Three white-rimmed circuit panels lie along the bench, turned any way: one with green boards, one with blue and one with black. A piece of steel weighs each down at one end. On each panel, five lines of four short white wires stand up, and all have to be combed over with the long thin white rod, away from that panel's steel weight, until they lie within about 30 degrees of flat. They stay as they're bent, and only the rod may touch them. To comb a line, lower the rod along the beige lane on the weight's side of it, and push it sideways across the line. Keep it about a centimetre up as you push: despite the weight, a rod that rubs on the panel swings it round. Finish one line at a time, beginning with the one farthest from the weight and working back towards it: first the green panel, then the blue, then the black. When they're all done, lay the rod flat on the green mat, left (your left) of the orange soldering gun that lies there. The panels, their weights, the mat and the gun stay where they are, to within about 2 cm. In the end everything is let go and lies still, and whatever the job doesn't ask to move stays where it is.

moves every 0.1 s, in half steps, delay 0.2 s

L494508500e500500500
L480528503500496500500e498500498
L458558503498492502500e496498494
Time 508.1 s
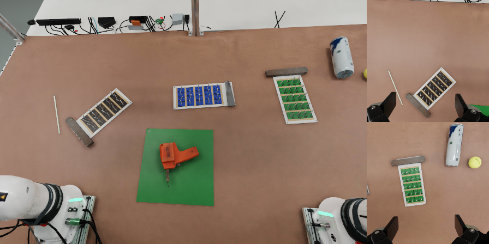C565 R641596384503600497600497496088e627545269 L370588399503599513600497500089e362544274

L432596504498488502500e492498490
L406632497496484504500e490498486
L385664482496480506500e487496480
L371688460494478506500e485496474
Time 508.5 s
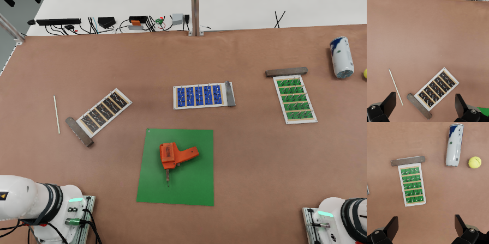C565 R641596384503600497600497496088e627545269 L363599400502599511600497506089e361544274

L364704435494478508500e485494467
L367712405494478508500e485492461
L376714376494478506500e486492452
L393710348494480504500e488492446
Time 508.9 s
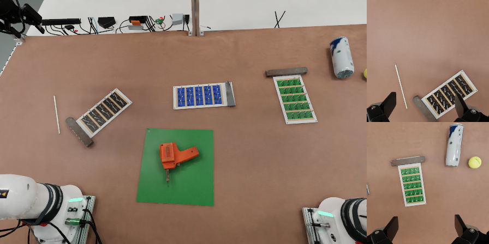C565 R641596384503600497600497496088e627545269 L343630395499600507598500518089e358544273

L412698325496480504500e490490438
L433682312498482502500e492490434
L459660307498484500500e494490434
L480636313500486500500e496492434
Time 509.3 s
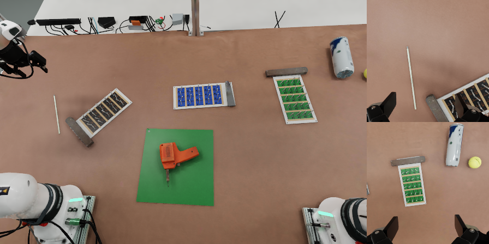C565 R641596384503600497600497496088e627545269 L326665374498600501595501530089e356544271

L496608330500488498500e498492438
L507582354502492498500e500494442
L512554384502494500500e502494446
L511528422e504494452
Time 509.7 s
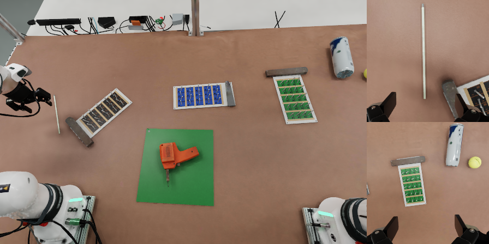C565 R641596384503600497600497496088e627545269 L324687348500600498592500539089e354544268

L506504456e505496458
L503490480506500502500
L500482492506500502500
L498482494506500502500
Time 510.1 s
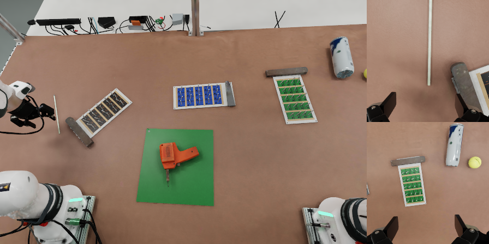C565 R641596384503600497600497496088e627545269 L325693339501600497592500540089e354543266

L498484494
L500484494
L500486494
L500488494
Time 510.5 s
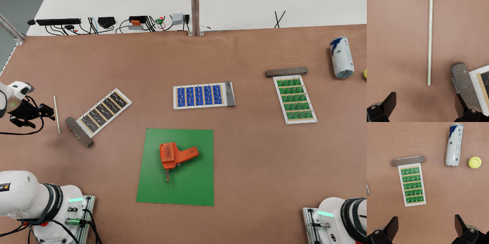C565 R641596384503600497600497496088e627545269 L325692339501600499592500540089e354543264

L500494496
hold
hold
L498504502
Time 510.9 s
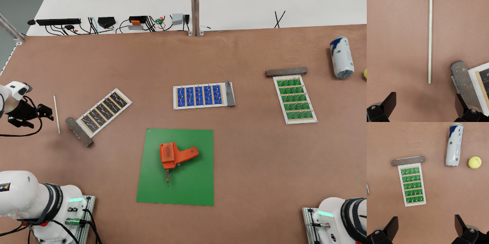C565 R641596384503600497600497496088e627545269 L325690338501600501592499539089e355543261

L498504502
L498504502
L498504502
L498504502
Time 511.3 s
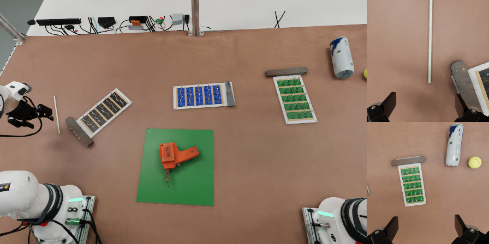C565 R641596384503600497600497496088e627545269 L325690338501600501592499540089e355543260

L498504502
L498504502
L498504502
L498506502498500502460
L498510504498500502460
L502536506498500500460
L504564508498500500460
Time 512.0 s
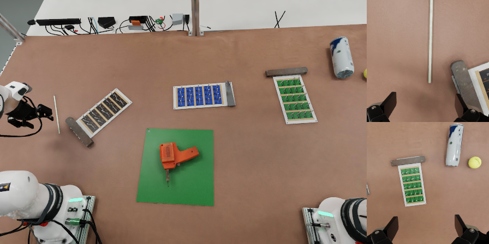C565 R641596384503600497600497496088e627545269 L325690338500600500592500540081e355543261

L506584508498500500466
L510590506498500498474
L514584506498500496487
L512568506
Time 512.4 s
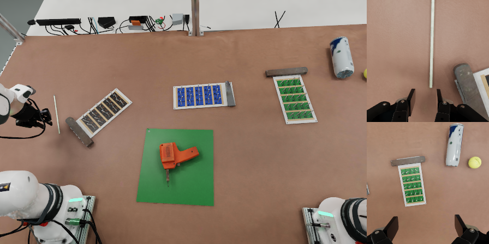C565 R641596384503600497600497496088e627545269 L325699339498600501592501540023e353544270

L508552508
L504540510
L504528512
L502524510
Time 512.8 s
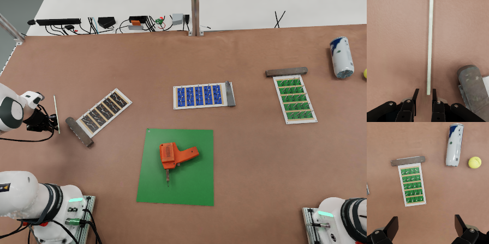C565 R641596384503600497600497496088e627545269 L326708338499600499591501541023e352547281

L502522508
L500518508
L498516506
L498514506
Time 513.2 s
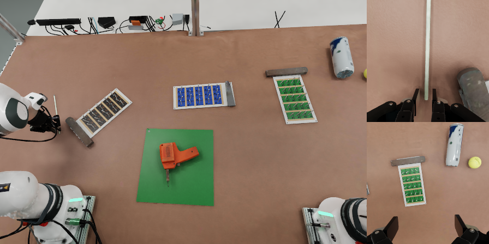C565 R641596384503600497600497496088e627545269 L327711339499600499592501540023e351549286

L496512504
L498510504
L498510504
L498510504
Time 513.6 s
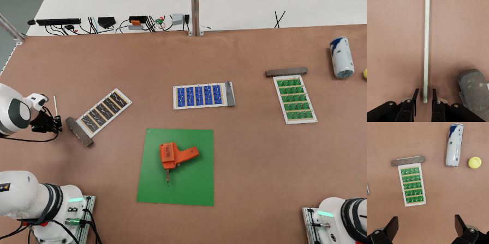C565 R641596384503600497600497496088e627545269 L326713339499600499592501540023e351550288

L498508504
L498506504
L498506504
L498506504
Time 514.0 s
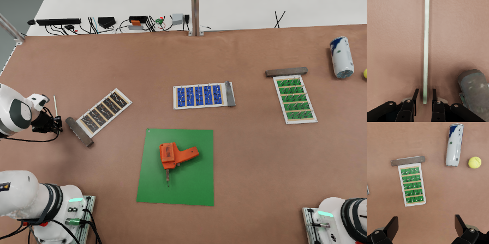C565 R641596384503600497600497496088e627545269 L327713339500600499592501540023e351550289

L498504502
L498504502
L498504500
L498504500
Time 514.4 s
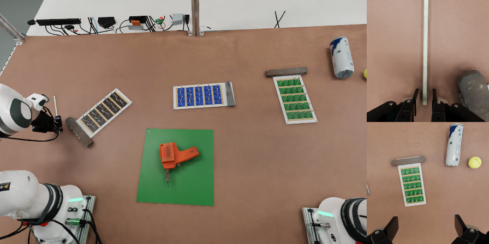C565 R641596384503600497600497496088e627545269 L326713339500600500592500540023e351550289

L498504500
L498504500
L498504498
L498504498
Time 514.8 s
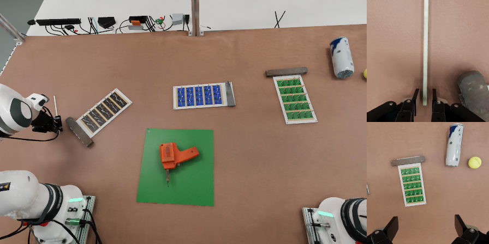C565 R641596384503600497600497496088e627545269 L326713340500600500592500540023e351550289

L500504498
L500502498500500500477
L500498498500500500477
L500498498500500500478
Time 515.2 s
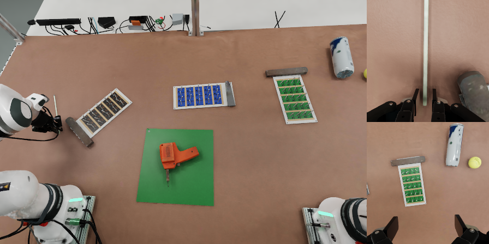C565 R641596384503600497600497496088e627545269 L326713340500600500592499540023e351550289

L502494496498500500493
L502494496498500500494
L502494496498500500494
L502484496498500500494
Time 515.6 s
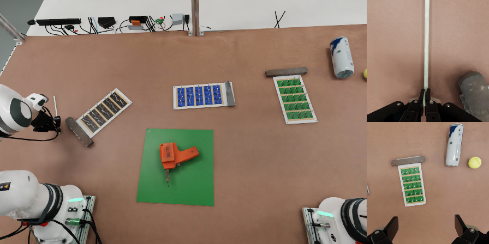C565 R641596384503600497600497496088e627545269 L326713340500600500592500540006e351550289

L502474496
L502440496
L504408496
L506368498
L512338498
L514364494
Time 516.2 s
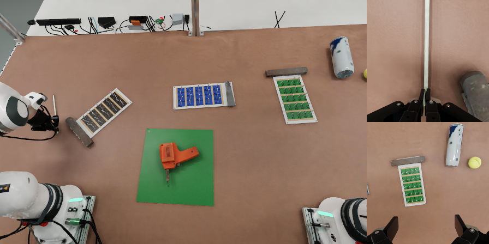C565 R641596384503600497600497496088e627545269 L324708340500600498592501538006e352548283

L514402488506498500494
L511444482
L509476476
L507486476
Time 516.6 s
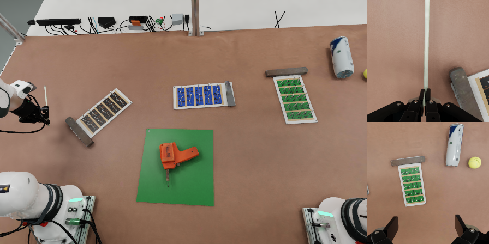C565 R641596384503600497600497496088e627545269 L325693342501600500592499539006e353544268

L505486480
L506482486
L506482492
L506482498
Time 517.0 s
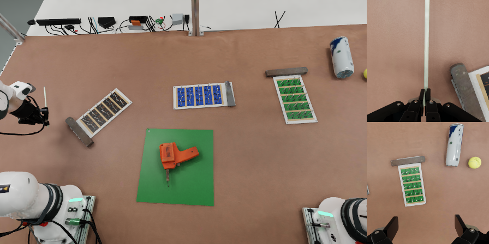C565 R641596384503600497600497496088e627545269 L325693340501600499592500539006e354543265

L504488500
L504494502
L502502502
L500504502
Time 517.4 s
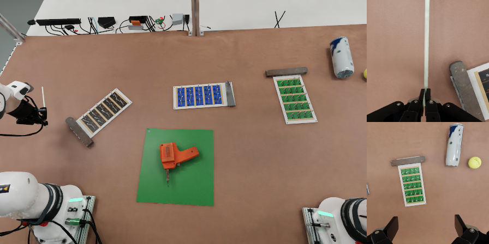C565 R641596384503600497600497496088e627545269 L326691339500600500592499539006e354543261

L498506502
L496506502
L496506502
L496506502
L496506502
L496506502
L496506502
L496506502
L496504504
L496502504
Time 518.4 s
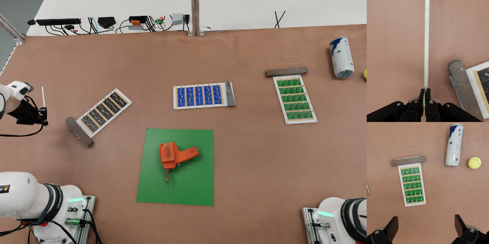C565 R641596384503600497600497496088e627545269 L327691339501600500592499539006e354543261

L496500506
L496500506
L498500506
hold
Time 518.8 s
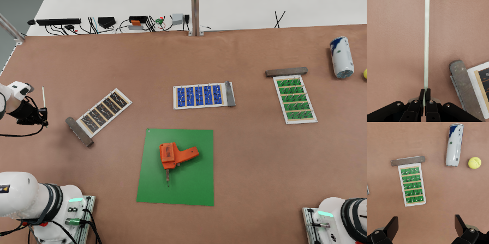C565 R641596384503600497600497496088e627545269 L326691339500600500592500539006e354543262

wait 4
R492514498500496500500 L514500502500504500494
R484528499500492500500 L526500505500508500494
R470550497500486500500 L554500510500518500494
R460566495502482500500 L577500513500528500494
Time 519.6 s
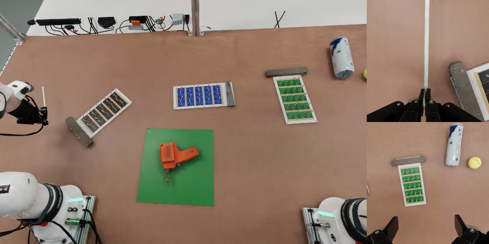C565 R641597384503600496600497496088e627545269 L326691340500600500592500539006e354543262

R454576490502480500500 L595500515500534500494
R451578484502478500500 L600500513500536500494
R453576478502478500500 L600500511500538500494
R453572476502476500500 L596500509500538498494
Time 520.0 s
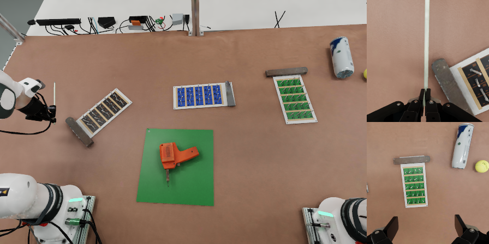C565 R634608385503600496600497504088e626545269 L339691343499600500597501525006e356543263

R455570476504476500500 L596500509502538498494
R455570478504476500500 L594500509500538498494
R455570478504478500500 L596500511500538496494
R455570478502478500500 L596502513500538496494
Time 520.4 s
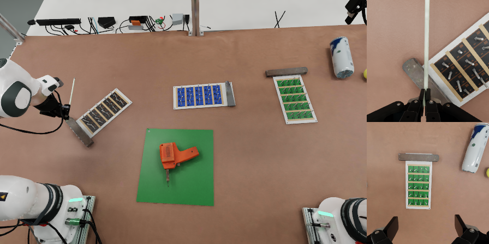C565 R627620384503600497599497515088e625544267 L353691346498600500600502506006e358543264

R455570480502476500500 L597502517500536496494
R457570481504476500500 L599502521500536494494
R457570483504476502500 L601502523498536494494
R457570483504478502500 L601502523498536494494
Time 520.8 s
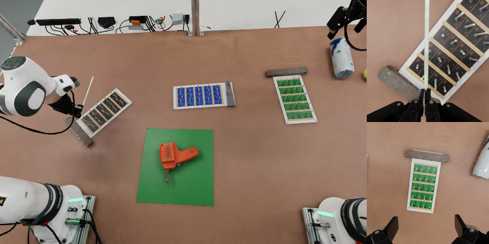C565 R620632383503600497597497525088e624544266 L367691348498600501599502487006e360543266

R457570483502478500500 L601502523498536496494
R455572486502478500500 L601502521498536496494
R454574488502476500500 L601502521496536494494
R454576492502476500500 L599502519496536494494
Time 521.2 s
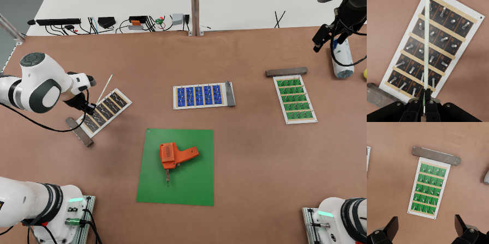C565 R613643381503600498594498535088e623544267 L382691352498600502595503469006e364544270

R456578494502476500500 L599502519496536494494
R458578495502476500500 L599502519494536496494
R458576495502476500500 L599502517494534496494
R456574496500476500500 L599500517494534496494
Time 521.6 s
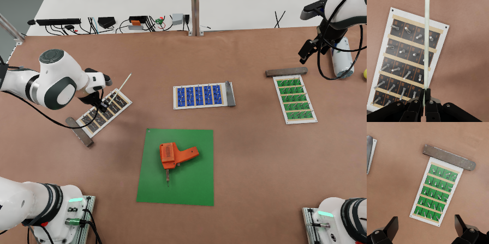C565 R607653380503600499590498543088e622545268 L394691355499600503588503453006e367545274

R448566496500472500500 L599500517494536496494
R438556496502468500500 L599500517492536498494
R428538494502464500500 L597498517492536498494
R422522493502460498500 L597496519492536498494
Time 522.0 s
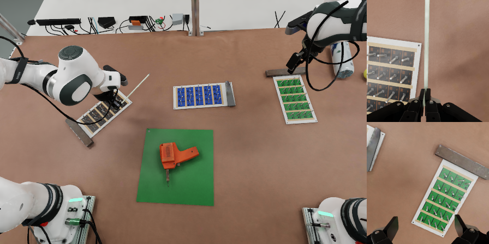C565 R598665379502600498584500555088e620547273 L411691358500600503577502437006e372547280

R418508493502458498500 L597494519494538498494
R416500495504458498500 L595490519494538500494
R416498497504458500500 L593488519494538500494
R416498501502458500500 L593488521496538502494
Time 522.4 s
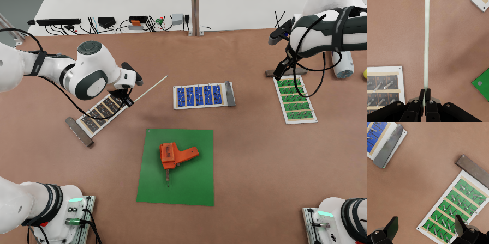C565 R585668376502600499572500570088e618547275 L426691361501600502565501424006e376549285

R416500503502458500500 L591488523496540502494
R416500505502458500500 L591488523496540502494
R414502505500458498500 L591488523496540502494
R412502505500458498500 L591488525496540502494
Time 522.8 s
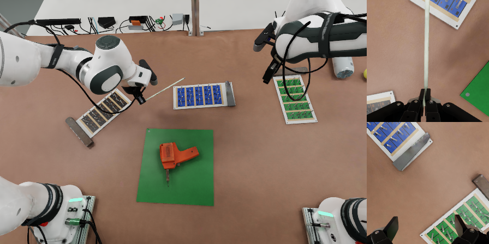C565 R571667374501600500557500582088e615548276 L441689363501600502550501413006e381552289

R412502503500458498500 L591488525496540502494
R412500501498458498500 L591488525496540502494
R414500499498456498500 L591486527496540502494
R416498499498458498500 L593486527496538502494
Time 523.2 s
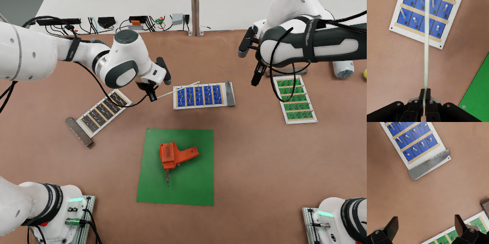C565 R558668373500600501539499592088e612550279 L455688366502600502533501406006e386556294

R416500501498458498500 L593486527496538502494
R414500501498458498500 L595486527496540502494
R420516501498460498500 L595486527496540502494
R426530503498464498500 L595486527496540502494
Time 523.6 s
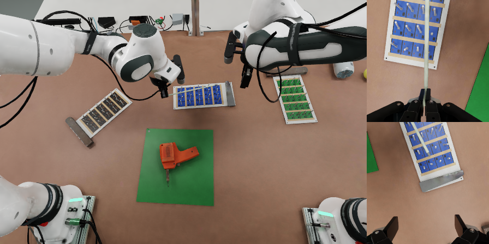C565 R544668372499600501519500598088e609552282 L469686369502600501516501401006e391561299

R450528504498474498500 L567488520496530502494
R470542507498482498500 L541492515496518502494
R486546510500488498500 L514494510496510502494
R492550512502492498500 L500490506498508502494
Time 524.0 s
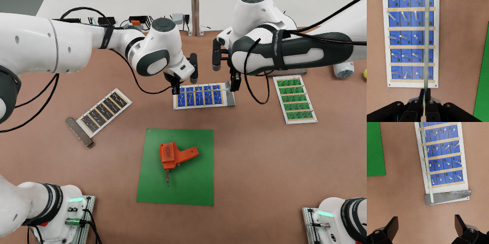C565 R535672370499600499506501600088e606555286 L480686372501600501501501400006e396567303

R492536512502494500500 L496488502498506502494
R492532510 L496486500498506502494
R494526510 L496488500
R496524510 L498490500
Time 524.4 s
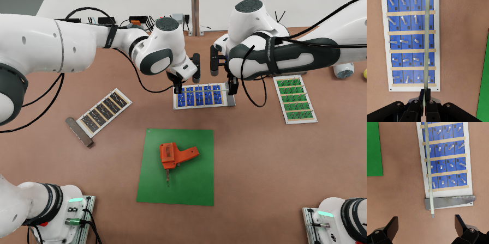C565 R535679370500600498504502600088e605558290 L481686373501600500500500400006e397568304

R498522510 L498494498
R498522510 L498498498
R500522508 L496500498
R500522508
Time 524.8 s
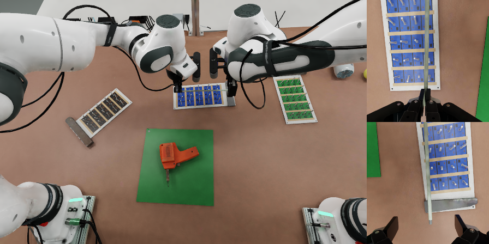C565 R534682371499600498503502600088e604559292 L481684373500600500498500400006e397568304

R500520508
R500514508
R500508506
R500504506
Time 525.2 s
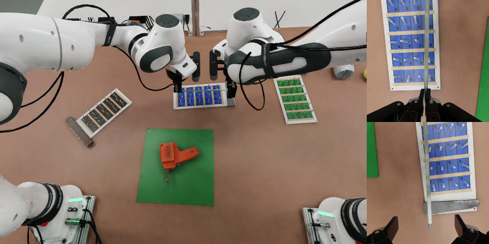C565 R534685371499600498503502600088e604560293 L481684373501600500498500400006e396568304

R500500506
R500500506
R502500506
R500500506
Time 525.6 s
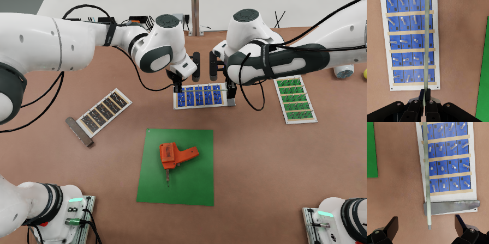C565 R534685371499600498502502600088e604560293 L481685373500600500498500400006e396568304

hold
hold
hold
hold
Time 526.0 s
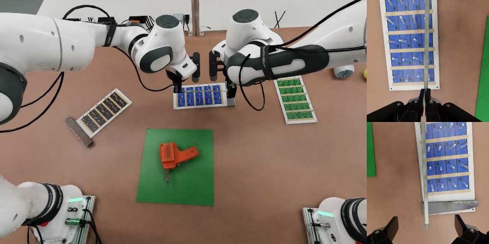C565 R534685372500600500502500600088e603560293 L481685373500600499498499400006e396568304

hold
hold
R498502502500500498460
R496504502500498498460
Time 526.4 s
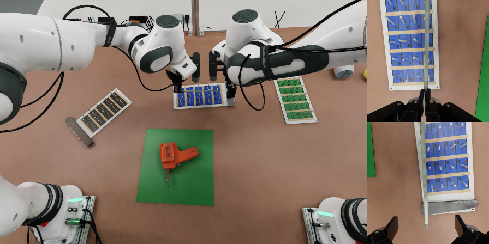C565 R534685372500600500502500600088e603560293 L481685373500600499498499400006e396568304

R496504502500498498460
R496504500500498500460
R496502502500500500460
R496502502500500500460
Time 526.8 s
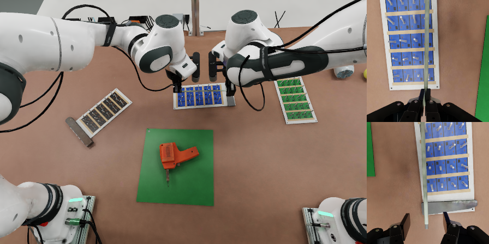C565 R534685372501600500501500600046e603560293 L480684372500600500498500400006e396568304

R498502502500500500469
R498502502500500500484
R498502502498500500494
R498502502498500500494
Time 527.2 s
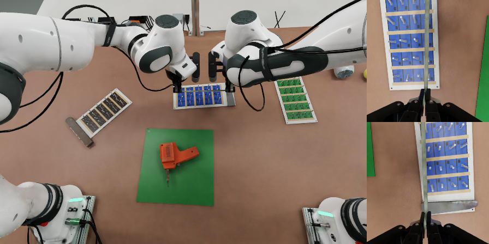C565 R534685372501600500502500600006e603561293 L480684373500600500498500400006e396568304

R498500502500500500494
hold
L504498498
L504498498
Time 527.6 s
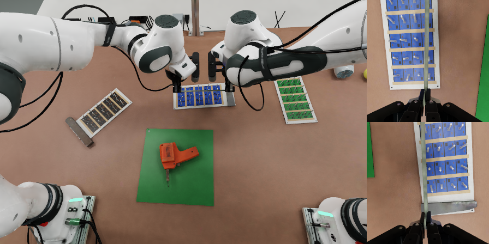C565 R534686372500600500502500600006e603561293 L480685373500600500498500400006e396568304

L504498498500500500540
L504498498500500500540
L504498498500500500540
L502500498500500500536
L500500500500500500523
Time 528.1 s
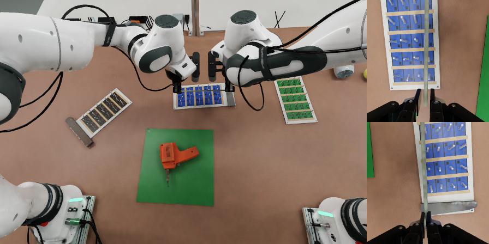C565 R534686372500600500502500600006e603561293 L480684373501600500498500400024e396568304

L498502500500500500510
hold
hold
hold
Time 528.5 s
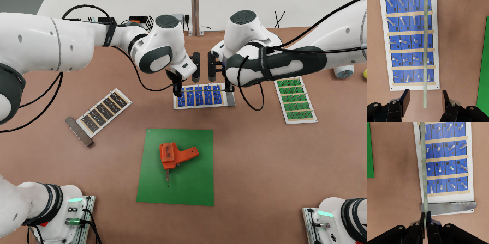C565 R534686372501600500502500600006e603561293 L481684372501600500498500400053e396567303

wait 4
L496484502
L492468502
R518504497 L468454497
R532506495 L444448492
R560512492 L415460483
R584518487 L399472477
R599518483500496502494 L395484472494502500500
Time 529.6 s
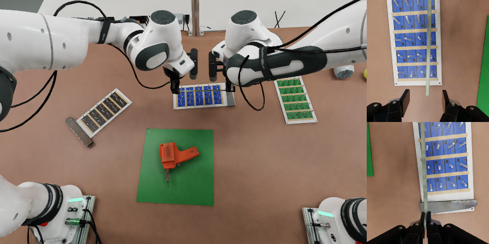C565 R536687372502600500503500600006e604561293 L476679374501600502499502400053e393564301

R607514480502494504494 L399492467494502498500
R607510476502494504494 L405496467494500496500
R603508474502494504494 L409496467494500494500
R599508471502494504494 L409494469494502494500
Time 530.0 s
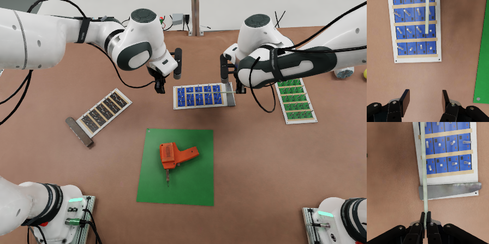C565 R550691372502600499502501600006e608559292 L459678372498600502499502400053e386557296

R597510471502494506494 L409492469496502494500
R597510471502496506494 L409486471496502494500
R597510473502496506494 L411482473496502494500
R597506473502498506494 L415466475496500494500
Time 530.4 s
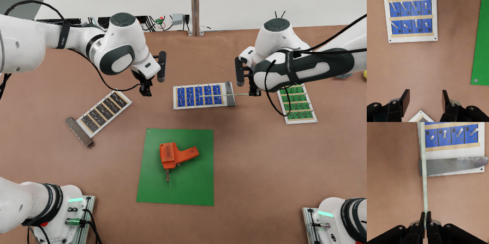C565 R565694370503600499500501600006e612556290 L445678370498600501498501400053e380552290

R597504473502498508494 L419452477
R597498473502498508494 L427436479
R597494471502496506494 L433426478
R597490473502496506494 L435418476
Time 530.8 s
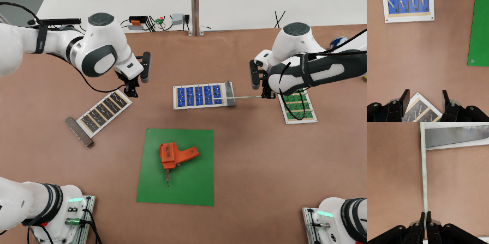C565 R580697369503600499500501600006e616554288 L431674368499600501499501400053e375548282

R597488473502496506494 L437416476
R595488473502498506494 L439416476
R597488473504498506494 L441418476496502496500
R595488473504498506494 L441420476496504496500
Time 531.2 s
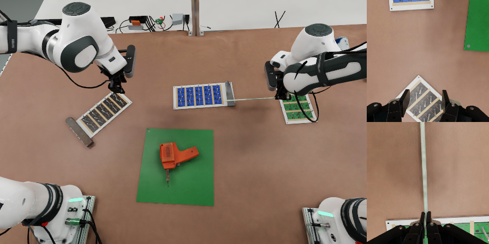C565 R594697367503600498498502600006e620552285 L420663367498600501499501400053e370545272

R595488473504498506494 L443420476496504496500
R595488473504498506494 L443420476496502494500
R595488475504498504494 L443420478496502494500
R595490475504496504494 L463440481496502492500
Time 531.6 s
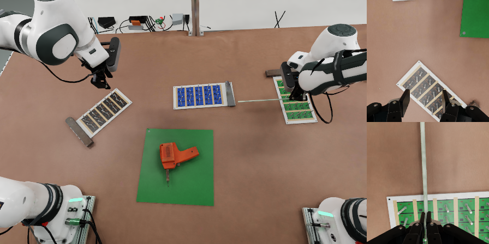C565 R609697365502600498498502600006e624550282 L410653365497600502499502400053e367543262

R595490475504496504494 L485462482496504492500
R593492477504498506494 L504482486496504492500
R593494477504498506494 L514492488494504494500
R587498477506498506494 L516494489494502494500
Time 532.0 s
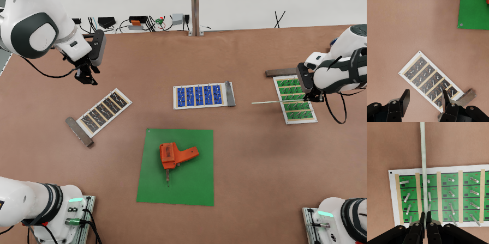C565 R622697363502600498497502600006e627549280 L404646364497600502499502400053e365542256

R575502479506498504494 L516492491494502494500
R561502480506498504494 L514492496496502494500
R535500483504498504494 L510490500
R528500487504498504494 L506490502
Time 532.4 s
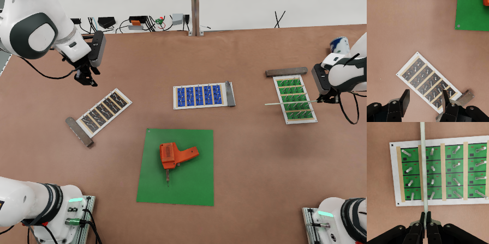C565 R637698361502600498496502600006e630549279 L405646363499600500499500400053e365542256

R524500489504498504494 L504492502
R524502489504498504494 L502496502
R524504489504498504494
R522504489504498504494
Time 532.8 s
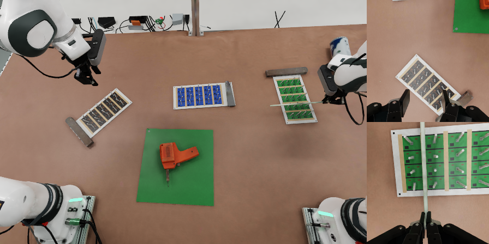C565 R642698361502600498496502600006e631549279 L406645363500600500498500400053e365542256

R520506489504498504494
R520506491506498504494
R520508491506498504494
R516508491504500504494
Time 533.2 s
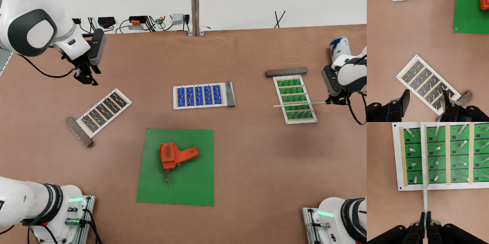C565 R645698360502600498496502600006e632549279 L405645363500600500498500400053e365542256

R510506492504500504494
R504506494504498504494
R500506496504498504494
R500506496504498504494
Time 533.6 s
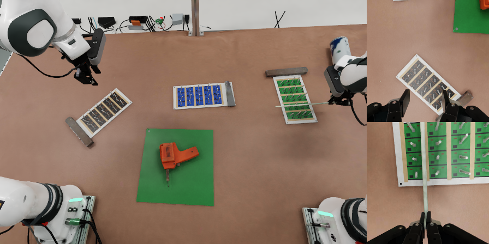C565 R647698360502600498496502600006e632549279 L405645363500600500498500400053e365542256

R500506496504498504494
R500504494
R500504496
hold
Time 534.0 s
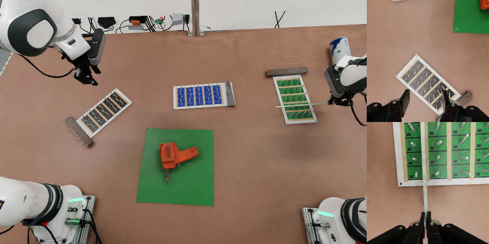C565 R647699359501600499495501600006e633549279 L405645363500600500498500400053e365542256

hold
R496498502
R496498502
hold
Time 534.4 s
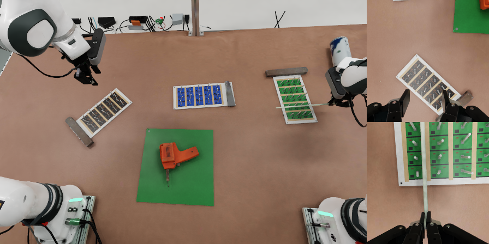C565 R647699359500600500495500600006e633549279 L405645363500600500498500400053e365542256

hold
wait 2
R500528502
R500558504
R500568504
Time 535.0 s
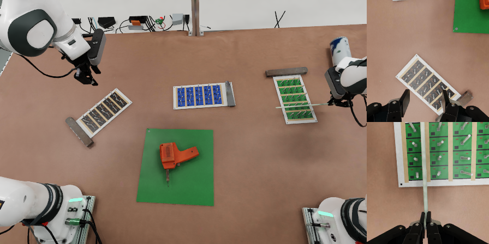C565 R646699359500600500495500600006e633550280 L405645363500600500498500400053e365542256

R503562472
R508544442
R511524420
R512506434
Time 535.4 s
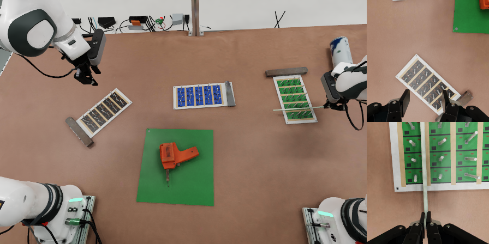C565 R646708357499600500495500600006e635552284 L405645363500600500498500400053e365542256

R510494454
R509486476
R508484488
R508486492
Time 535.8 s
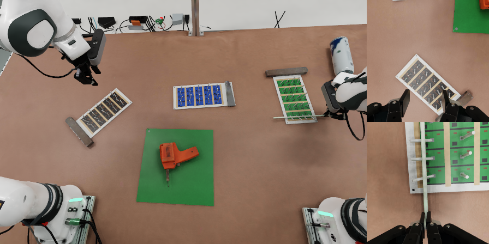C565 R646711350498600500496500600006e635552284 L405645363500600500498500400053e365542256

R506490490
R506492490
R504494492
R503502480
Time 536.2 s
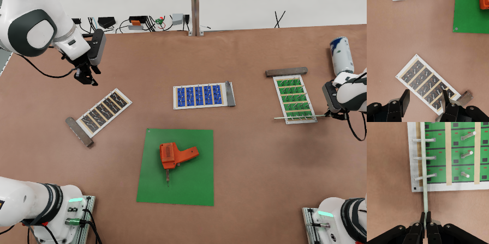C565 R647709350499600500495500600006e635551282 L405645363500600500498500400053e365542256

R501508466
R499488476
R498464490
R497450530
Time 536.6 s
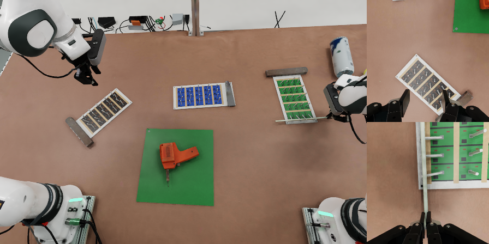C565 R647709346500600499494501600006e634550280 L405645363500600500498500400053e365542256

R494444560
R491448582
R489464578
R485484589
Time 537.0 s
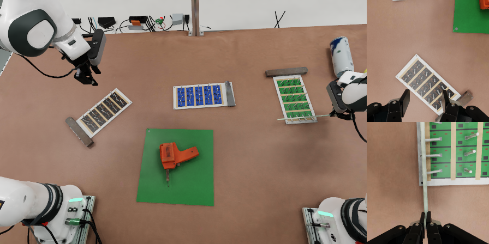C565 R648702350502600501493499600006e633548276 L405645363500600500498500400053e365542256

R481498595498504506494
R480508607498506506494
R479518595496506506494
R481532587496506506494
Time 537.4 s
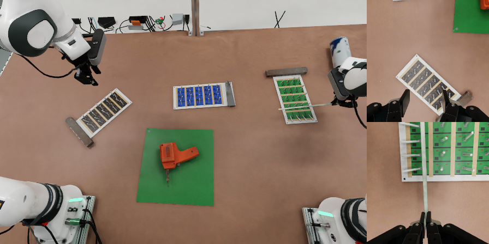C565 R648696361503600503492498600006e632548277 L405645363500600500498500400053e365542256

R483540579494504506494
R486568551494504504494
R487590524494504504494
R488590508496504502494
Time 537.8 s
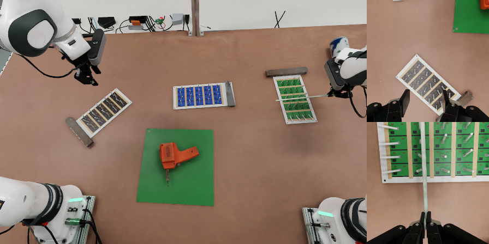C565 R647697369502600503493498600006e634551283 L405645363500600500498500400053e365542256

R493574478
R496552452
R498532432
R497518424
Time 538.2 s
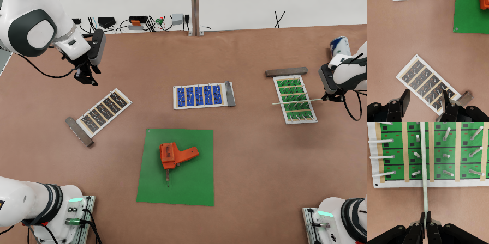C565 R647706368501600501493499600006e636555288 L405645363500600500498500400053e365542256

R499506424
R500486452
R501468478
R497450534
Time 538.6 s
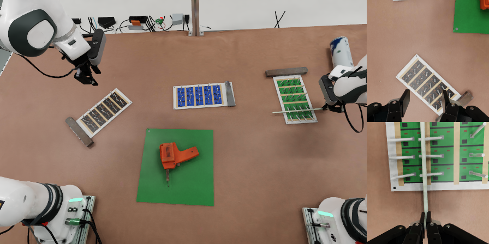C565 R647710356501600500495500600006e635553286 L405645363500600500498500400053e365542256

R493438576
R489450600
R488466614
R486486615496504506494
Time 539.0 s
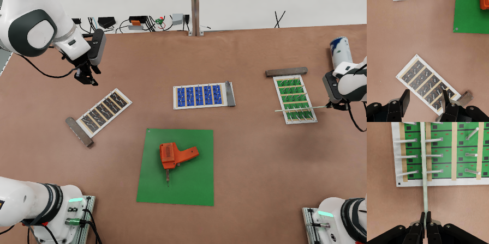C565 R647701362502600502493498600006e634551282 L405645363500600500498500400053e365542256

R482508615496504506494
R480526617494506506494
R480536603494506506494
R482552567494506506494
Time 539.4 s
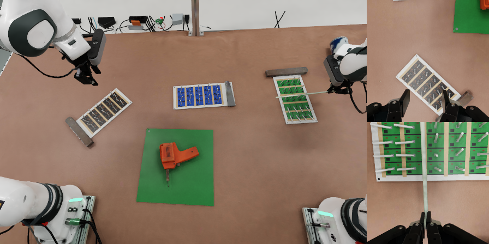C565 R648695376503600503493497600006e634552285 L405645363500600500498500400053e365542256

R485562535496504504494
R488578512496504504494
R490588506
R493574480
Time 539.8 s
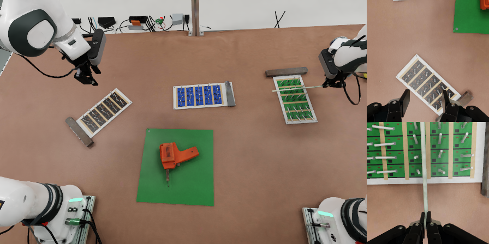C565 R646700381501600501493499600006e636557292 L405645363500600500498500400053e365542256

R496560450
R498542430
R497526422
R499512422
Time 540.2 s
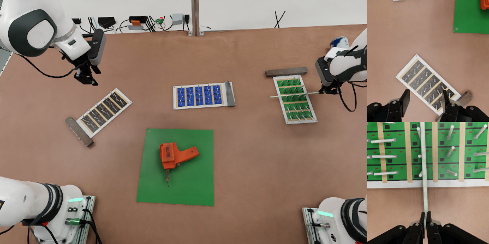C565 R646708376500600501494499600006e637558294 L405645363500600500498500400053e365542256

R498488450
R497470476
R495450534
R491440576
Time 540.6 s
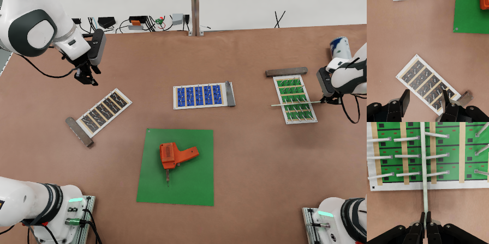C565 R647708367501600501495500600006e637556290 L405645363500600500498500400053e365542256

R487452600
R486470613
R484490613496504504494
R482514615496504506494
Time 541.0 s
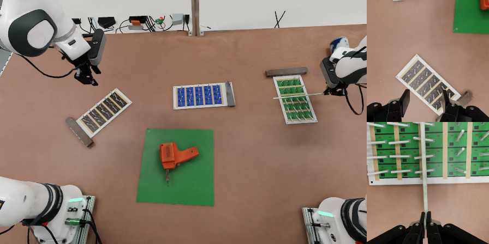C565 R647698377502600503493498600006e635555288 L405645363500600500498500400053e365542256

R480530617494504506494
R480540603494504506494
R482554569494506504494
R485564535496506504494
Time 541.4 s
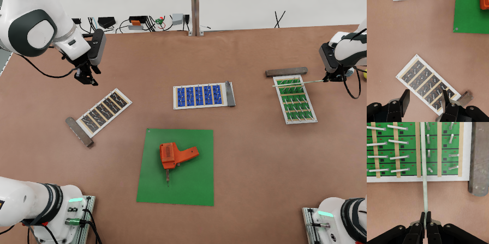C565 R646695390502600502493498600006e636558293 L405645363500600500498500400053e365542256

R488580512496504502494
R492588504
R493576478
R494562450
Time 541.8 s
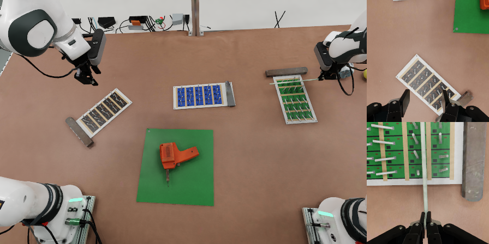C565 R646702393501600501493499600006e637562298 L405645363500600500498500400053e365542256

R496544428
R495526422
R497512420
R496488448
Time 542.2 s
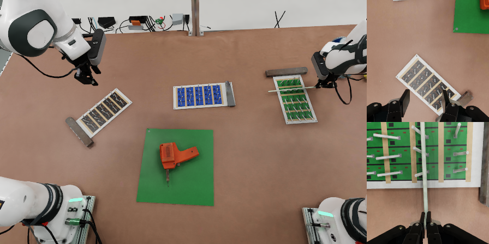C565 R646709385501600501493500600006e638563299 L406645363500600500498500400053e365542256

R497472474
R493454530
R489444574
R485456597
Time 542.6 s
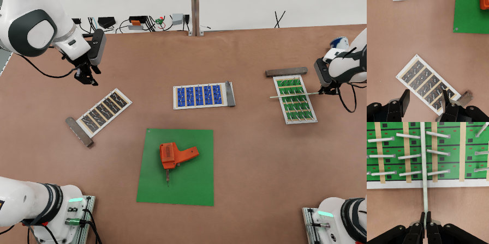C565 R647706380502600502494499600006e637559295 L406645363500600500498500400053e365542256

R484474611496504504494
R484494607496504506494
R480520611496504506494
R478536615496506506494
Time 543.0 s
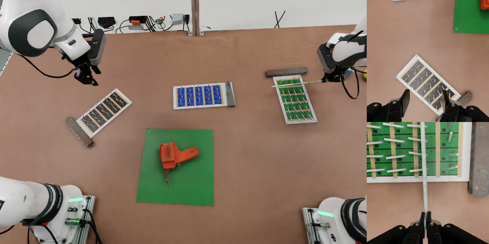C565 R647695392503600502493498600006e637560295 L406645363500600500498500400053e365542256

R479542601494506506494
R482554567494506506494
R487564534494504504494
R488580512496504504494
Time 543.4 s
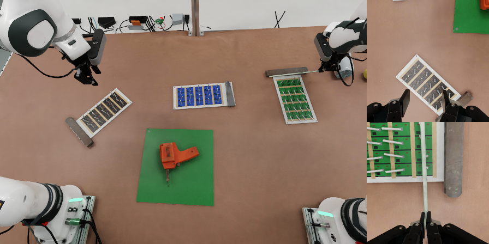C565 R646696404502600502493498600006e638565301 L406645363500600500498500400053e365542256

R490592504496504504494
R493578478
R494564450
R496546430
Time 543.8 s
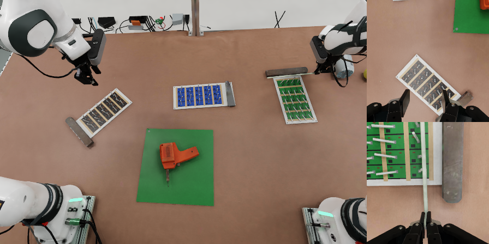C565 R645703403501600501493499600006e638568305 L406645363500600500498500400053e365542256

R497532414
R497522408
R496464432
R495410458
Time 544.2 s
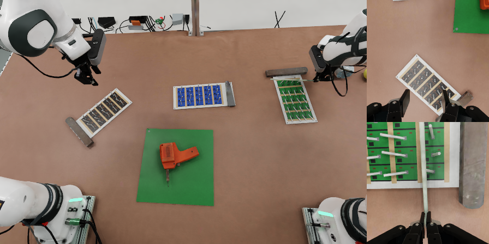C565 R646709394500600500494500600006e639566302 L406645363500600500498500400053e365542256

R491362482
R488338490
R484384491
R482440489498502506494
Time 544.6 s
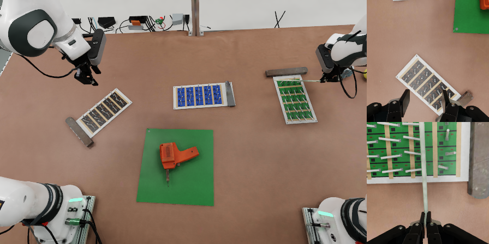C565 R647693390503600501494499600006e637559294 L406645363500600500498500400053e365542256

R482492491498502508494
R482522493496502508494
R482528497496502510494
R482522505498502510494
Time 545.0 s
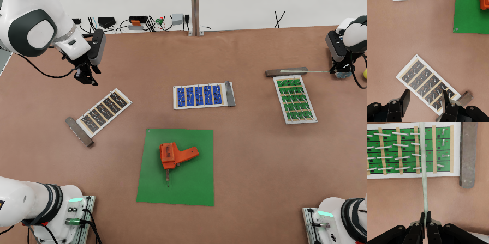C565 R647682388504600501494499600006e635553286 L406645363500600500498500400053e365542256

R486518508498500508494
R490512512
R494506514
R498502514
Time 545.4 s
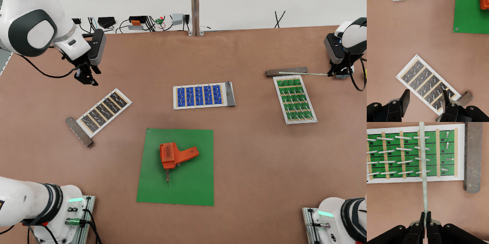C565 R645685387501600500495500600006e635554287 L406645363500600500498500400053e365542256

R500498510
R502498506
hold
hold
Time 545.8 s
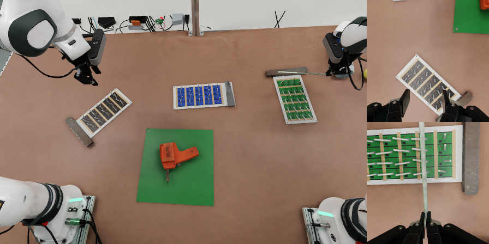C565 R645685389500600500495500600006e636555289 L406645363500600500498500400053e365542256

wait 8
R500500500
R500502502
R503512520500500498494
R505522540500500496494
R508534566500500492494
R511544582500500490494
R510540570500502490494
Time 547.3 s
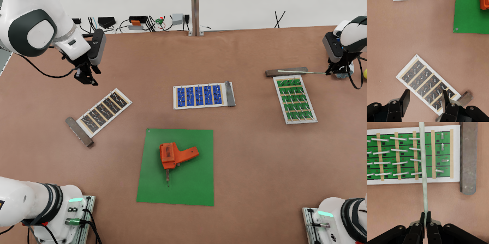C565 R645686392500600501494499600006e636557291 L406645363500600500498500400053e365542256

R512540566500502488494
R514532558498502486494
R514526554499504484494
R512520548499504484494
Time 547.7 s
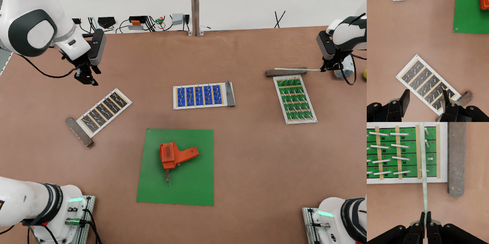C565 R646692401502600501493499600006e638563299 L406645363500600500498500400053e365542256

R511514536500504486494
R509516522500502486494
R510516510499502484494
R508518504499502482494
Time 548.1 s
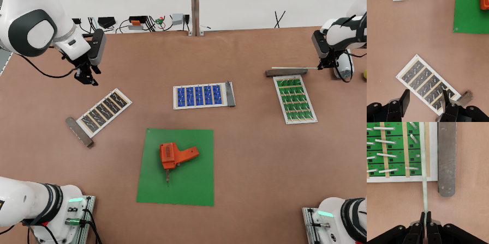C565 R646695406505600501494499600006e637566303 L406645363500600500498500400053e365542256

R506518502499502482494
R504518502501502482494
R504518504501502482494
R506514504503502484494
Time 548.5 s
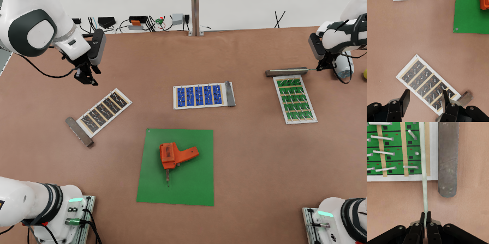C565 R646698405510599500493501600006e636568305 L406645363500600500498500400053e365542256

R508510506504502486494
R508504508504502490494
R508502508504502492494
R508500508504502492494
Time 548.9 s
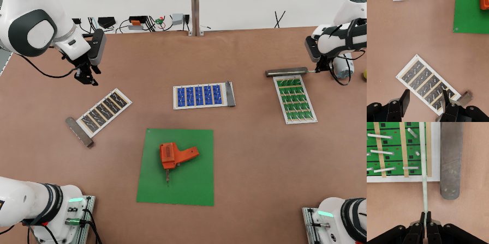C565 R645700405514599499494502600006e634568305 L406645363500600500498500400053e365542256

R508500508504502492494
R506500508504502494494
R502502504
hold
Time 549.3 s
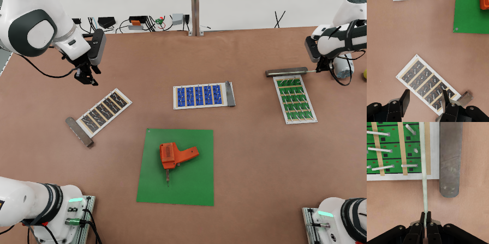C565 R646700405517599500494501600006e634569306 L406645363500600500498500400053e365542256

hold
hold
hold
hold
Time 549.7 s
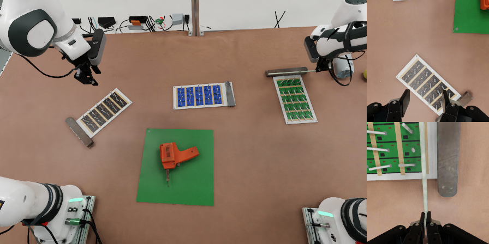C565 R647700406517598501495500600006e633570307 L406645363500600500498500400053e365542256

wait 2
R498528502
R498558504500500498494
R498562504
R499550474
R502530446
R505510420
R504494428
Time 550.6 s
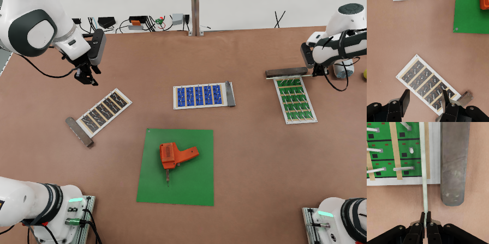C565 R646709404518598501495500600006e634572308 L406645363500600500498500400053e365542256

R502482444
R501476466
R501478480
R502482488
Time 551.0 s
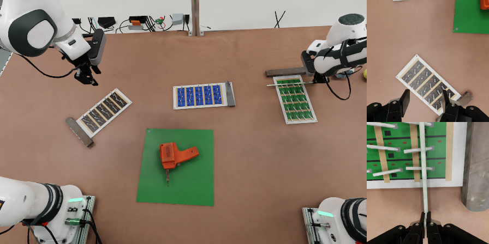C565 R647711396518598500495501600006e633569306 L406645363500600500498500400053e365542256

R502486488
R502488490
R502492492
R502494496
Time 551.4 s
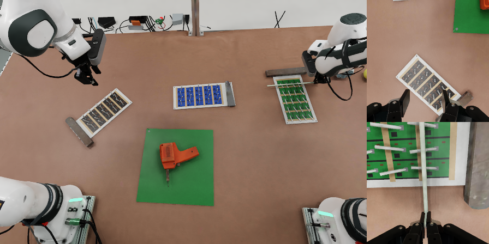C565 R647709395518598501495500600006e633568305 L406645363500600500498500400053e365542256

R503504474
R504512450
R502464454
R501410468
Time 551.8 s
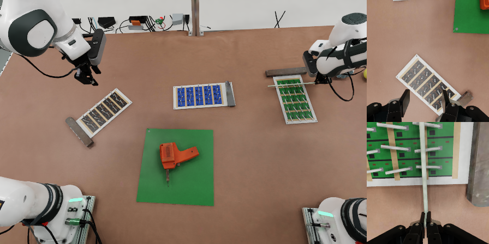C565 R647709393519598501495500600006e633565302 L406645363500600500498500400053e365542256

R500358486
R496328494
R490370490
R488426488498498504494
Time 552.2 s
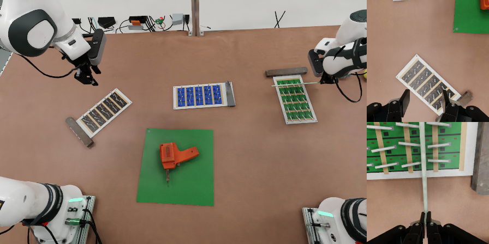C565 R649695390521598502496499600006e632559295 L406645363500600500498500400053e365542256

R486480488496496506494
R486512490494496508494
R488518496494498508494
R488512504496498508494
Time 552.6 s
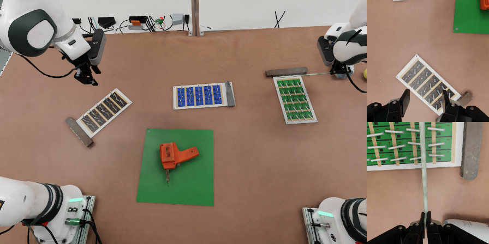C565 R649684388522598503496498600006e631553287 L406645363500600500498500400053e365542256

R490508508498498506494
R492506510
R496504512
R498502512
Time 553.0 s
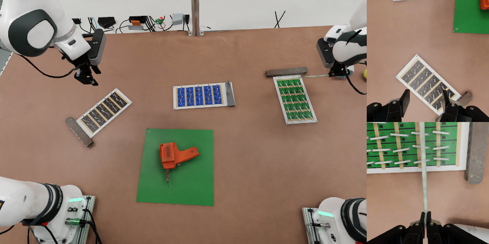C565 R647685387519598501495500600006e631554288 L406645363500600500498500400053e365542256

R500500510
R502500506
hold
hold
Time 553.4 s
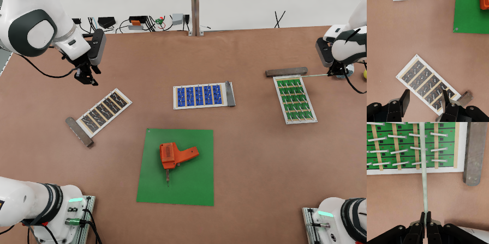C565 R647686389518598502494499600006e631554289 L406645363500600500498500400053e365542256

R500498496
R500498496
R500498496
R500498496
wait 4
R490498496500502500494
R480498495498506500494
R454498488498514500494
R429496482498522500494
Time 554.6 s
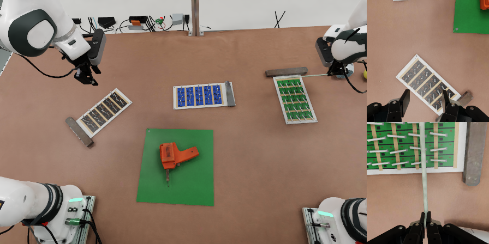C565 R646686388518598501494500600006e631554289 L406645363500600500498500400053e365542256

R409496479500528498494
R401494475500530498494
R401492473500530498494
R405492471500532500494
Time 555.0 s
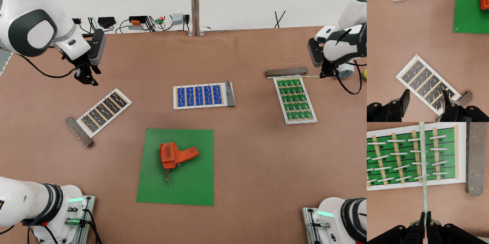C565 R635687386518598497505502600006e629554289 L406645363500600500498500400053e365542256

R409492471500532500494
R411492471500532498494
R411492473500532498494
R409492473500532498494
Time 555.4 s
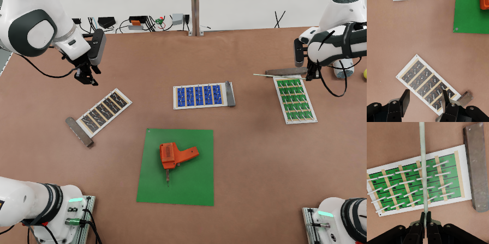C565 R620686383517598494519503598006e624554289 L406645363500600500498500400053e365542256

R409492475500532498494
R411492477500532498494
R411494479500532498494
R409496479500532500494
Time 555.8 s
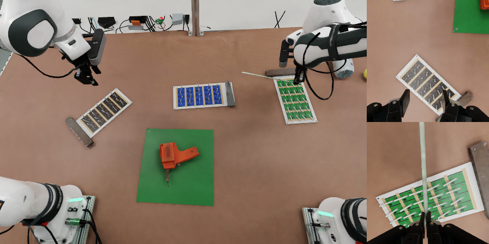C565 R606686378516598490532504595006e621554288 L406645363500600500498500400053e365542256

R407498481500532500494
R407500481500532500494
R407502483500532498494
R407504485500532498494
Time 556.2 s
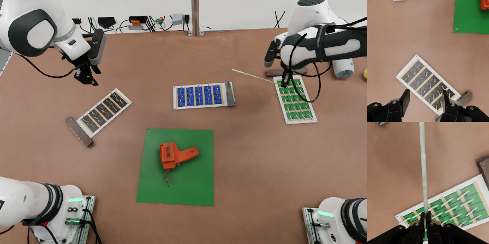C565 R591685374513598488545505589006e617554288 L406645363500600500498500400053e365542256

R405508485500532500494
R406510487498532500494
R406510487498534500494
R406510487498534500494
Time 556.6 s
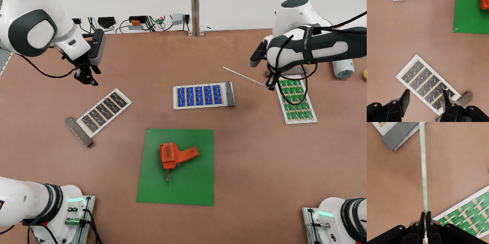C565 R577684370511598485557506582006e614555288 L406645363500600500498500400053e365542256

R404510489498534500494
R404510487498532500494
R404512487498532498494
R404512487500532498494
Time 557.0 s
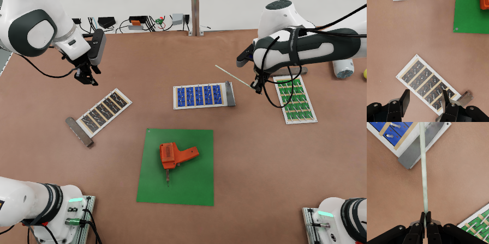C565 R563684367508598483568507573006e610556290 L406645363500600500498500400053e365542256

R404518487500532500494
R404522487500532500494
R406526489498532500494
R404530491500534500494
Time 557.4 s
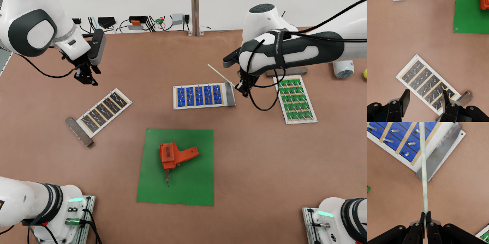C565 R549685363505598481577508563006e606558291 L406645363500600500498500400053e365542256

R402532491500534500494
R400534491500534500494
R400534493500532502494
R398534494502532502494
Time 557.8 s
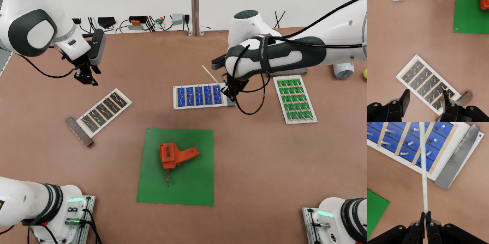C565 R535688359502598479586509551006e601562294 L406645363500600500498500400053e365542256

R398534496502532502494
R398534494502534502494
R398534494502534502494
R398536494502534502494
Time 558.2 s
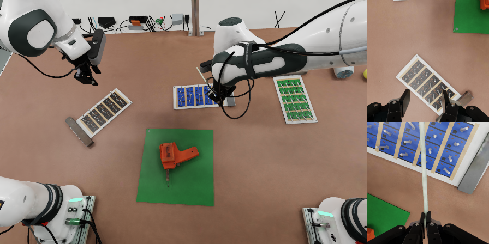C565 R521691356499598479592510539006e596566296 L406645363500600500498500400053e365542256

R398536494502532502494
R398536494502532502494
R404534495502532502494
R414532499504528502494
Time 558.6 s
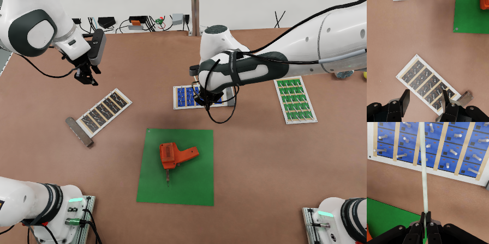C565 R507694353495598479596511526006e591570297 L406645363500600500498500400053e365542256

R426530503504526500494
R450524508504520500494
R458522509504518500494
R464520511504516500494
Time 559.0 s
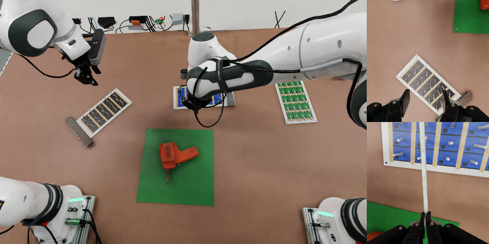C565 R496696350492597479598511516006e586574298 L406645363500600500498500400053e365542256

R466520511504514500494
R468520509504514500494
R468520509504514500494
R470520509504512500494
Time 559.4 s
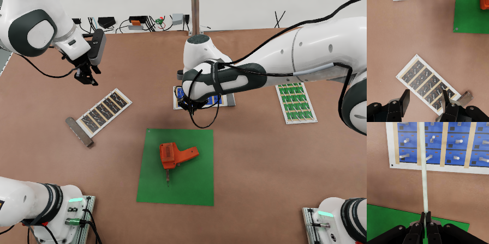C565 R492697350491597480599512512006e584576298 L406645363500600500498500400053e365542256

R472520509504512500494
R472520509504512500494
R476520509504512500494
R482518511504510500494
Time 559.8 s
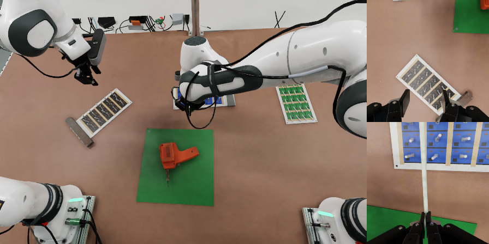C565 R489698349490597480599512509006e582578298 L406645363500600500498500400053e365542256

R488516510504508500494
R490516512504508500494
R492514512504508500494
R492514512504506500494
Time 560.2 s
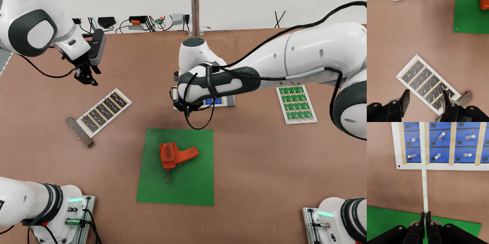C565 R488698349490597480599512508006e581578298 L406645363500600500498500400053e365542256

R492514508
R494510504
R496506502
hold
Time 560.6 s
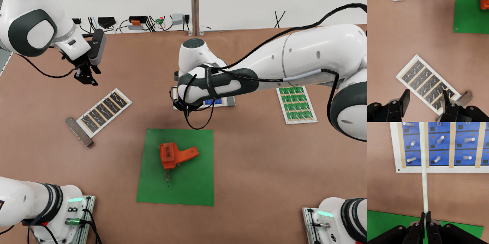C565 R487700350489598482599512505006e581579298 L406645363500600500498500400053e365542256

hold
R502496502
hold
hold
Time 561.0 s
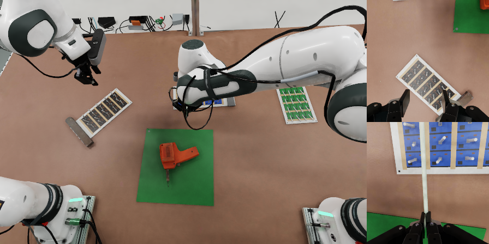C565 R487700350489598482599512505006e580580298 L406645363500600500498500400053e365542256

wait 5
R502528500
R500558502
R498578502
R466570503
R434550504
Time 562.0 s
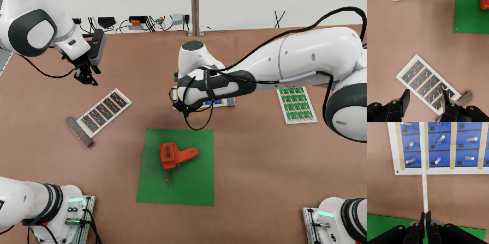C565 R488704350489598481599512504006e579582299 L406645363500600500498500400053e365542256

R404526505
R418512507
R448508508
R478508511
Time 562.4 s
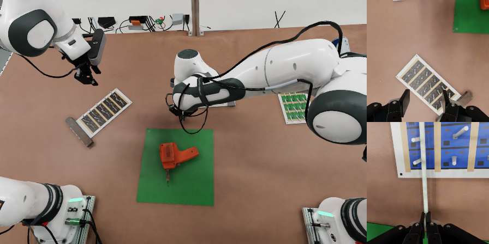C565 R478710349488597481599513505006e575589300 L406645363500600500498500400053e365542256

R496508514
R504506514
R504504510
R502504506
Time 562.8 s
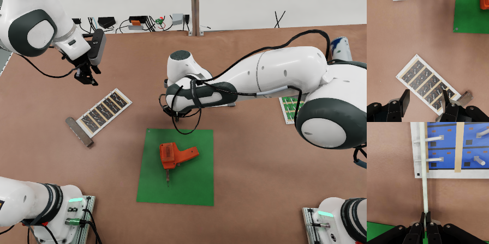C565 R475710349488597481599513505006e572593300 L406645363500600500498500400053e365542256

R500504502
hold
R482504499
R466504497
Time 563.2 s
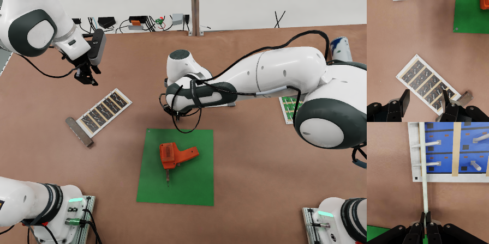C565 R476711351489598482599512505006e572594300 L406645363500600500498500400053e365542256

R472480497
R484458499
R522448503
R558442504
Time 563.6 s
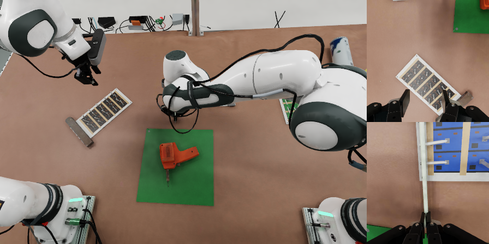C565 R472710350489598482599512505006e571595300 L406645363500600500498500400053e365542256

R588442501
R590450495
R600460489
R604472484
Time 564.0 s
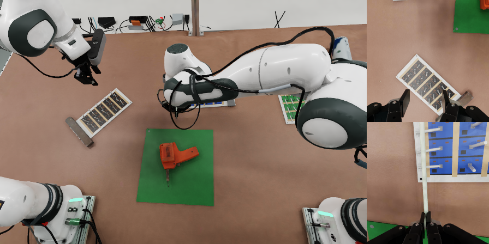C565 R478703353490598483599511504006e574590299 L406645363500600500498500400053e365542256

R609480480
R595486479496498504494
R587492477496498506494
R577496475496498506494
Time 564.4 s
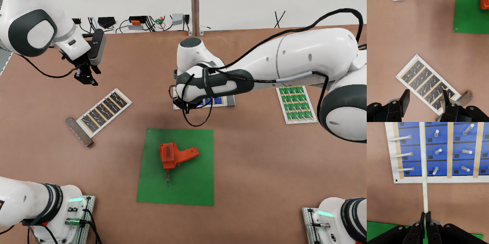C565 R490701354492598483600509504006e580582299 L406645363500600500498500400053e365542256

R545524474498498508494
R517550475498498508494
R497558476498498508494
R463546479496498508494
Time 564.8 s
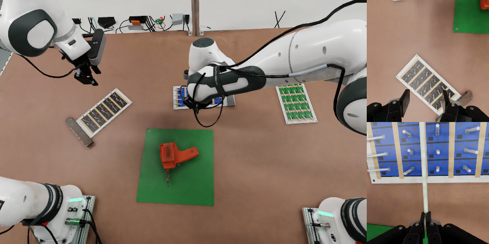C565 R499704354493598483600508504006e584578299 L406645363500600500498500400053e365542256

R433532482498498508494
R408514489498498506494
R400504493498500506494
R406502495
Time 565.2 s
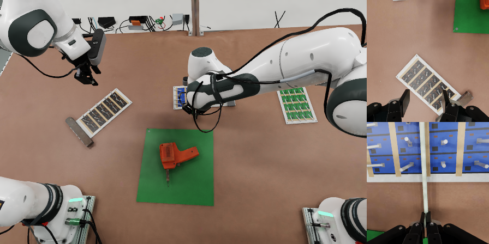C565 R494711351491598482599510505006e580583300 L406645363500600500498500400053e365542256

R440488500
R474476505
R532452509
R580430509
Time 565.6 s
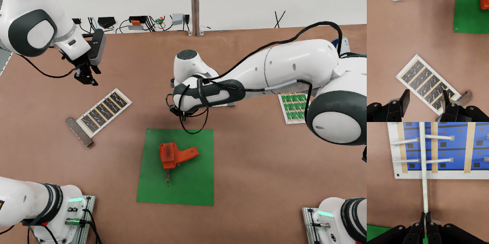C565 R482710350490598482599511506006e576587300 L405645363500600500498500400053e365542256

R608432504
R626442496
R628456484
R621472476
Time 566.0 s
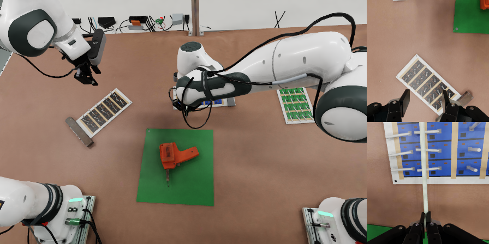C565 R489704354491598483599510504006e579583300 L405645363500600500498500400053e365542256

R615484472498498506494
R595490473498498508494
R557504472498498508494
R523514473498498508494
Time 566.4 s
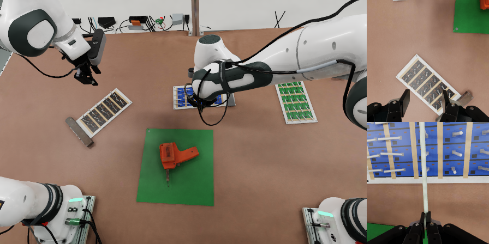C565 R507701355493598482600508505006e587574298 L405645363500600500498500400053e365542256

R499538474498500508494
R491560478498500508494
R463556481498500508494
R435544484498500506494
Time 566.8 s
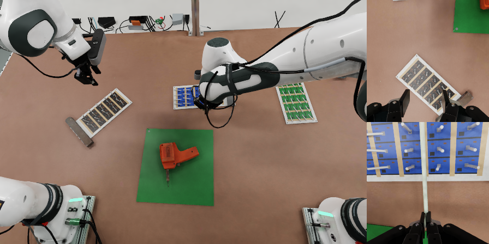C565 R510705353492598482599509505006e588573298 L405645363500600500498500400053e365542256

R414524489
R408508495
R414500499
R450486502
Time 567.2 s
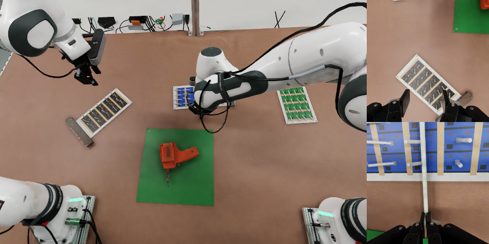C565 R500711351490598482599511505006e584578300 L405645363500600500498500400053e365542256

R482472505
R540450509
R584430509
R612434504
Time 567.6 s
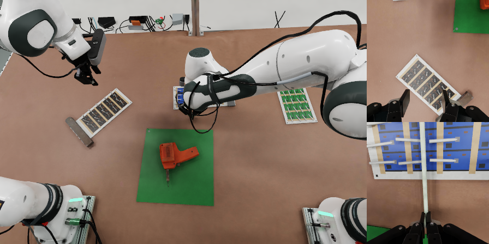C565 R493709351490598482599511505006e582580300 L405645363500600500498500400053e365542256

R628442494
R632458483
R599472473
R593482473498498506494
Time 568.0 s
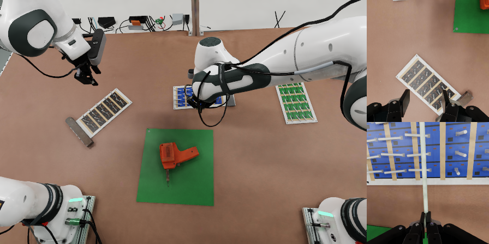C565 R507702356492598482599509504006e588574298 L405645363500600500498500400053e365542256

R589490475498498506494
R581492477500498508494
R553504478500500508494
R523514479500500508494
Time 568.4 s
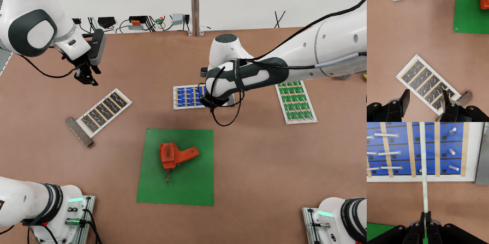C565 R519701355493598481600508505006e593569297 L405645363500600500498500400053e365542256

R503538478500500508494
R495560478500498508494
R465556481500498506494
R437544484498498506494
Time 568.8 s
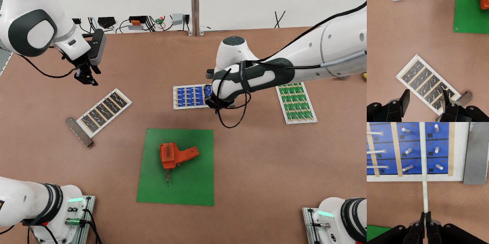C565 R522705354492598482599509505006e594569297 L405645363500600500498500400053e365542256

R414524489
R406508497
R412502499
R448486500
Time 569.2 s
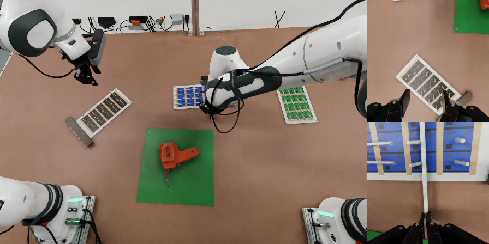C565 R512711352490598481599511506006e589573299 L405645363500600500498500400053e365542256

R482474503
R540450507
R586430507
R614434504
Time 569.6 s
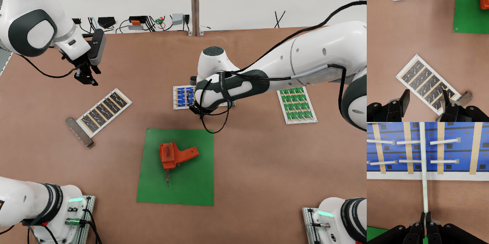C565 R504709351490598481599512506006e587575299 L405645363500600500498500400053e365542256

R628442494
R630456484
R597472473
R591482471
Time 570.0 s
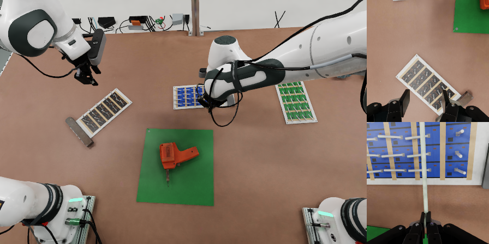C565 R516702356491598482599510505006e592570298 L405645363500600500498500400053e365542256

R589490473
R581492477500500506494
R553504480502500506494
R525516481502500506494
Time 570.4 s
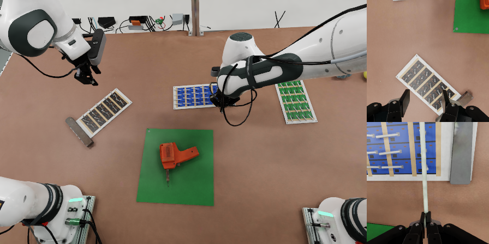C565 R530701355492598481599509505006e598565295 L405645363500600500498500400053e365542256

R505538480502500506494
R497560482500500506494
R467556485500500506494
R439544486500500506494
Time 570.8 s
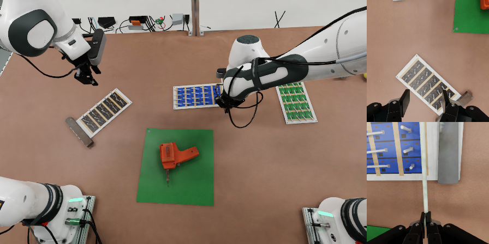C565 R533705354492598481599509505006e598565296 L405645363500600500498500400053e365542256

R416526491
R406508495
R406502499
R438452500
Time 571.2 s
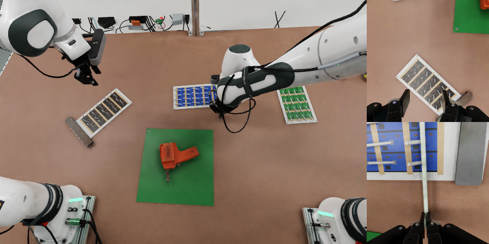C565 R523710352491598481599511506006e594569298 L405645363500600500498500400053e365542256

R470404503
R496360504
R510330502
R516366493
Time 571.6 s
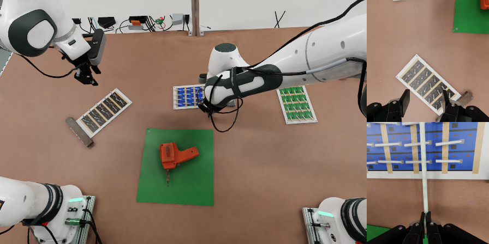C565 R513703353490598481599511506006e592569296 L405645363500600500498500400053e365542256

R516414485
R515466481
R513498480496504504494
R513508480496504504494
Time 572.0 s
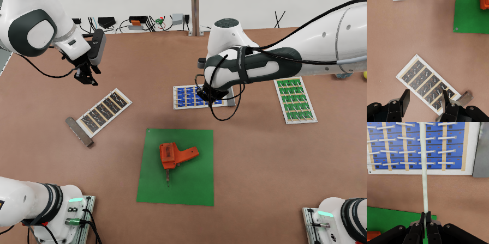C565 R514685355491598483599510507006e594563291 L405645363500600500498500400053e365542256

R511504482496504504494
R506500488
R504494494
R502490496
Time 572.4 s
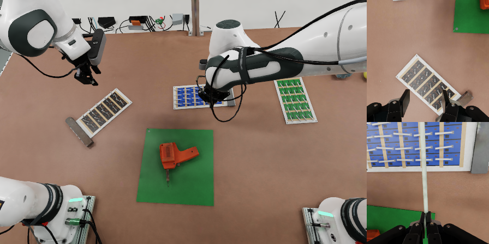C565 R515687353491598481599510505006e595562291 L405645363500600500498500400053e365542256

R502488498
R500492498
R500496500
hold
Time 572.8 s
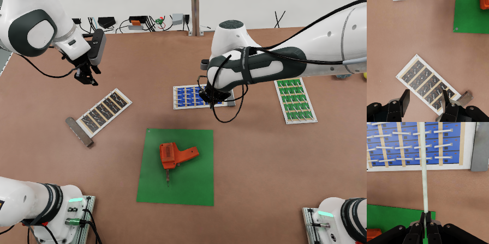C565 R515686352489598482599512504006e596561290 L405645363500600500498500400053e365542256

R500504502
R500504502
R498504502
R498504502
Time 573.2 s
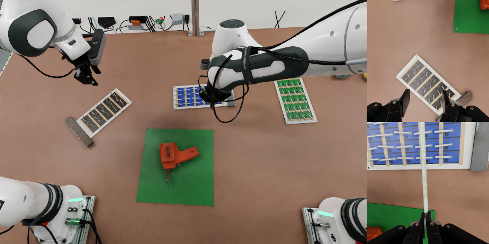C565 R515686352489598482599512505006e596561289 L405645363500600500498500400053e365542256

R498504502
R498504502
R498504502
R498504502
R502504508500492500494 L514510506500502500536
R506504512500484498494 L526520511500504500536
R513502520500474496494 L549536518500506498536
R517502527500466494494 L565550528500506498523
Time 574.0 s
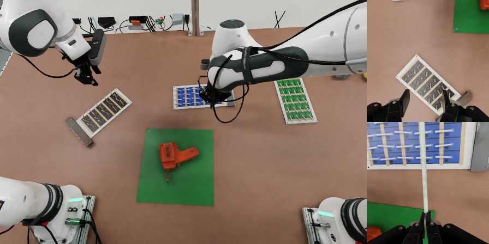C565 R516686352489598482599512507006e596561290 L406645363500600500498500400060e365542257

R521500533500460492494 L577560535500506498510
R523500539502458492494 L583564537500506498500
R525500541502458492494 L583562539
R525502539502458490494 L581560541502506498500
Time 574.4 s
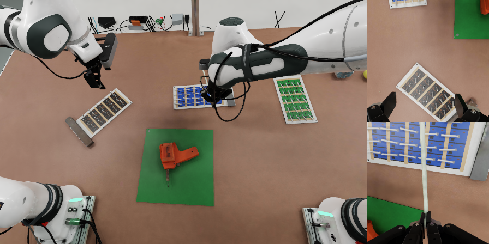C565 R518686354493598480596512525006e596562291 L416653366501600498493499400089e368543265

R525502539502456490494 L579558541504506500500
R523500537504456490494 L579556541504506500500
R523500537504456490494 L581548541504506500500
R523500537504456490494 L586540543504506498500
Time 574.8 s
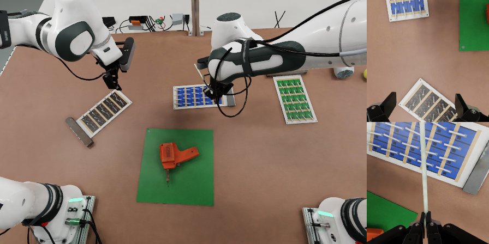C565 R521686359498598480589510545006e596564294 L427662370502600498490498401089e372546277

R525498537504456492494 L590526545504506498500
R525498539504458492494 L594516547504506498500
R525498539504458492494 L596508547504508498500
R525498539504458490494 L598502547504508498500
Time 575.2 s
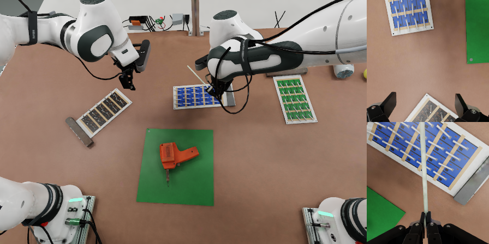C565 R524686363504598483577508563006e595566296 L440667375504600498486498401089e376550287

R525498537504456490494 L596500545502508500500
R525496537504456492494 L594498543500506500500
R525496537504458492494 L596498543500506500500
R525494539506458492494 L596500545500506500500
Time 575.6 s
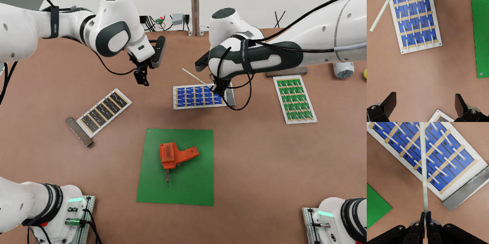C565 R528686367509599486562506578006e596567297 L454667380505600498481499402089e382555295

R527494539506458492494 L596500545500508500500
R525494539506458492494 L598500545500508498500
R525494539506458492494 L594510545500506498500
R525496539506458494494 L592520543500506498500
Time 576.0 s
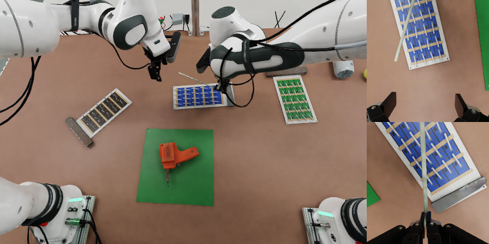C565 R531686371512599490544504590006e596567298 L467668385506600498476499403089e388563302

R517496531506470494494 L567542534
R511498526504482496494 L547554526
R505498518504490496494 L527556519
R503498516504494496494 L515534516
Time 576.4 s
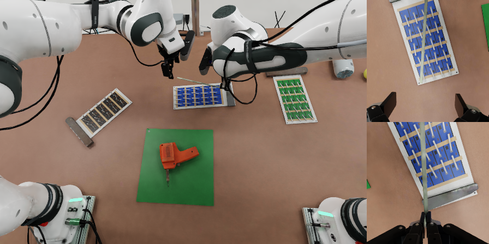C565 R534686374514599493529503596006e597567298 L478673389506600497473498404089e394571308

R501498516506496496494 L511524516
R503498516506498496494 L508516514506498498500
R500500514 L506514512506498498500
R500500510 L506514510506498498500
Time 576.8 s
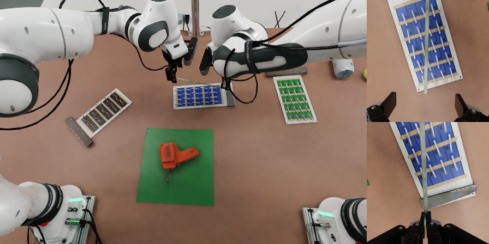C565 R534685375515599494526502597006e597567298 L479680390506600495473497404089e396575312

R498502506 L506516510506498498500
L504516508506498498500
L504516508506498500500
L502516508
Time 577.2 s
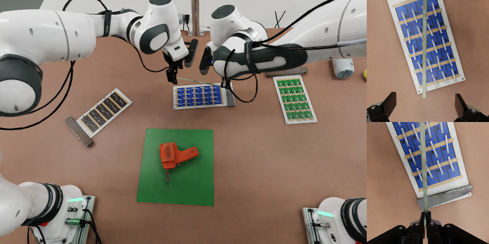C565 R534685376516599496526500597006e597568299 L480683390506600495473497404089e396577312

L502508508
R502498498 L504502508506498498500
R502498498 L504496508506498498500
R502498498 L502494508506498498500
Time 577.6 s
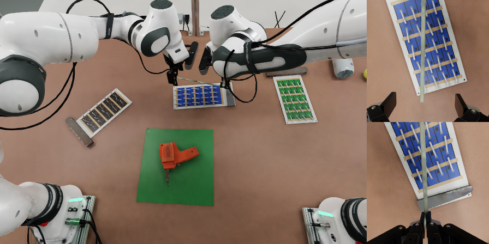C565 R534686376516599496527500596006e597568299 L480686390506600495473497404089e397578313

R502498498 L502494506
R502498498 L502494506
R502498498 L500496504
R502498498
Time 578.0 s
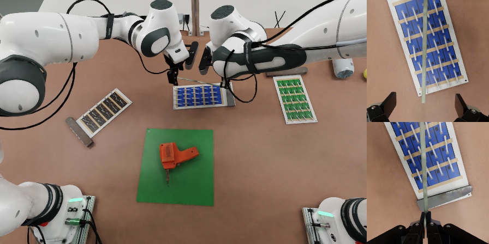C565 R534686376516599496527500596006e597568299 L480685391506600497473498404089e397578313

R502498498 L498498496
L498496494
L498496494
L498494496
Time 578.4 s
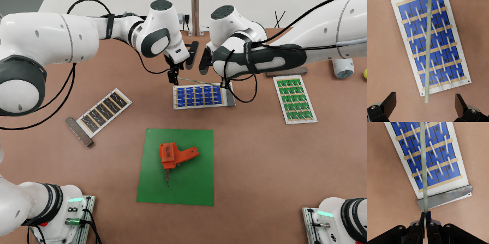C565 R534686376516599495527500596006e597568299 L480686392507600498474500404089e397578313

L496492496
L496494498
L496496498
L496498498
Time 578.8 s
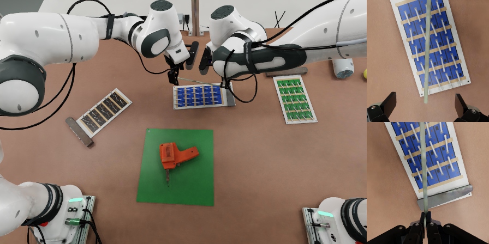C565 R534686376516599495527500596006e597568299 L480685391507600498474500404089e397577313

hold
hold
hold
hold
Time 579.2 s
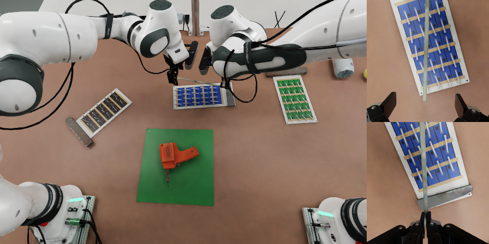C565 R534686376516599495527500596006e597568299 L480685391507600498474500404089e396577313

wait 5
L504500500500502502460
L506498500502502502460
L508498500502502502460
L506498500500502502460
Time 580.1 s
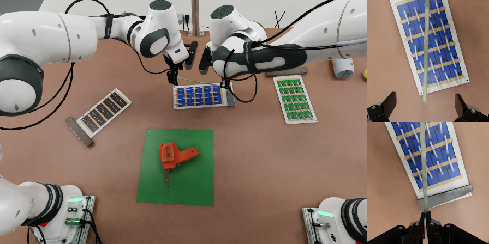C565 R534685376516599495527500596006e597568299 L480685391507600498473500404080e396577313

L506498502500500502460
L504500502500500502460
L504500502500500502465
L504500502500500502480
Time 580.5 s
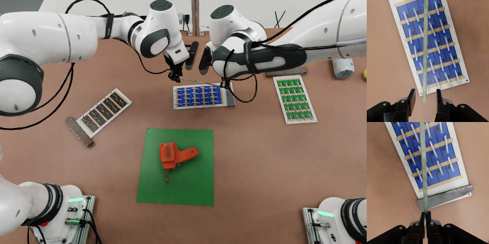C565 R534685376516599495527500596006e597568299 L480685391506600498473500404020e396577313

L504500502500500502491
L504500502500500502494
L504500502500500502494
L504500502500500502494
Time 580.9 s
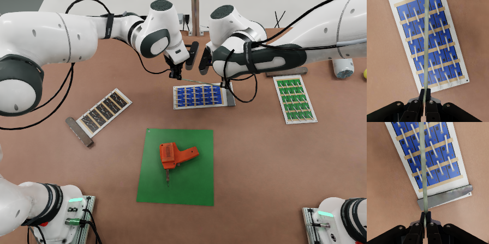C565 R534685376516599495527500596006e597568299 L480685391506600498473500404006e396577313

hold
L502504502
L502504502
L502506502
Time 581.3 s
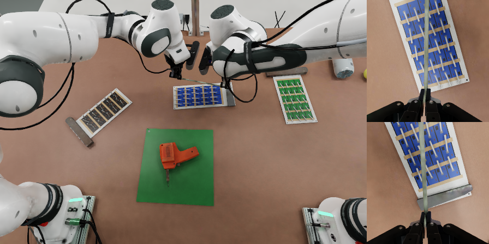C565 R534685376516599495527500596006e597568299 L480684391505600499473500404006e397577312

L502504502
L500504502
hold
hold
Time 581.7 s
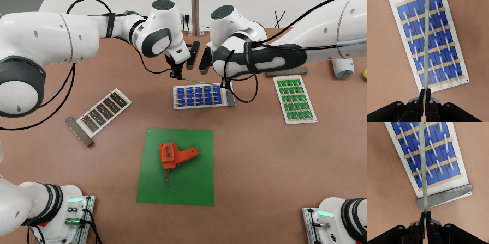C565 R534686376517598495527500596006e597568299 L481684391505600499473500404005e397577312

hold
L498502500500500498514
L498502500500500498512
L498500502500500498512
L500500502
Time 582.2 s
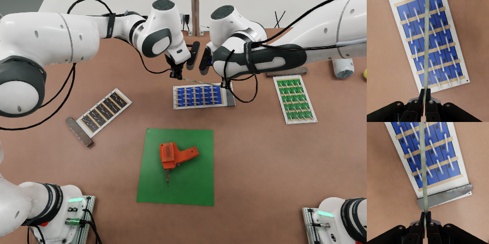C565 R534686376517598495527500596006e597568299 L481685391505600499473500404015e397577313

hold
R502502502
R504502502
R502502502
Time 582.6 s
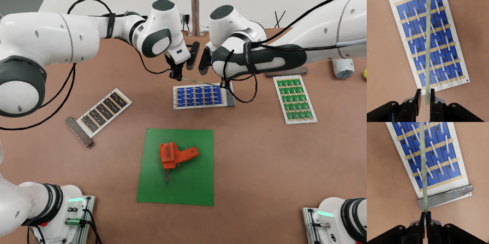C565 R534685376517599496526500596006e597568298 L480685391505600498473500404017e397578313

R502502502
hold
L500500496
L500504496
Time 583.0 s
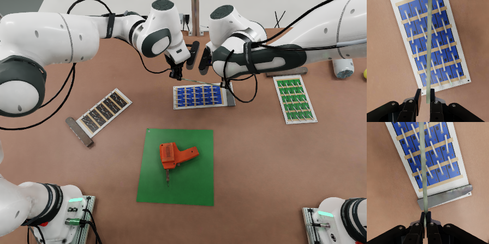C565 R534685376517599496527500596006e597568298 L481685392506600499473500404017e397578313

L500508496
L500508496
L500508496
L498506496
L498506496
L498504496
L498502496
hold
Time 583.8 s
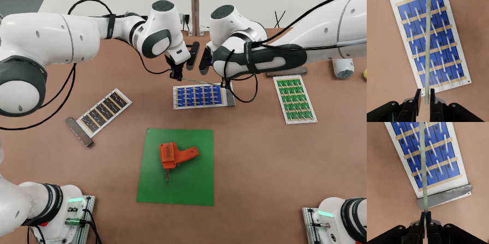C565 R534685376516599496527500596006e597568298 L481686391506600499473500404017e397578313

hold
hold
hold
L500496500500500500482
L500496500500500500482
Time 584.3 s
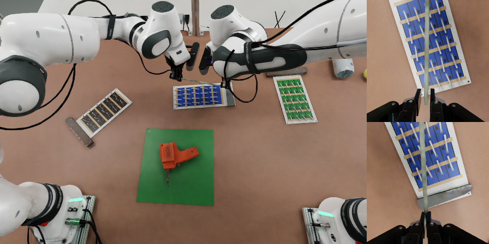C565 R534685376516599496527500596006e597568298 L481686391506600499473500404017e397578313

L500496500500500500483
L500496500500500500494
L500496500500500500494
L500496500500500500494
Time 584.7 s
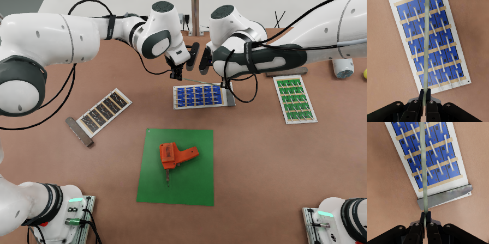C565 R534685376516599496527500596006e597568299 L481686391506600499473500404006e397578313

L500496500
L500496500
L500496500
L500496500
L500496500
L500496500
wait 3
R500502500498500500540
R500500500498500500540
R500500500498500500540
R500500500500500500535
R500498502500500500522 L498504496
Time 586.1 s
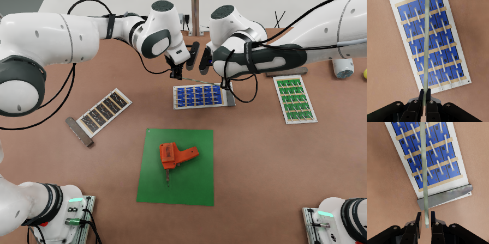C565 R534686376516599495527500596030e597568299 L481685391506600499473501404006e397577313

R500496502500500500511 L498506496
R500496502 L498506496
L498506496
L498506496
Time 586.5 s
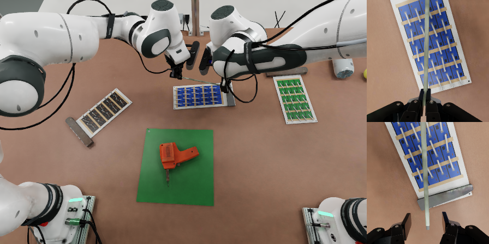C565 R534686376516599495527500596053e597568299 L481685391506600499473501404006e397577313

L500504498
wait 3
R502496498
R502494498
R516470495 L490504500498502500494
R530446493500500502500 L478506503
R558446488502500504500 L450512504500506500494
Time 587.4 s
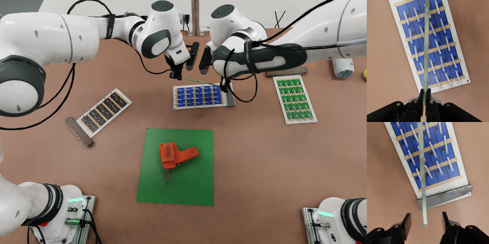C565 R534685376516599495527500596053e598567298 L480685391506600498473500404006e396577313

R583454481502500506500 L426516507500510500494
R603472470504500508500 L408516505502512498494
R611488466504500510500 L400512503502512498494
R611490462506500510500 L400510499502512498494
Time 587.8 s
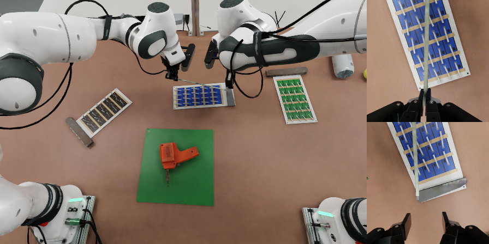C565 R542678377513599495527502596053e602563295 L472689392504600497469498405006e394576314

R609488460506500510500 L402506495502512498494
R597466463506500508500 L406506493504512498494
R587446465508500508500 L408506493504514496494
R573426469508500506500 L408508493504514496494
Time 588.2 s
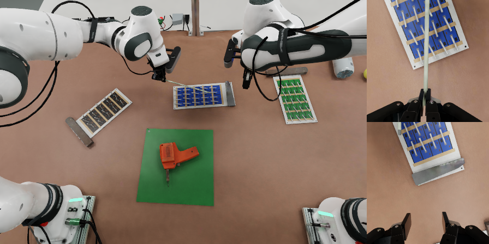C565 R555678375508600495527503596053e609556289 L459692394504600496465498407006e388573314

R565414472508500506500 L408508493502514496494
R559410474506500504500 L408506495502512498494
R559410472504500504500 L408504497504512498494
R559412472 L410498497504514498494
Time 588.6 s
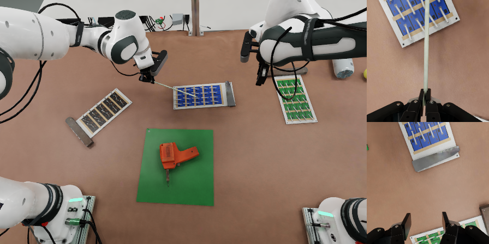C565 R566666373503600497527502596053e614549278 L442696395504600495458497409006e380569313

R561412474504500504500 L410494497504514496494
R561414476 L408488497504514496494
R563414476504500504500 L408486497504514498494
R547440478 L406484497504514498494
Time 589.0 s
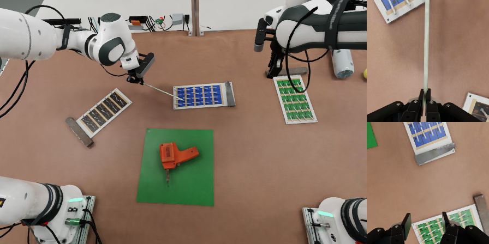C565 R572653371501600498526501597053e616545268 L428697395505600495453497412006e374567312

R533466481 L410484497504514498494
R519490483 L410484499504512498494
R513502484 L410486499506512498494
R512504488 L410486501506514498494
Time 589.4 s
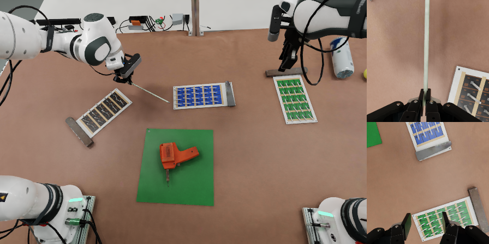C565 R577645370500600499525501597053e617544262 L412697396504600494447497415006e369564311

R512502490 L410488499506514498494
R510498492 L410488499504514498494
R508496494 L412488501504514498494
R504496498 L412490503504514498494
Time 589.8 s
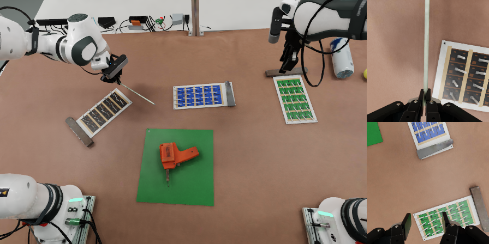C565 R578646369500600498526501597053e618544261 L398697397504600494442497419006e363562309

L412492503504512498494
L418498503504512498494
R496502502 L428500500504510498494
R496502502 L440502500506510500494
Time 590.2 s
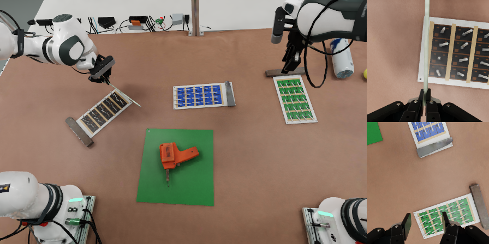C565 R579645368500600500526500597053e618543260 L383698398505600493437498422006e358562308

R496502502 L464500501506508500494
L472500503506506500494
L476500503504506500494
L474500505504506500494
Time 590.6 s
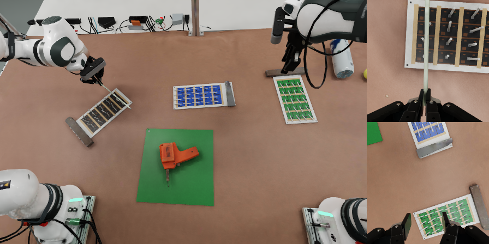C565 R579645368500600500526500597053e618543260 L376699398505600493434498424006e355562308

L474500505504506500494
L474502505504504500494
L476502505504504500494
L478504507504504500494
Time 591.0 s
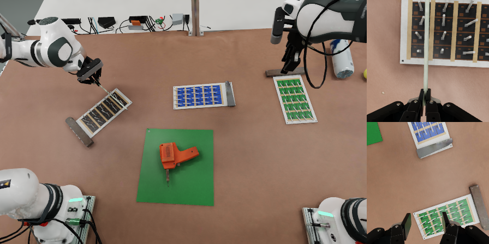C565 R579645368500600500526500597053e618543260 L372699398505600493433498426006e354562308

L480504507504504500494
L486504506504504500494
L492504506
L496504506
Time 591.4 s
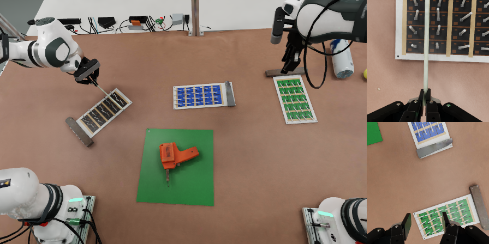C565 R579645368500600500526500597053e618543260 L369699398505600493432498426006e353562308

L498504506
L498504508
L498502506
L498502504
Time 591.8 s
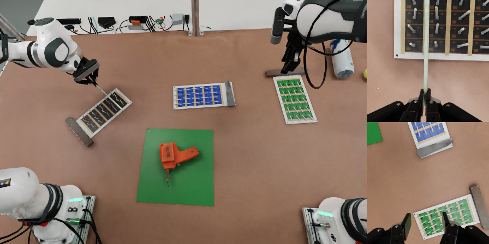C565 R579646368500600500526500597053e618543260 L369700398505600493432499427006e353562308

hold
hold
hold
hold
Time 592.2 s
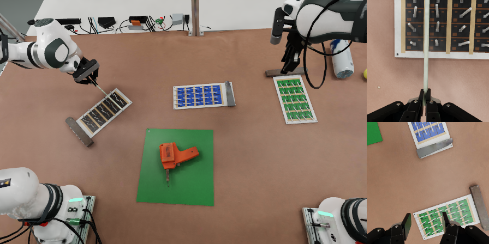C565 R578646368500600500526500597053e618543260 L369700398505600495431500427006e353562308

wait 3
L500530504
L502560506
L502584508
L523574529
L542550553
L557524576
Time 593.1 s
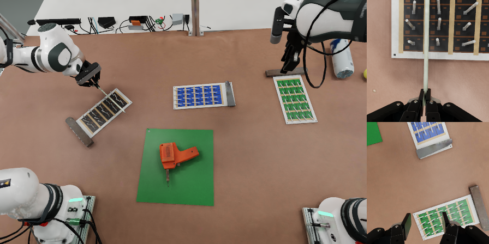C565 R578646369500600500526500597053e618543260 L369708398507600495432501427006e353566312

L544506567
L524500543500498506494
L503500522498496506494
L490500510496496506494
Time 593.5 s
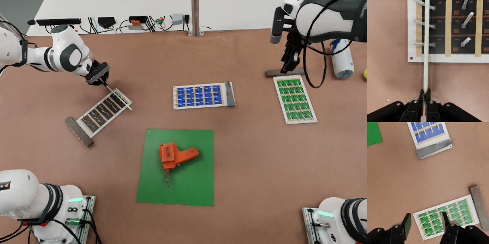C565 R578646369500600500526500597053e618543260 L378711406508600496430503429006e354571317

L486498506496496508494
L490498506496496506494
L496498506498496506494
L500500504
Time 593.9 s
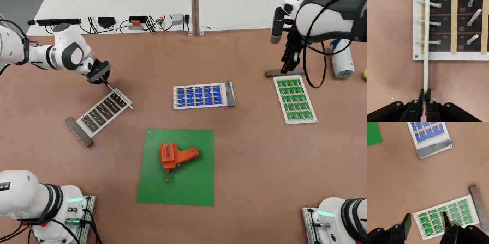C565 R578646369500600500526500597053e618543260 L377711407507600495431501428006e354572318

L514504514
L525506523
L521482519
L510460510
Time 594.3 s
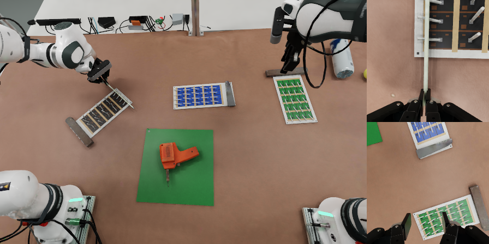C565 R578646368500600500526500597053e618543260 L377711408505600495432500427006e355573319

L481448483
L458442455
L444436432
L447442428
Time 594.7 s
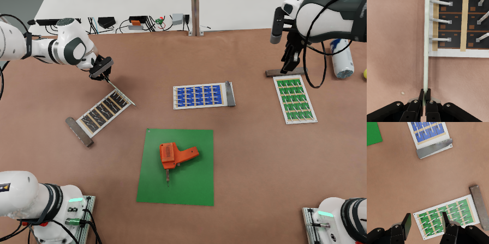C565 R578646368500600500526500597053e618543260 L377708410504600495432499427006e355572318

L447454414
L447466408500504496494
L445474402500504494494
L455480416502504492494
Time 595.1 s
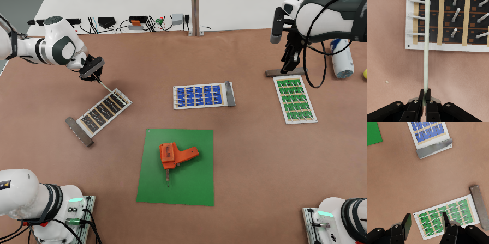C565 R578646368500600500526500597053e618543260 L368703403502600494433497426006e353566312

L463486425504504492494
L472494435506504492494
L494522456506504492494
L511548476506502492494
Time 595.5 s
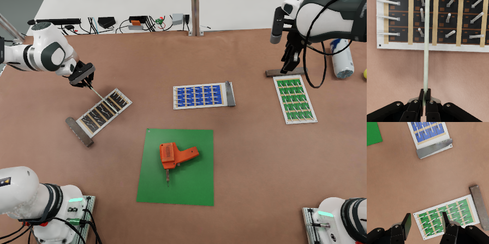C565 R578646368500600500526500597053e618543260 L360703394502600493432496426006e350562308

L520556489504502492494
L539548517504502494494
L551534542504502496494
L560518562
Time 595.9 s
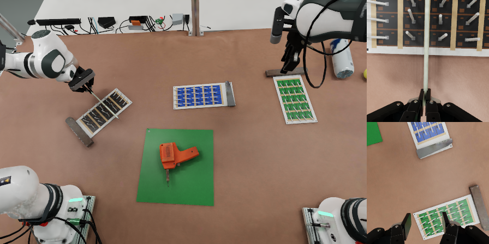C565 R578646368500600500526500597053e618543260 L361708391504600493432498427006e350563309

L560508568
L554504562
L527488537
L507474518
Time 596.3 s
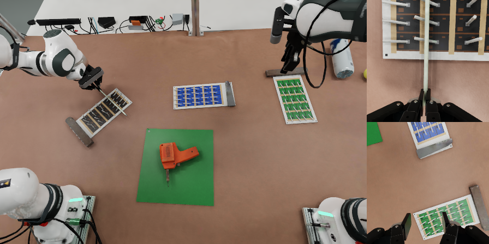C565 R578646368500600500526500597053e618543260 L370711399505600495432500427006e352567314

L467450477
L440430442
L423430419
L420438399
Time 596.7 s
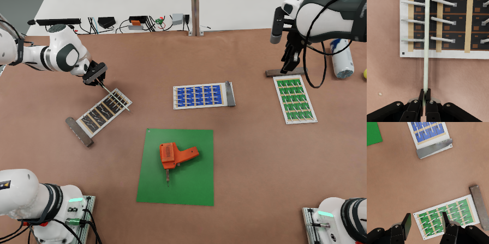C565 R578646368500600500526500597053e618543260 L370709403504600495432499426006e352567314

L426450390
L455466410500504494494
L463476413502504492494
L463486417504502492494
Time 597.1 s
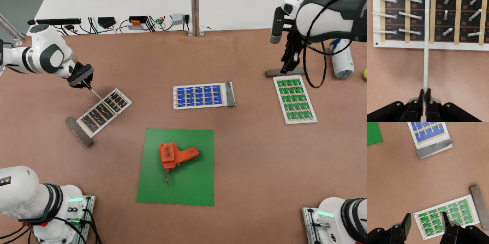C565 R578646368500600500526500597053e618543260 L357702392502600493432496426006e350561306

L467490425506502492494
L482502447506502494494
L501510470506502494494
L516534485506502494494
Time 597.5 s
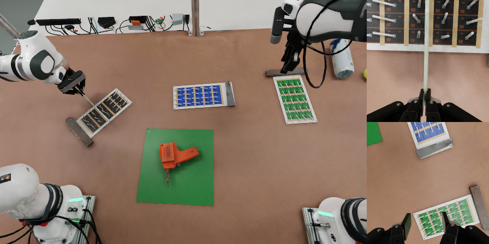C565 R578646368500600500526500597053e618543260 L352703385503600493432496427006e348558302

L518556493506502494494
L537554517504502494494
L551544538
L562528560
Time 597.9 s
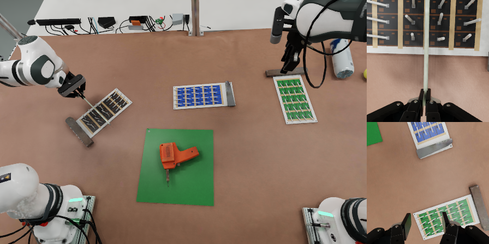C565 R578646368500600500526500597053e618543260 L353708383505600494432498427006e348559304

L560512570
L554504568
L529488541
L507474518
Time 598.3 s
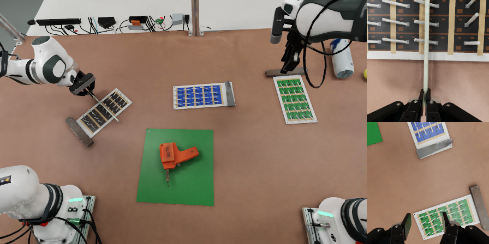C565 R578646368500600500526500597053e618543260 L363711391506600495432500427006e349564309

L467450475
L438430440
L423432417
L420438399
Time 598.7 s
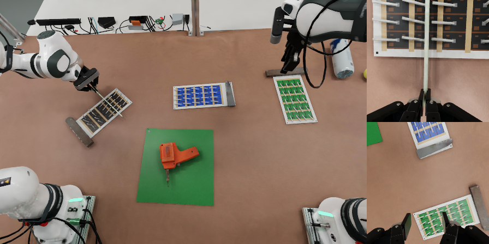C565 R578646368500600500526500597053e618543260 L363709395506600494432500427006e350564310

L428450390
L440466390
L444478394
L459484413504502496494
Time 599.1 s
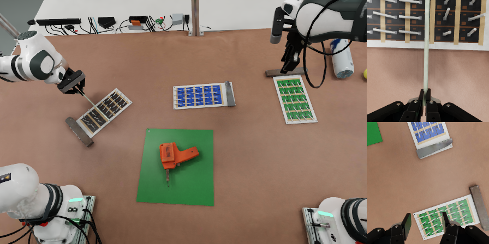C565 R578646368500600500526500597053e618543260 L349703383503600493432497426006e347558301

L482500445506502496494
L505512472506502496494
L516538487506502496494
L518560493506502496494
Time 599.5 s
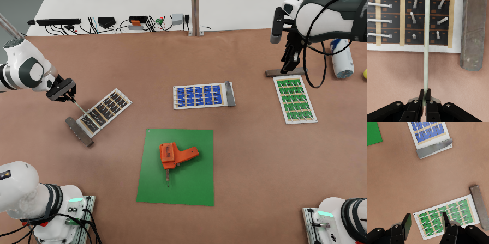C565 R578646368500600500526500597053e618543260 L343703375503600492432497426006e347555297

L535558517506502496494
L547546538
L558528556
L556512566
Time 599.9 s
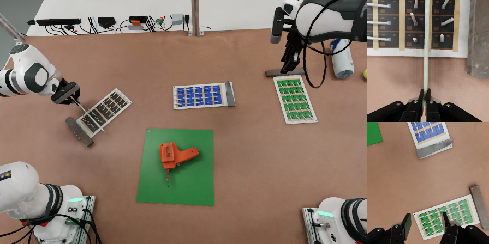C565 R578646368500600500526500597053e618543260 L348710376505600493432499427006e346558301

L552504564
L527488537
L506474514
L467450473
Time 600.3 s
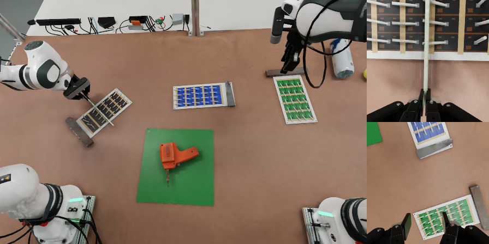C565 R578646368500600500526500597053e618543260 L357711385506600495431500427006e347561305

L438430438
L423430415
L422438399
L430450390
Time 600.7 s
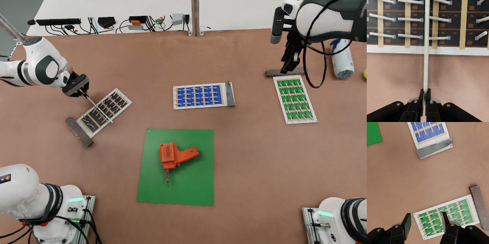C565 R578646368500600500526500597053e618543260 L351706384504600494432499427006e347559303

L459466409
L463476413
L461484417
L465488425504502496494
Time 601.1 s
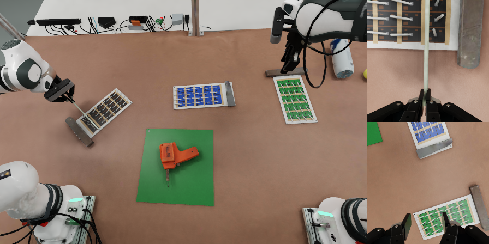C565 R578646368500600500526500597053e618543260 L340702373503600493432497427006e346554294

L480502449506502496494
L499512472506500496494
L512536488506500496494
L514558496506502496494
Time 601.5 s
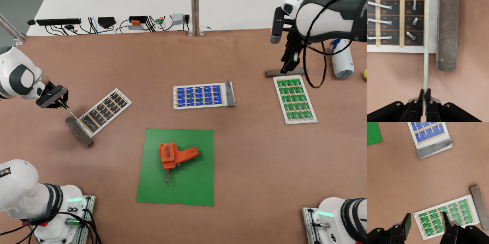C565 R578646368500600500526500597053e618543260 L336703366504600492432497427006e346553292

L533556517506502498494
L547546538
L560530558
L562512570
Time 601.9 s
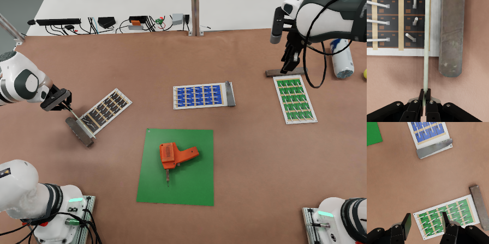C565 R578646368500600500526500597053e618543260 L339710367505600493431499427006e345555296

L560506570
L538454547
L515404524
L500360504
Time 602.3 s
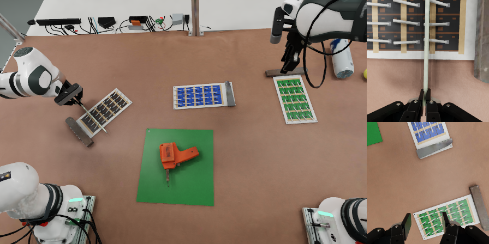C565 R578646368500600500526500597053e618543260 L350710378505600495431500428006e347557300

L494328492
L497360480
L501406474
L505458472502502494494
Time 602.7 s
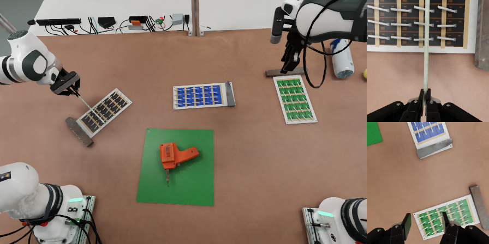C565 R578646368500600500526500597053e618543260 L349692382503600494432498427006e350553295

L509492472502502492494
L509504474500502492494
L507502480502502492494
L506496486502502494494
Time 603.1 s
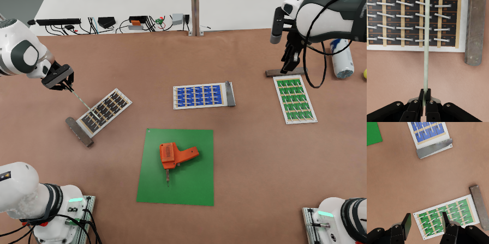C565 R578646368500600500526500597053e618543260 L349687381502600494432497427006e353550289

L504492494
L502490496
L502490498
L502492500
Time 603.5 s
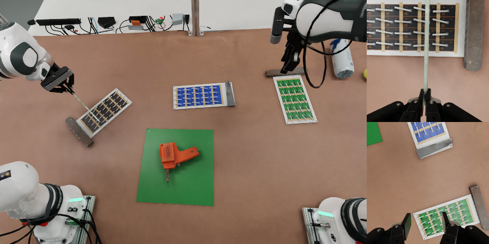C565 R578646368500600500526500597053e618543260 L349688379505600494431499427006e353549288

hold
hold
hold
L500504502
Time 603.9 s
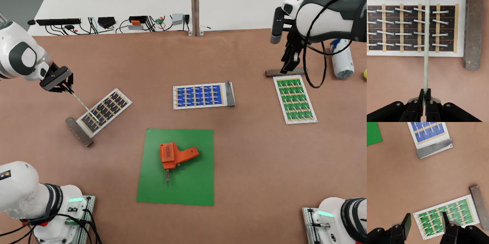C565 R578646368500600500526500597053e618543260 L349686378505600495431500427006e353549286

L500504502
L500504502
L500504502
L500504502
L500504502
L500504502
L502504500
L504506500
L526510487500506498494
L547514476500512500494
L571518466502516500494
L585518457502520500494
L588514451502522500494
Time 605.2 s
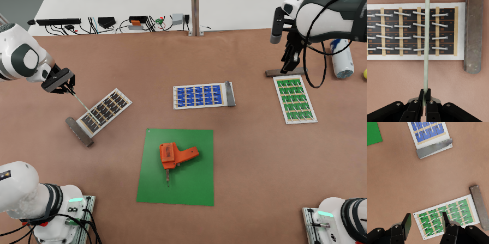C565 R578646368500600500526500597053e618543260 L354689376505600494428500430006e354549286

L584508447502522502494
L580504445502522504494
L578502445502522504494
L578500445504522504494
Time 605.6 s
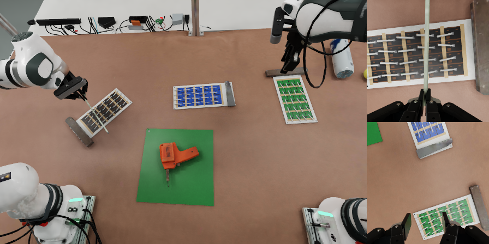C565 R578646368500600500526500597053e618543260 L368693370506600493421500438006e357548286

L576502447504522504494
L576502447504522504494
L576502447504522504494
L578498447502522504494
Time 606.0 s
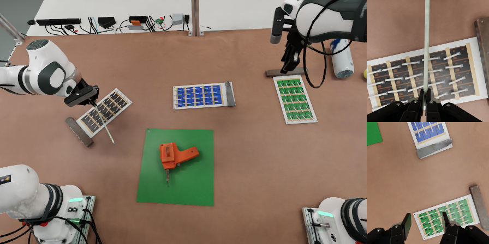C565 R578646368500600500526500597053e618543260 L381696362505600493415500448006e361547284

L578494447502520504494
L580490449504520504494
L580486449504520504494
L578486449504520504494
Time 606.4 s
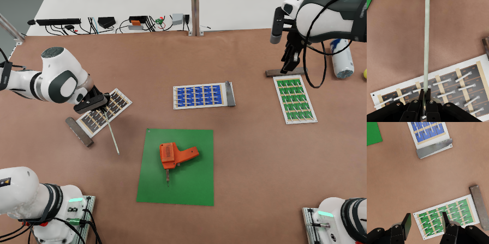C565 R578646368500600500526500597053e618543260 L393698355504600492409500459006e364547283

L578486449504518504494
L578488449506518504494
L578492451506518504494
L578496451506518504494
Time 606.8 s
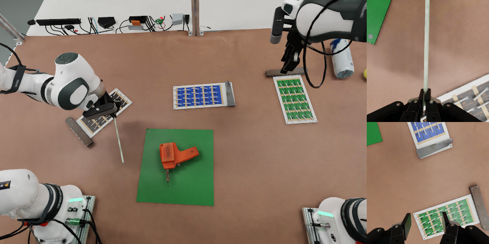C565 R578646368500600500526500597053e618543260 L405698349503600492405501469006e368547281

L578498451504518504494
L578502453504518504494
L581506455504518504494
L581510455506520504494
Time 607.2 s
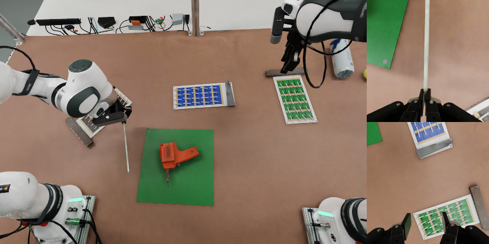C565 R578646368500600500526500597053e618543260 L417698341503600492402501479006e371547280

L585516457504520504494
L589520457504520502494
L591520457502520502494
L593524463500520500494
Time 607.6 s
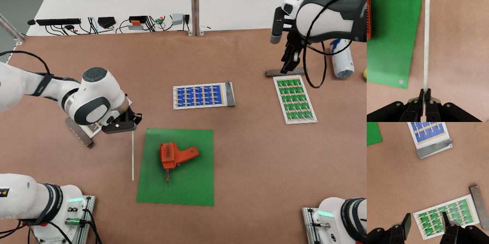C565 R578646368500600500526500597053e618543260 L430699333501600494400500491006e374547280

L587526467500518500494
L571524478500514500494
L554532488500510500494
L536538499
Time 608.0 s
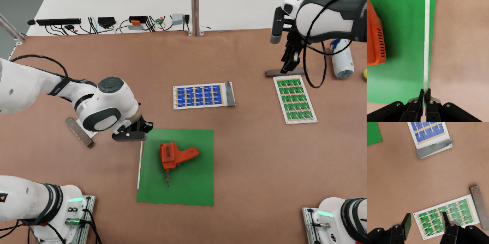C565 R578646368500600500526500597053e618543260 L440701326500600494400500500006e376549284

L526540505
L522540505
L522534505502502500494
L522530505
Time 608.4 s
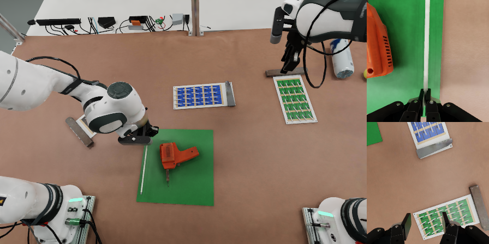C565 R578646368500600500526500597053e618543260 L444706324500600494400500503006e378552290

L520520505
L516518507
L512520510
L510516510
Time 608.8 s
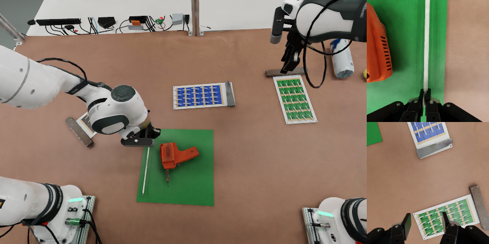C565 R578646368500600500526500597053e618543260 L446709323500600493400501504006e380554294

L510516510
L512516508
L512512508
L512510508
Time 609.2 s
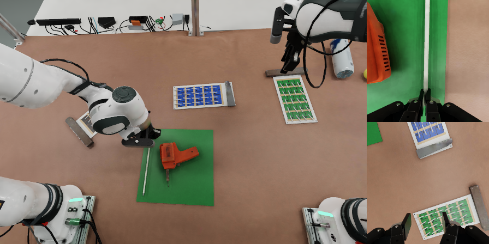C565 R578646368500600500526500597053e618543260 L445711324500600493400501504006e380555295

L512508508
L512506510
L510506510
L510506508
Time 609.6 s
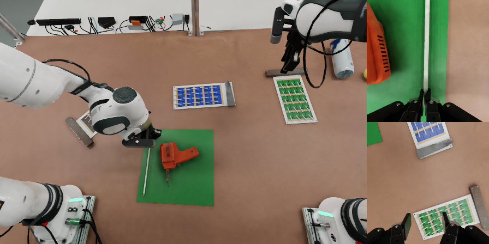C565 R578646368500600500526500597053e618543260 L446711324500600493400501504006e381556296

L506504504
L504504502
hold
hold
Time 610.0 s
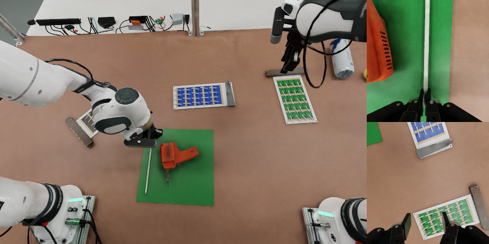C565 R578646368500600500526500597053e618543260 L447712325500600494400500504006e381556297

hold
L498498500
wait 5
L498498500500500502540
L498498500500500502540
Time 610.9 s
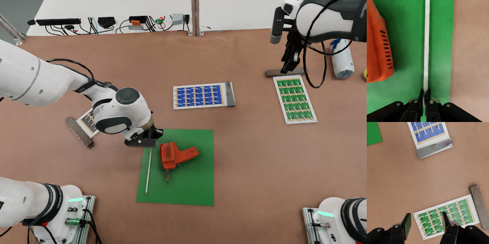C565 R578646368500600500526500597053e618543260 L447712325500600494400500504006e381557298

L498498500500500502540
L496498500500500502536
L496498500500500502522
L496498500500500502509
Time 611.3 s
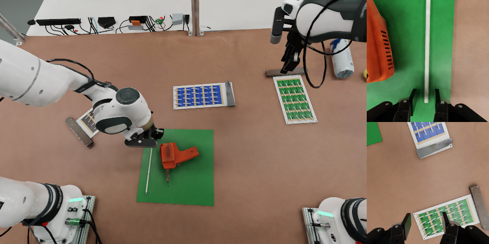C565 R578646368500600500526500597053e618543260 L447712325500600494400500504044e382557298

hold
hold
hold
hold
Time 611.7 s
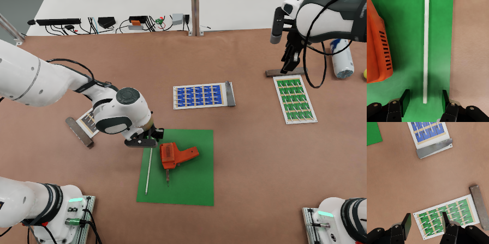C565 R578646368500600500526500597053e618543260 L447712325499600494400500504053e381556297

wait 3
L500472500
L500448500
L500402500
L496364500
L488340502
L478330503
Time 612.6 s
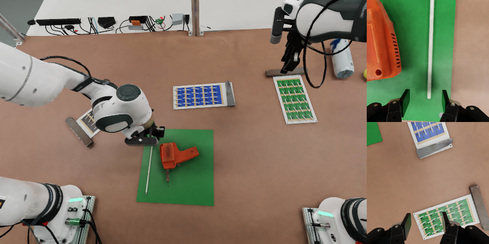C565 R578646368500600500526500597053e618543260 L450703324500600493400500503053e379552289

L474378503506504500500
L476428503508504500500
L482474501
L488502496
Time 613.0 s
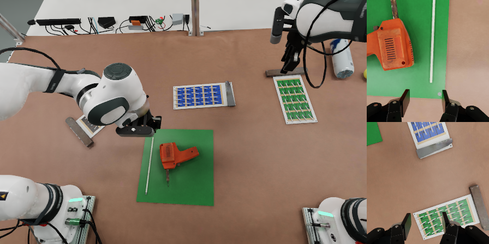C565 R578646368500600500526500597053e618543260 L449682325498600496400498503053e377545270

L494512494494502494500
L498510496492502494500
L502506500494502494500
L506504500498504494500
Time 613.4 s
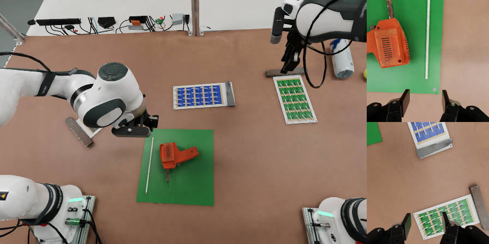C565 R578646368500600500526500597053e618543260 L447681325497600497400497503053e377544263

L508502500
L508502498
L506502498
L504502500
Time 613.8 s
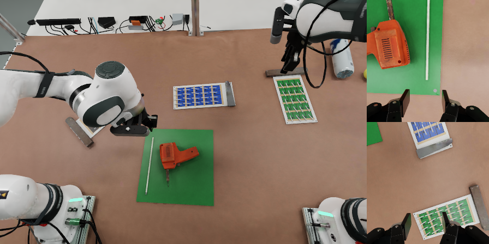C565 R578646368500600500526500597053e618543260 L447682325499600495400500504053e377544263

hold
hold
hold
hold
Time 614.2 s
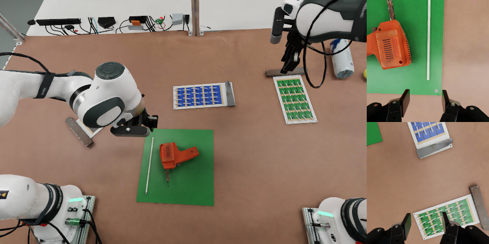C565 R578646368500600500526500597053e618543260 L447682325500600495400500505053e377544263

hold
hold
hold
hold
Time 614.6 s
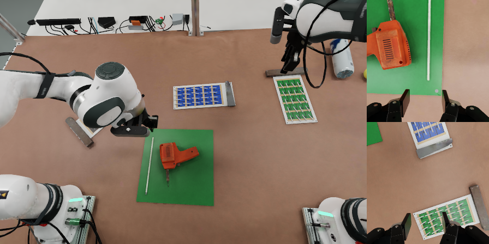C565 R578646368500600500526500597053e618543260 L447682325500600495400500505053e377544264

hold
hold
hold
hold
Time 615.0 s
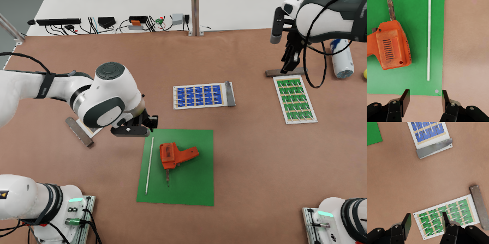C565 R578646368500600500526500597053e618543260 L447682325500600495400500505053e377544264

hold
hold
hold
hold
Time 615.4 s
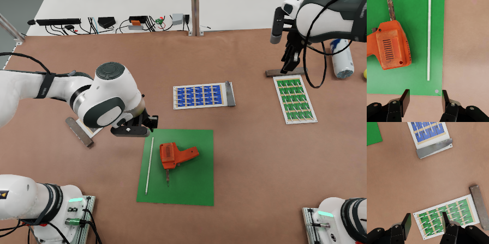C565 R578646368500600500526500597053e618543260 L447682325500600495400500505053e377544264

done
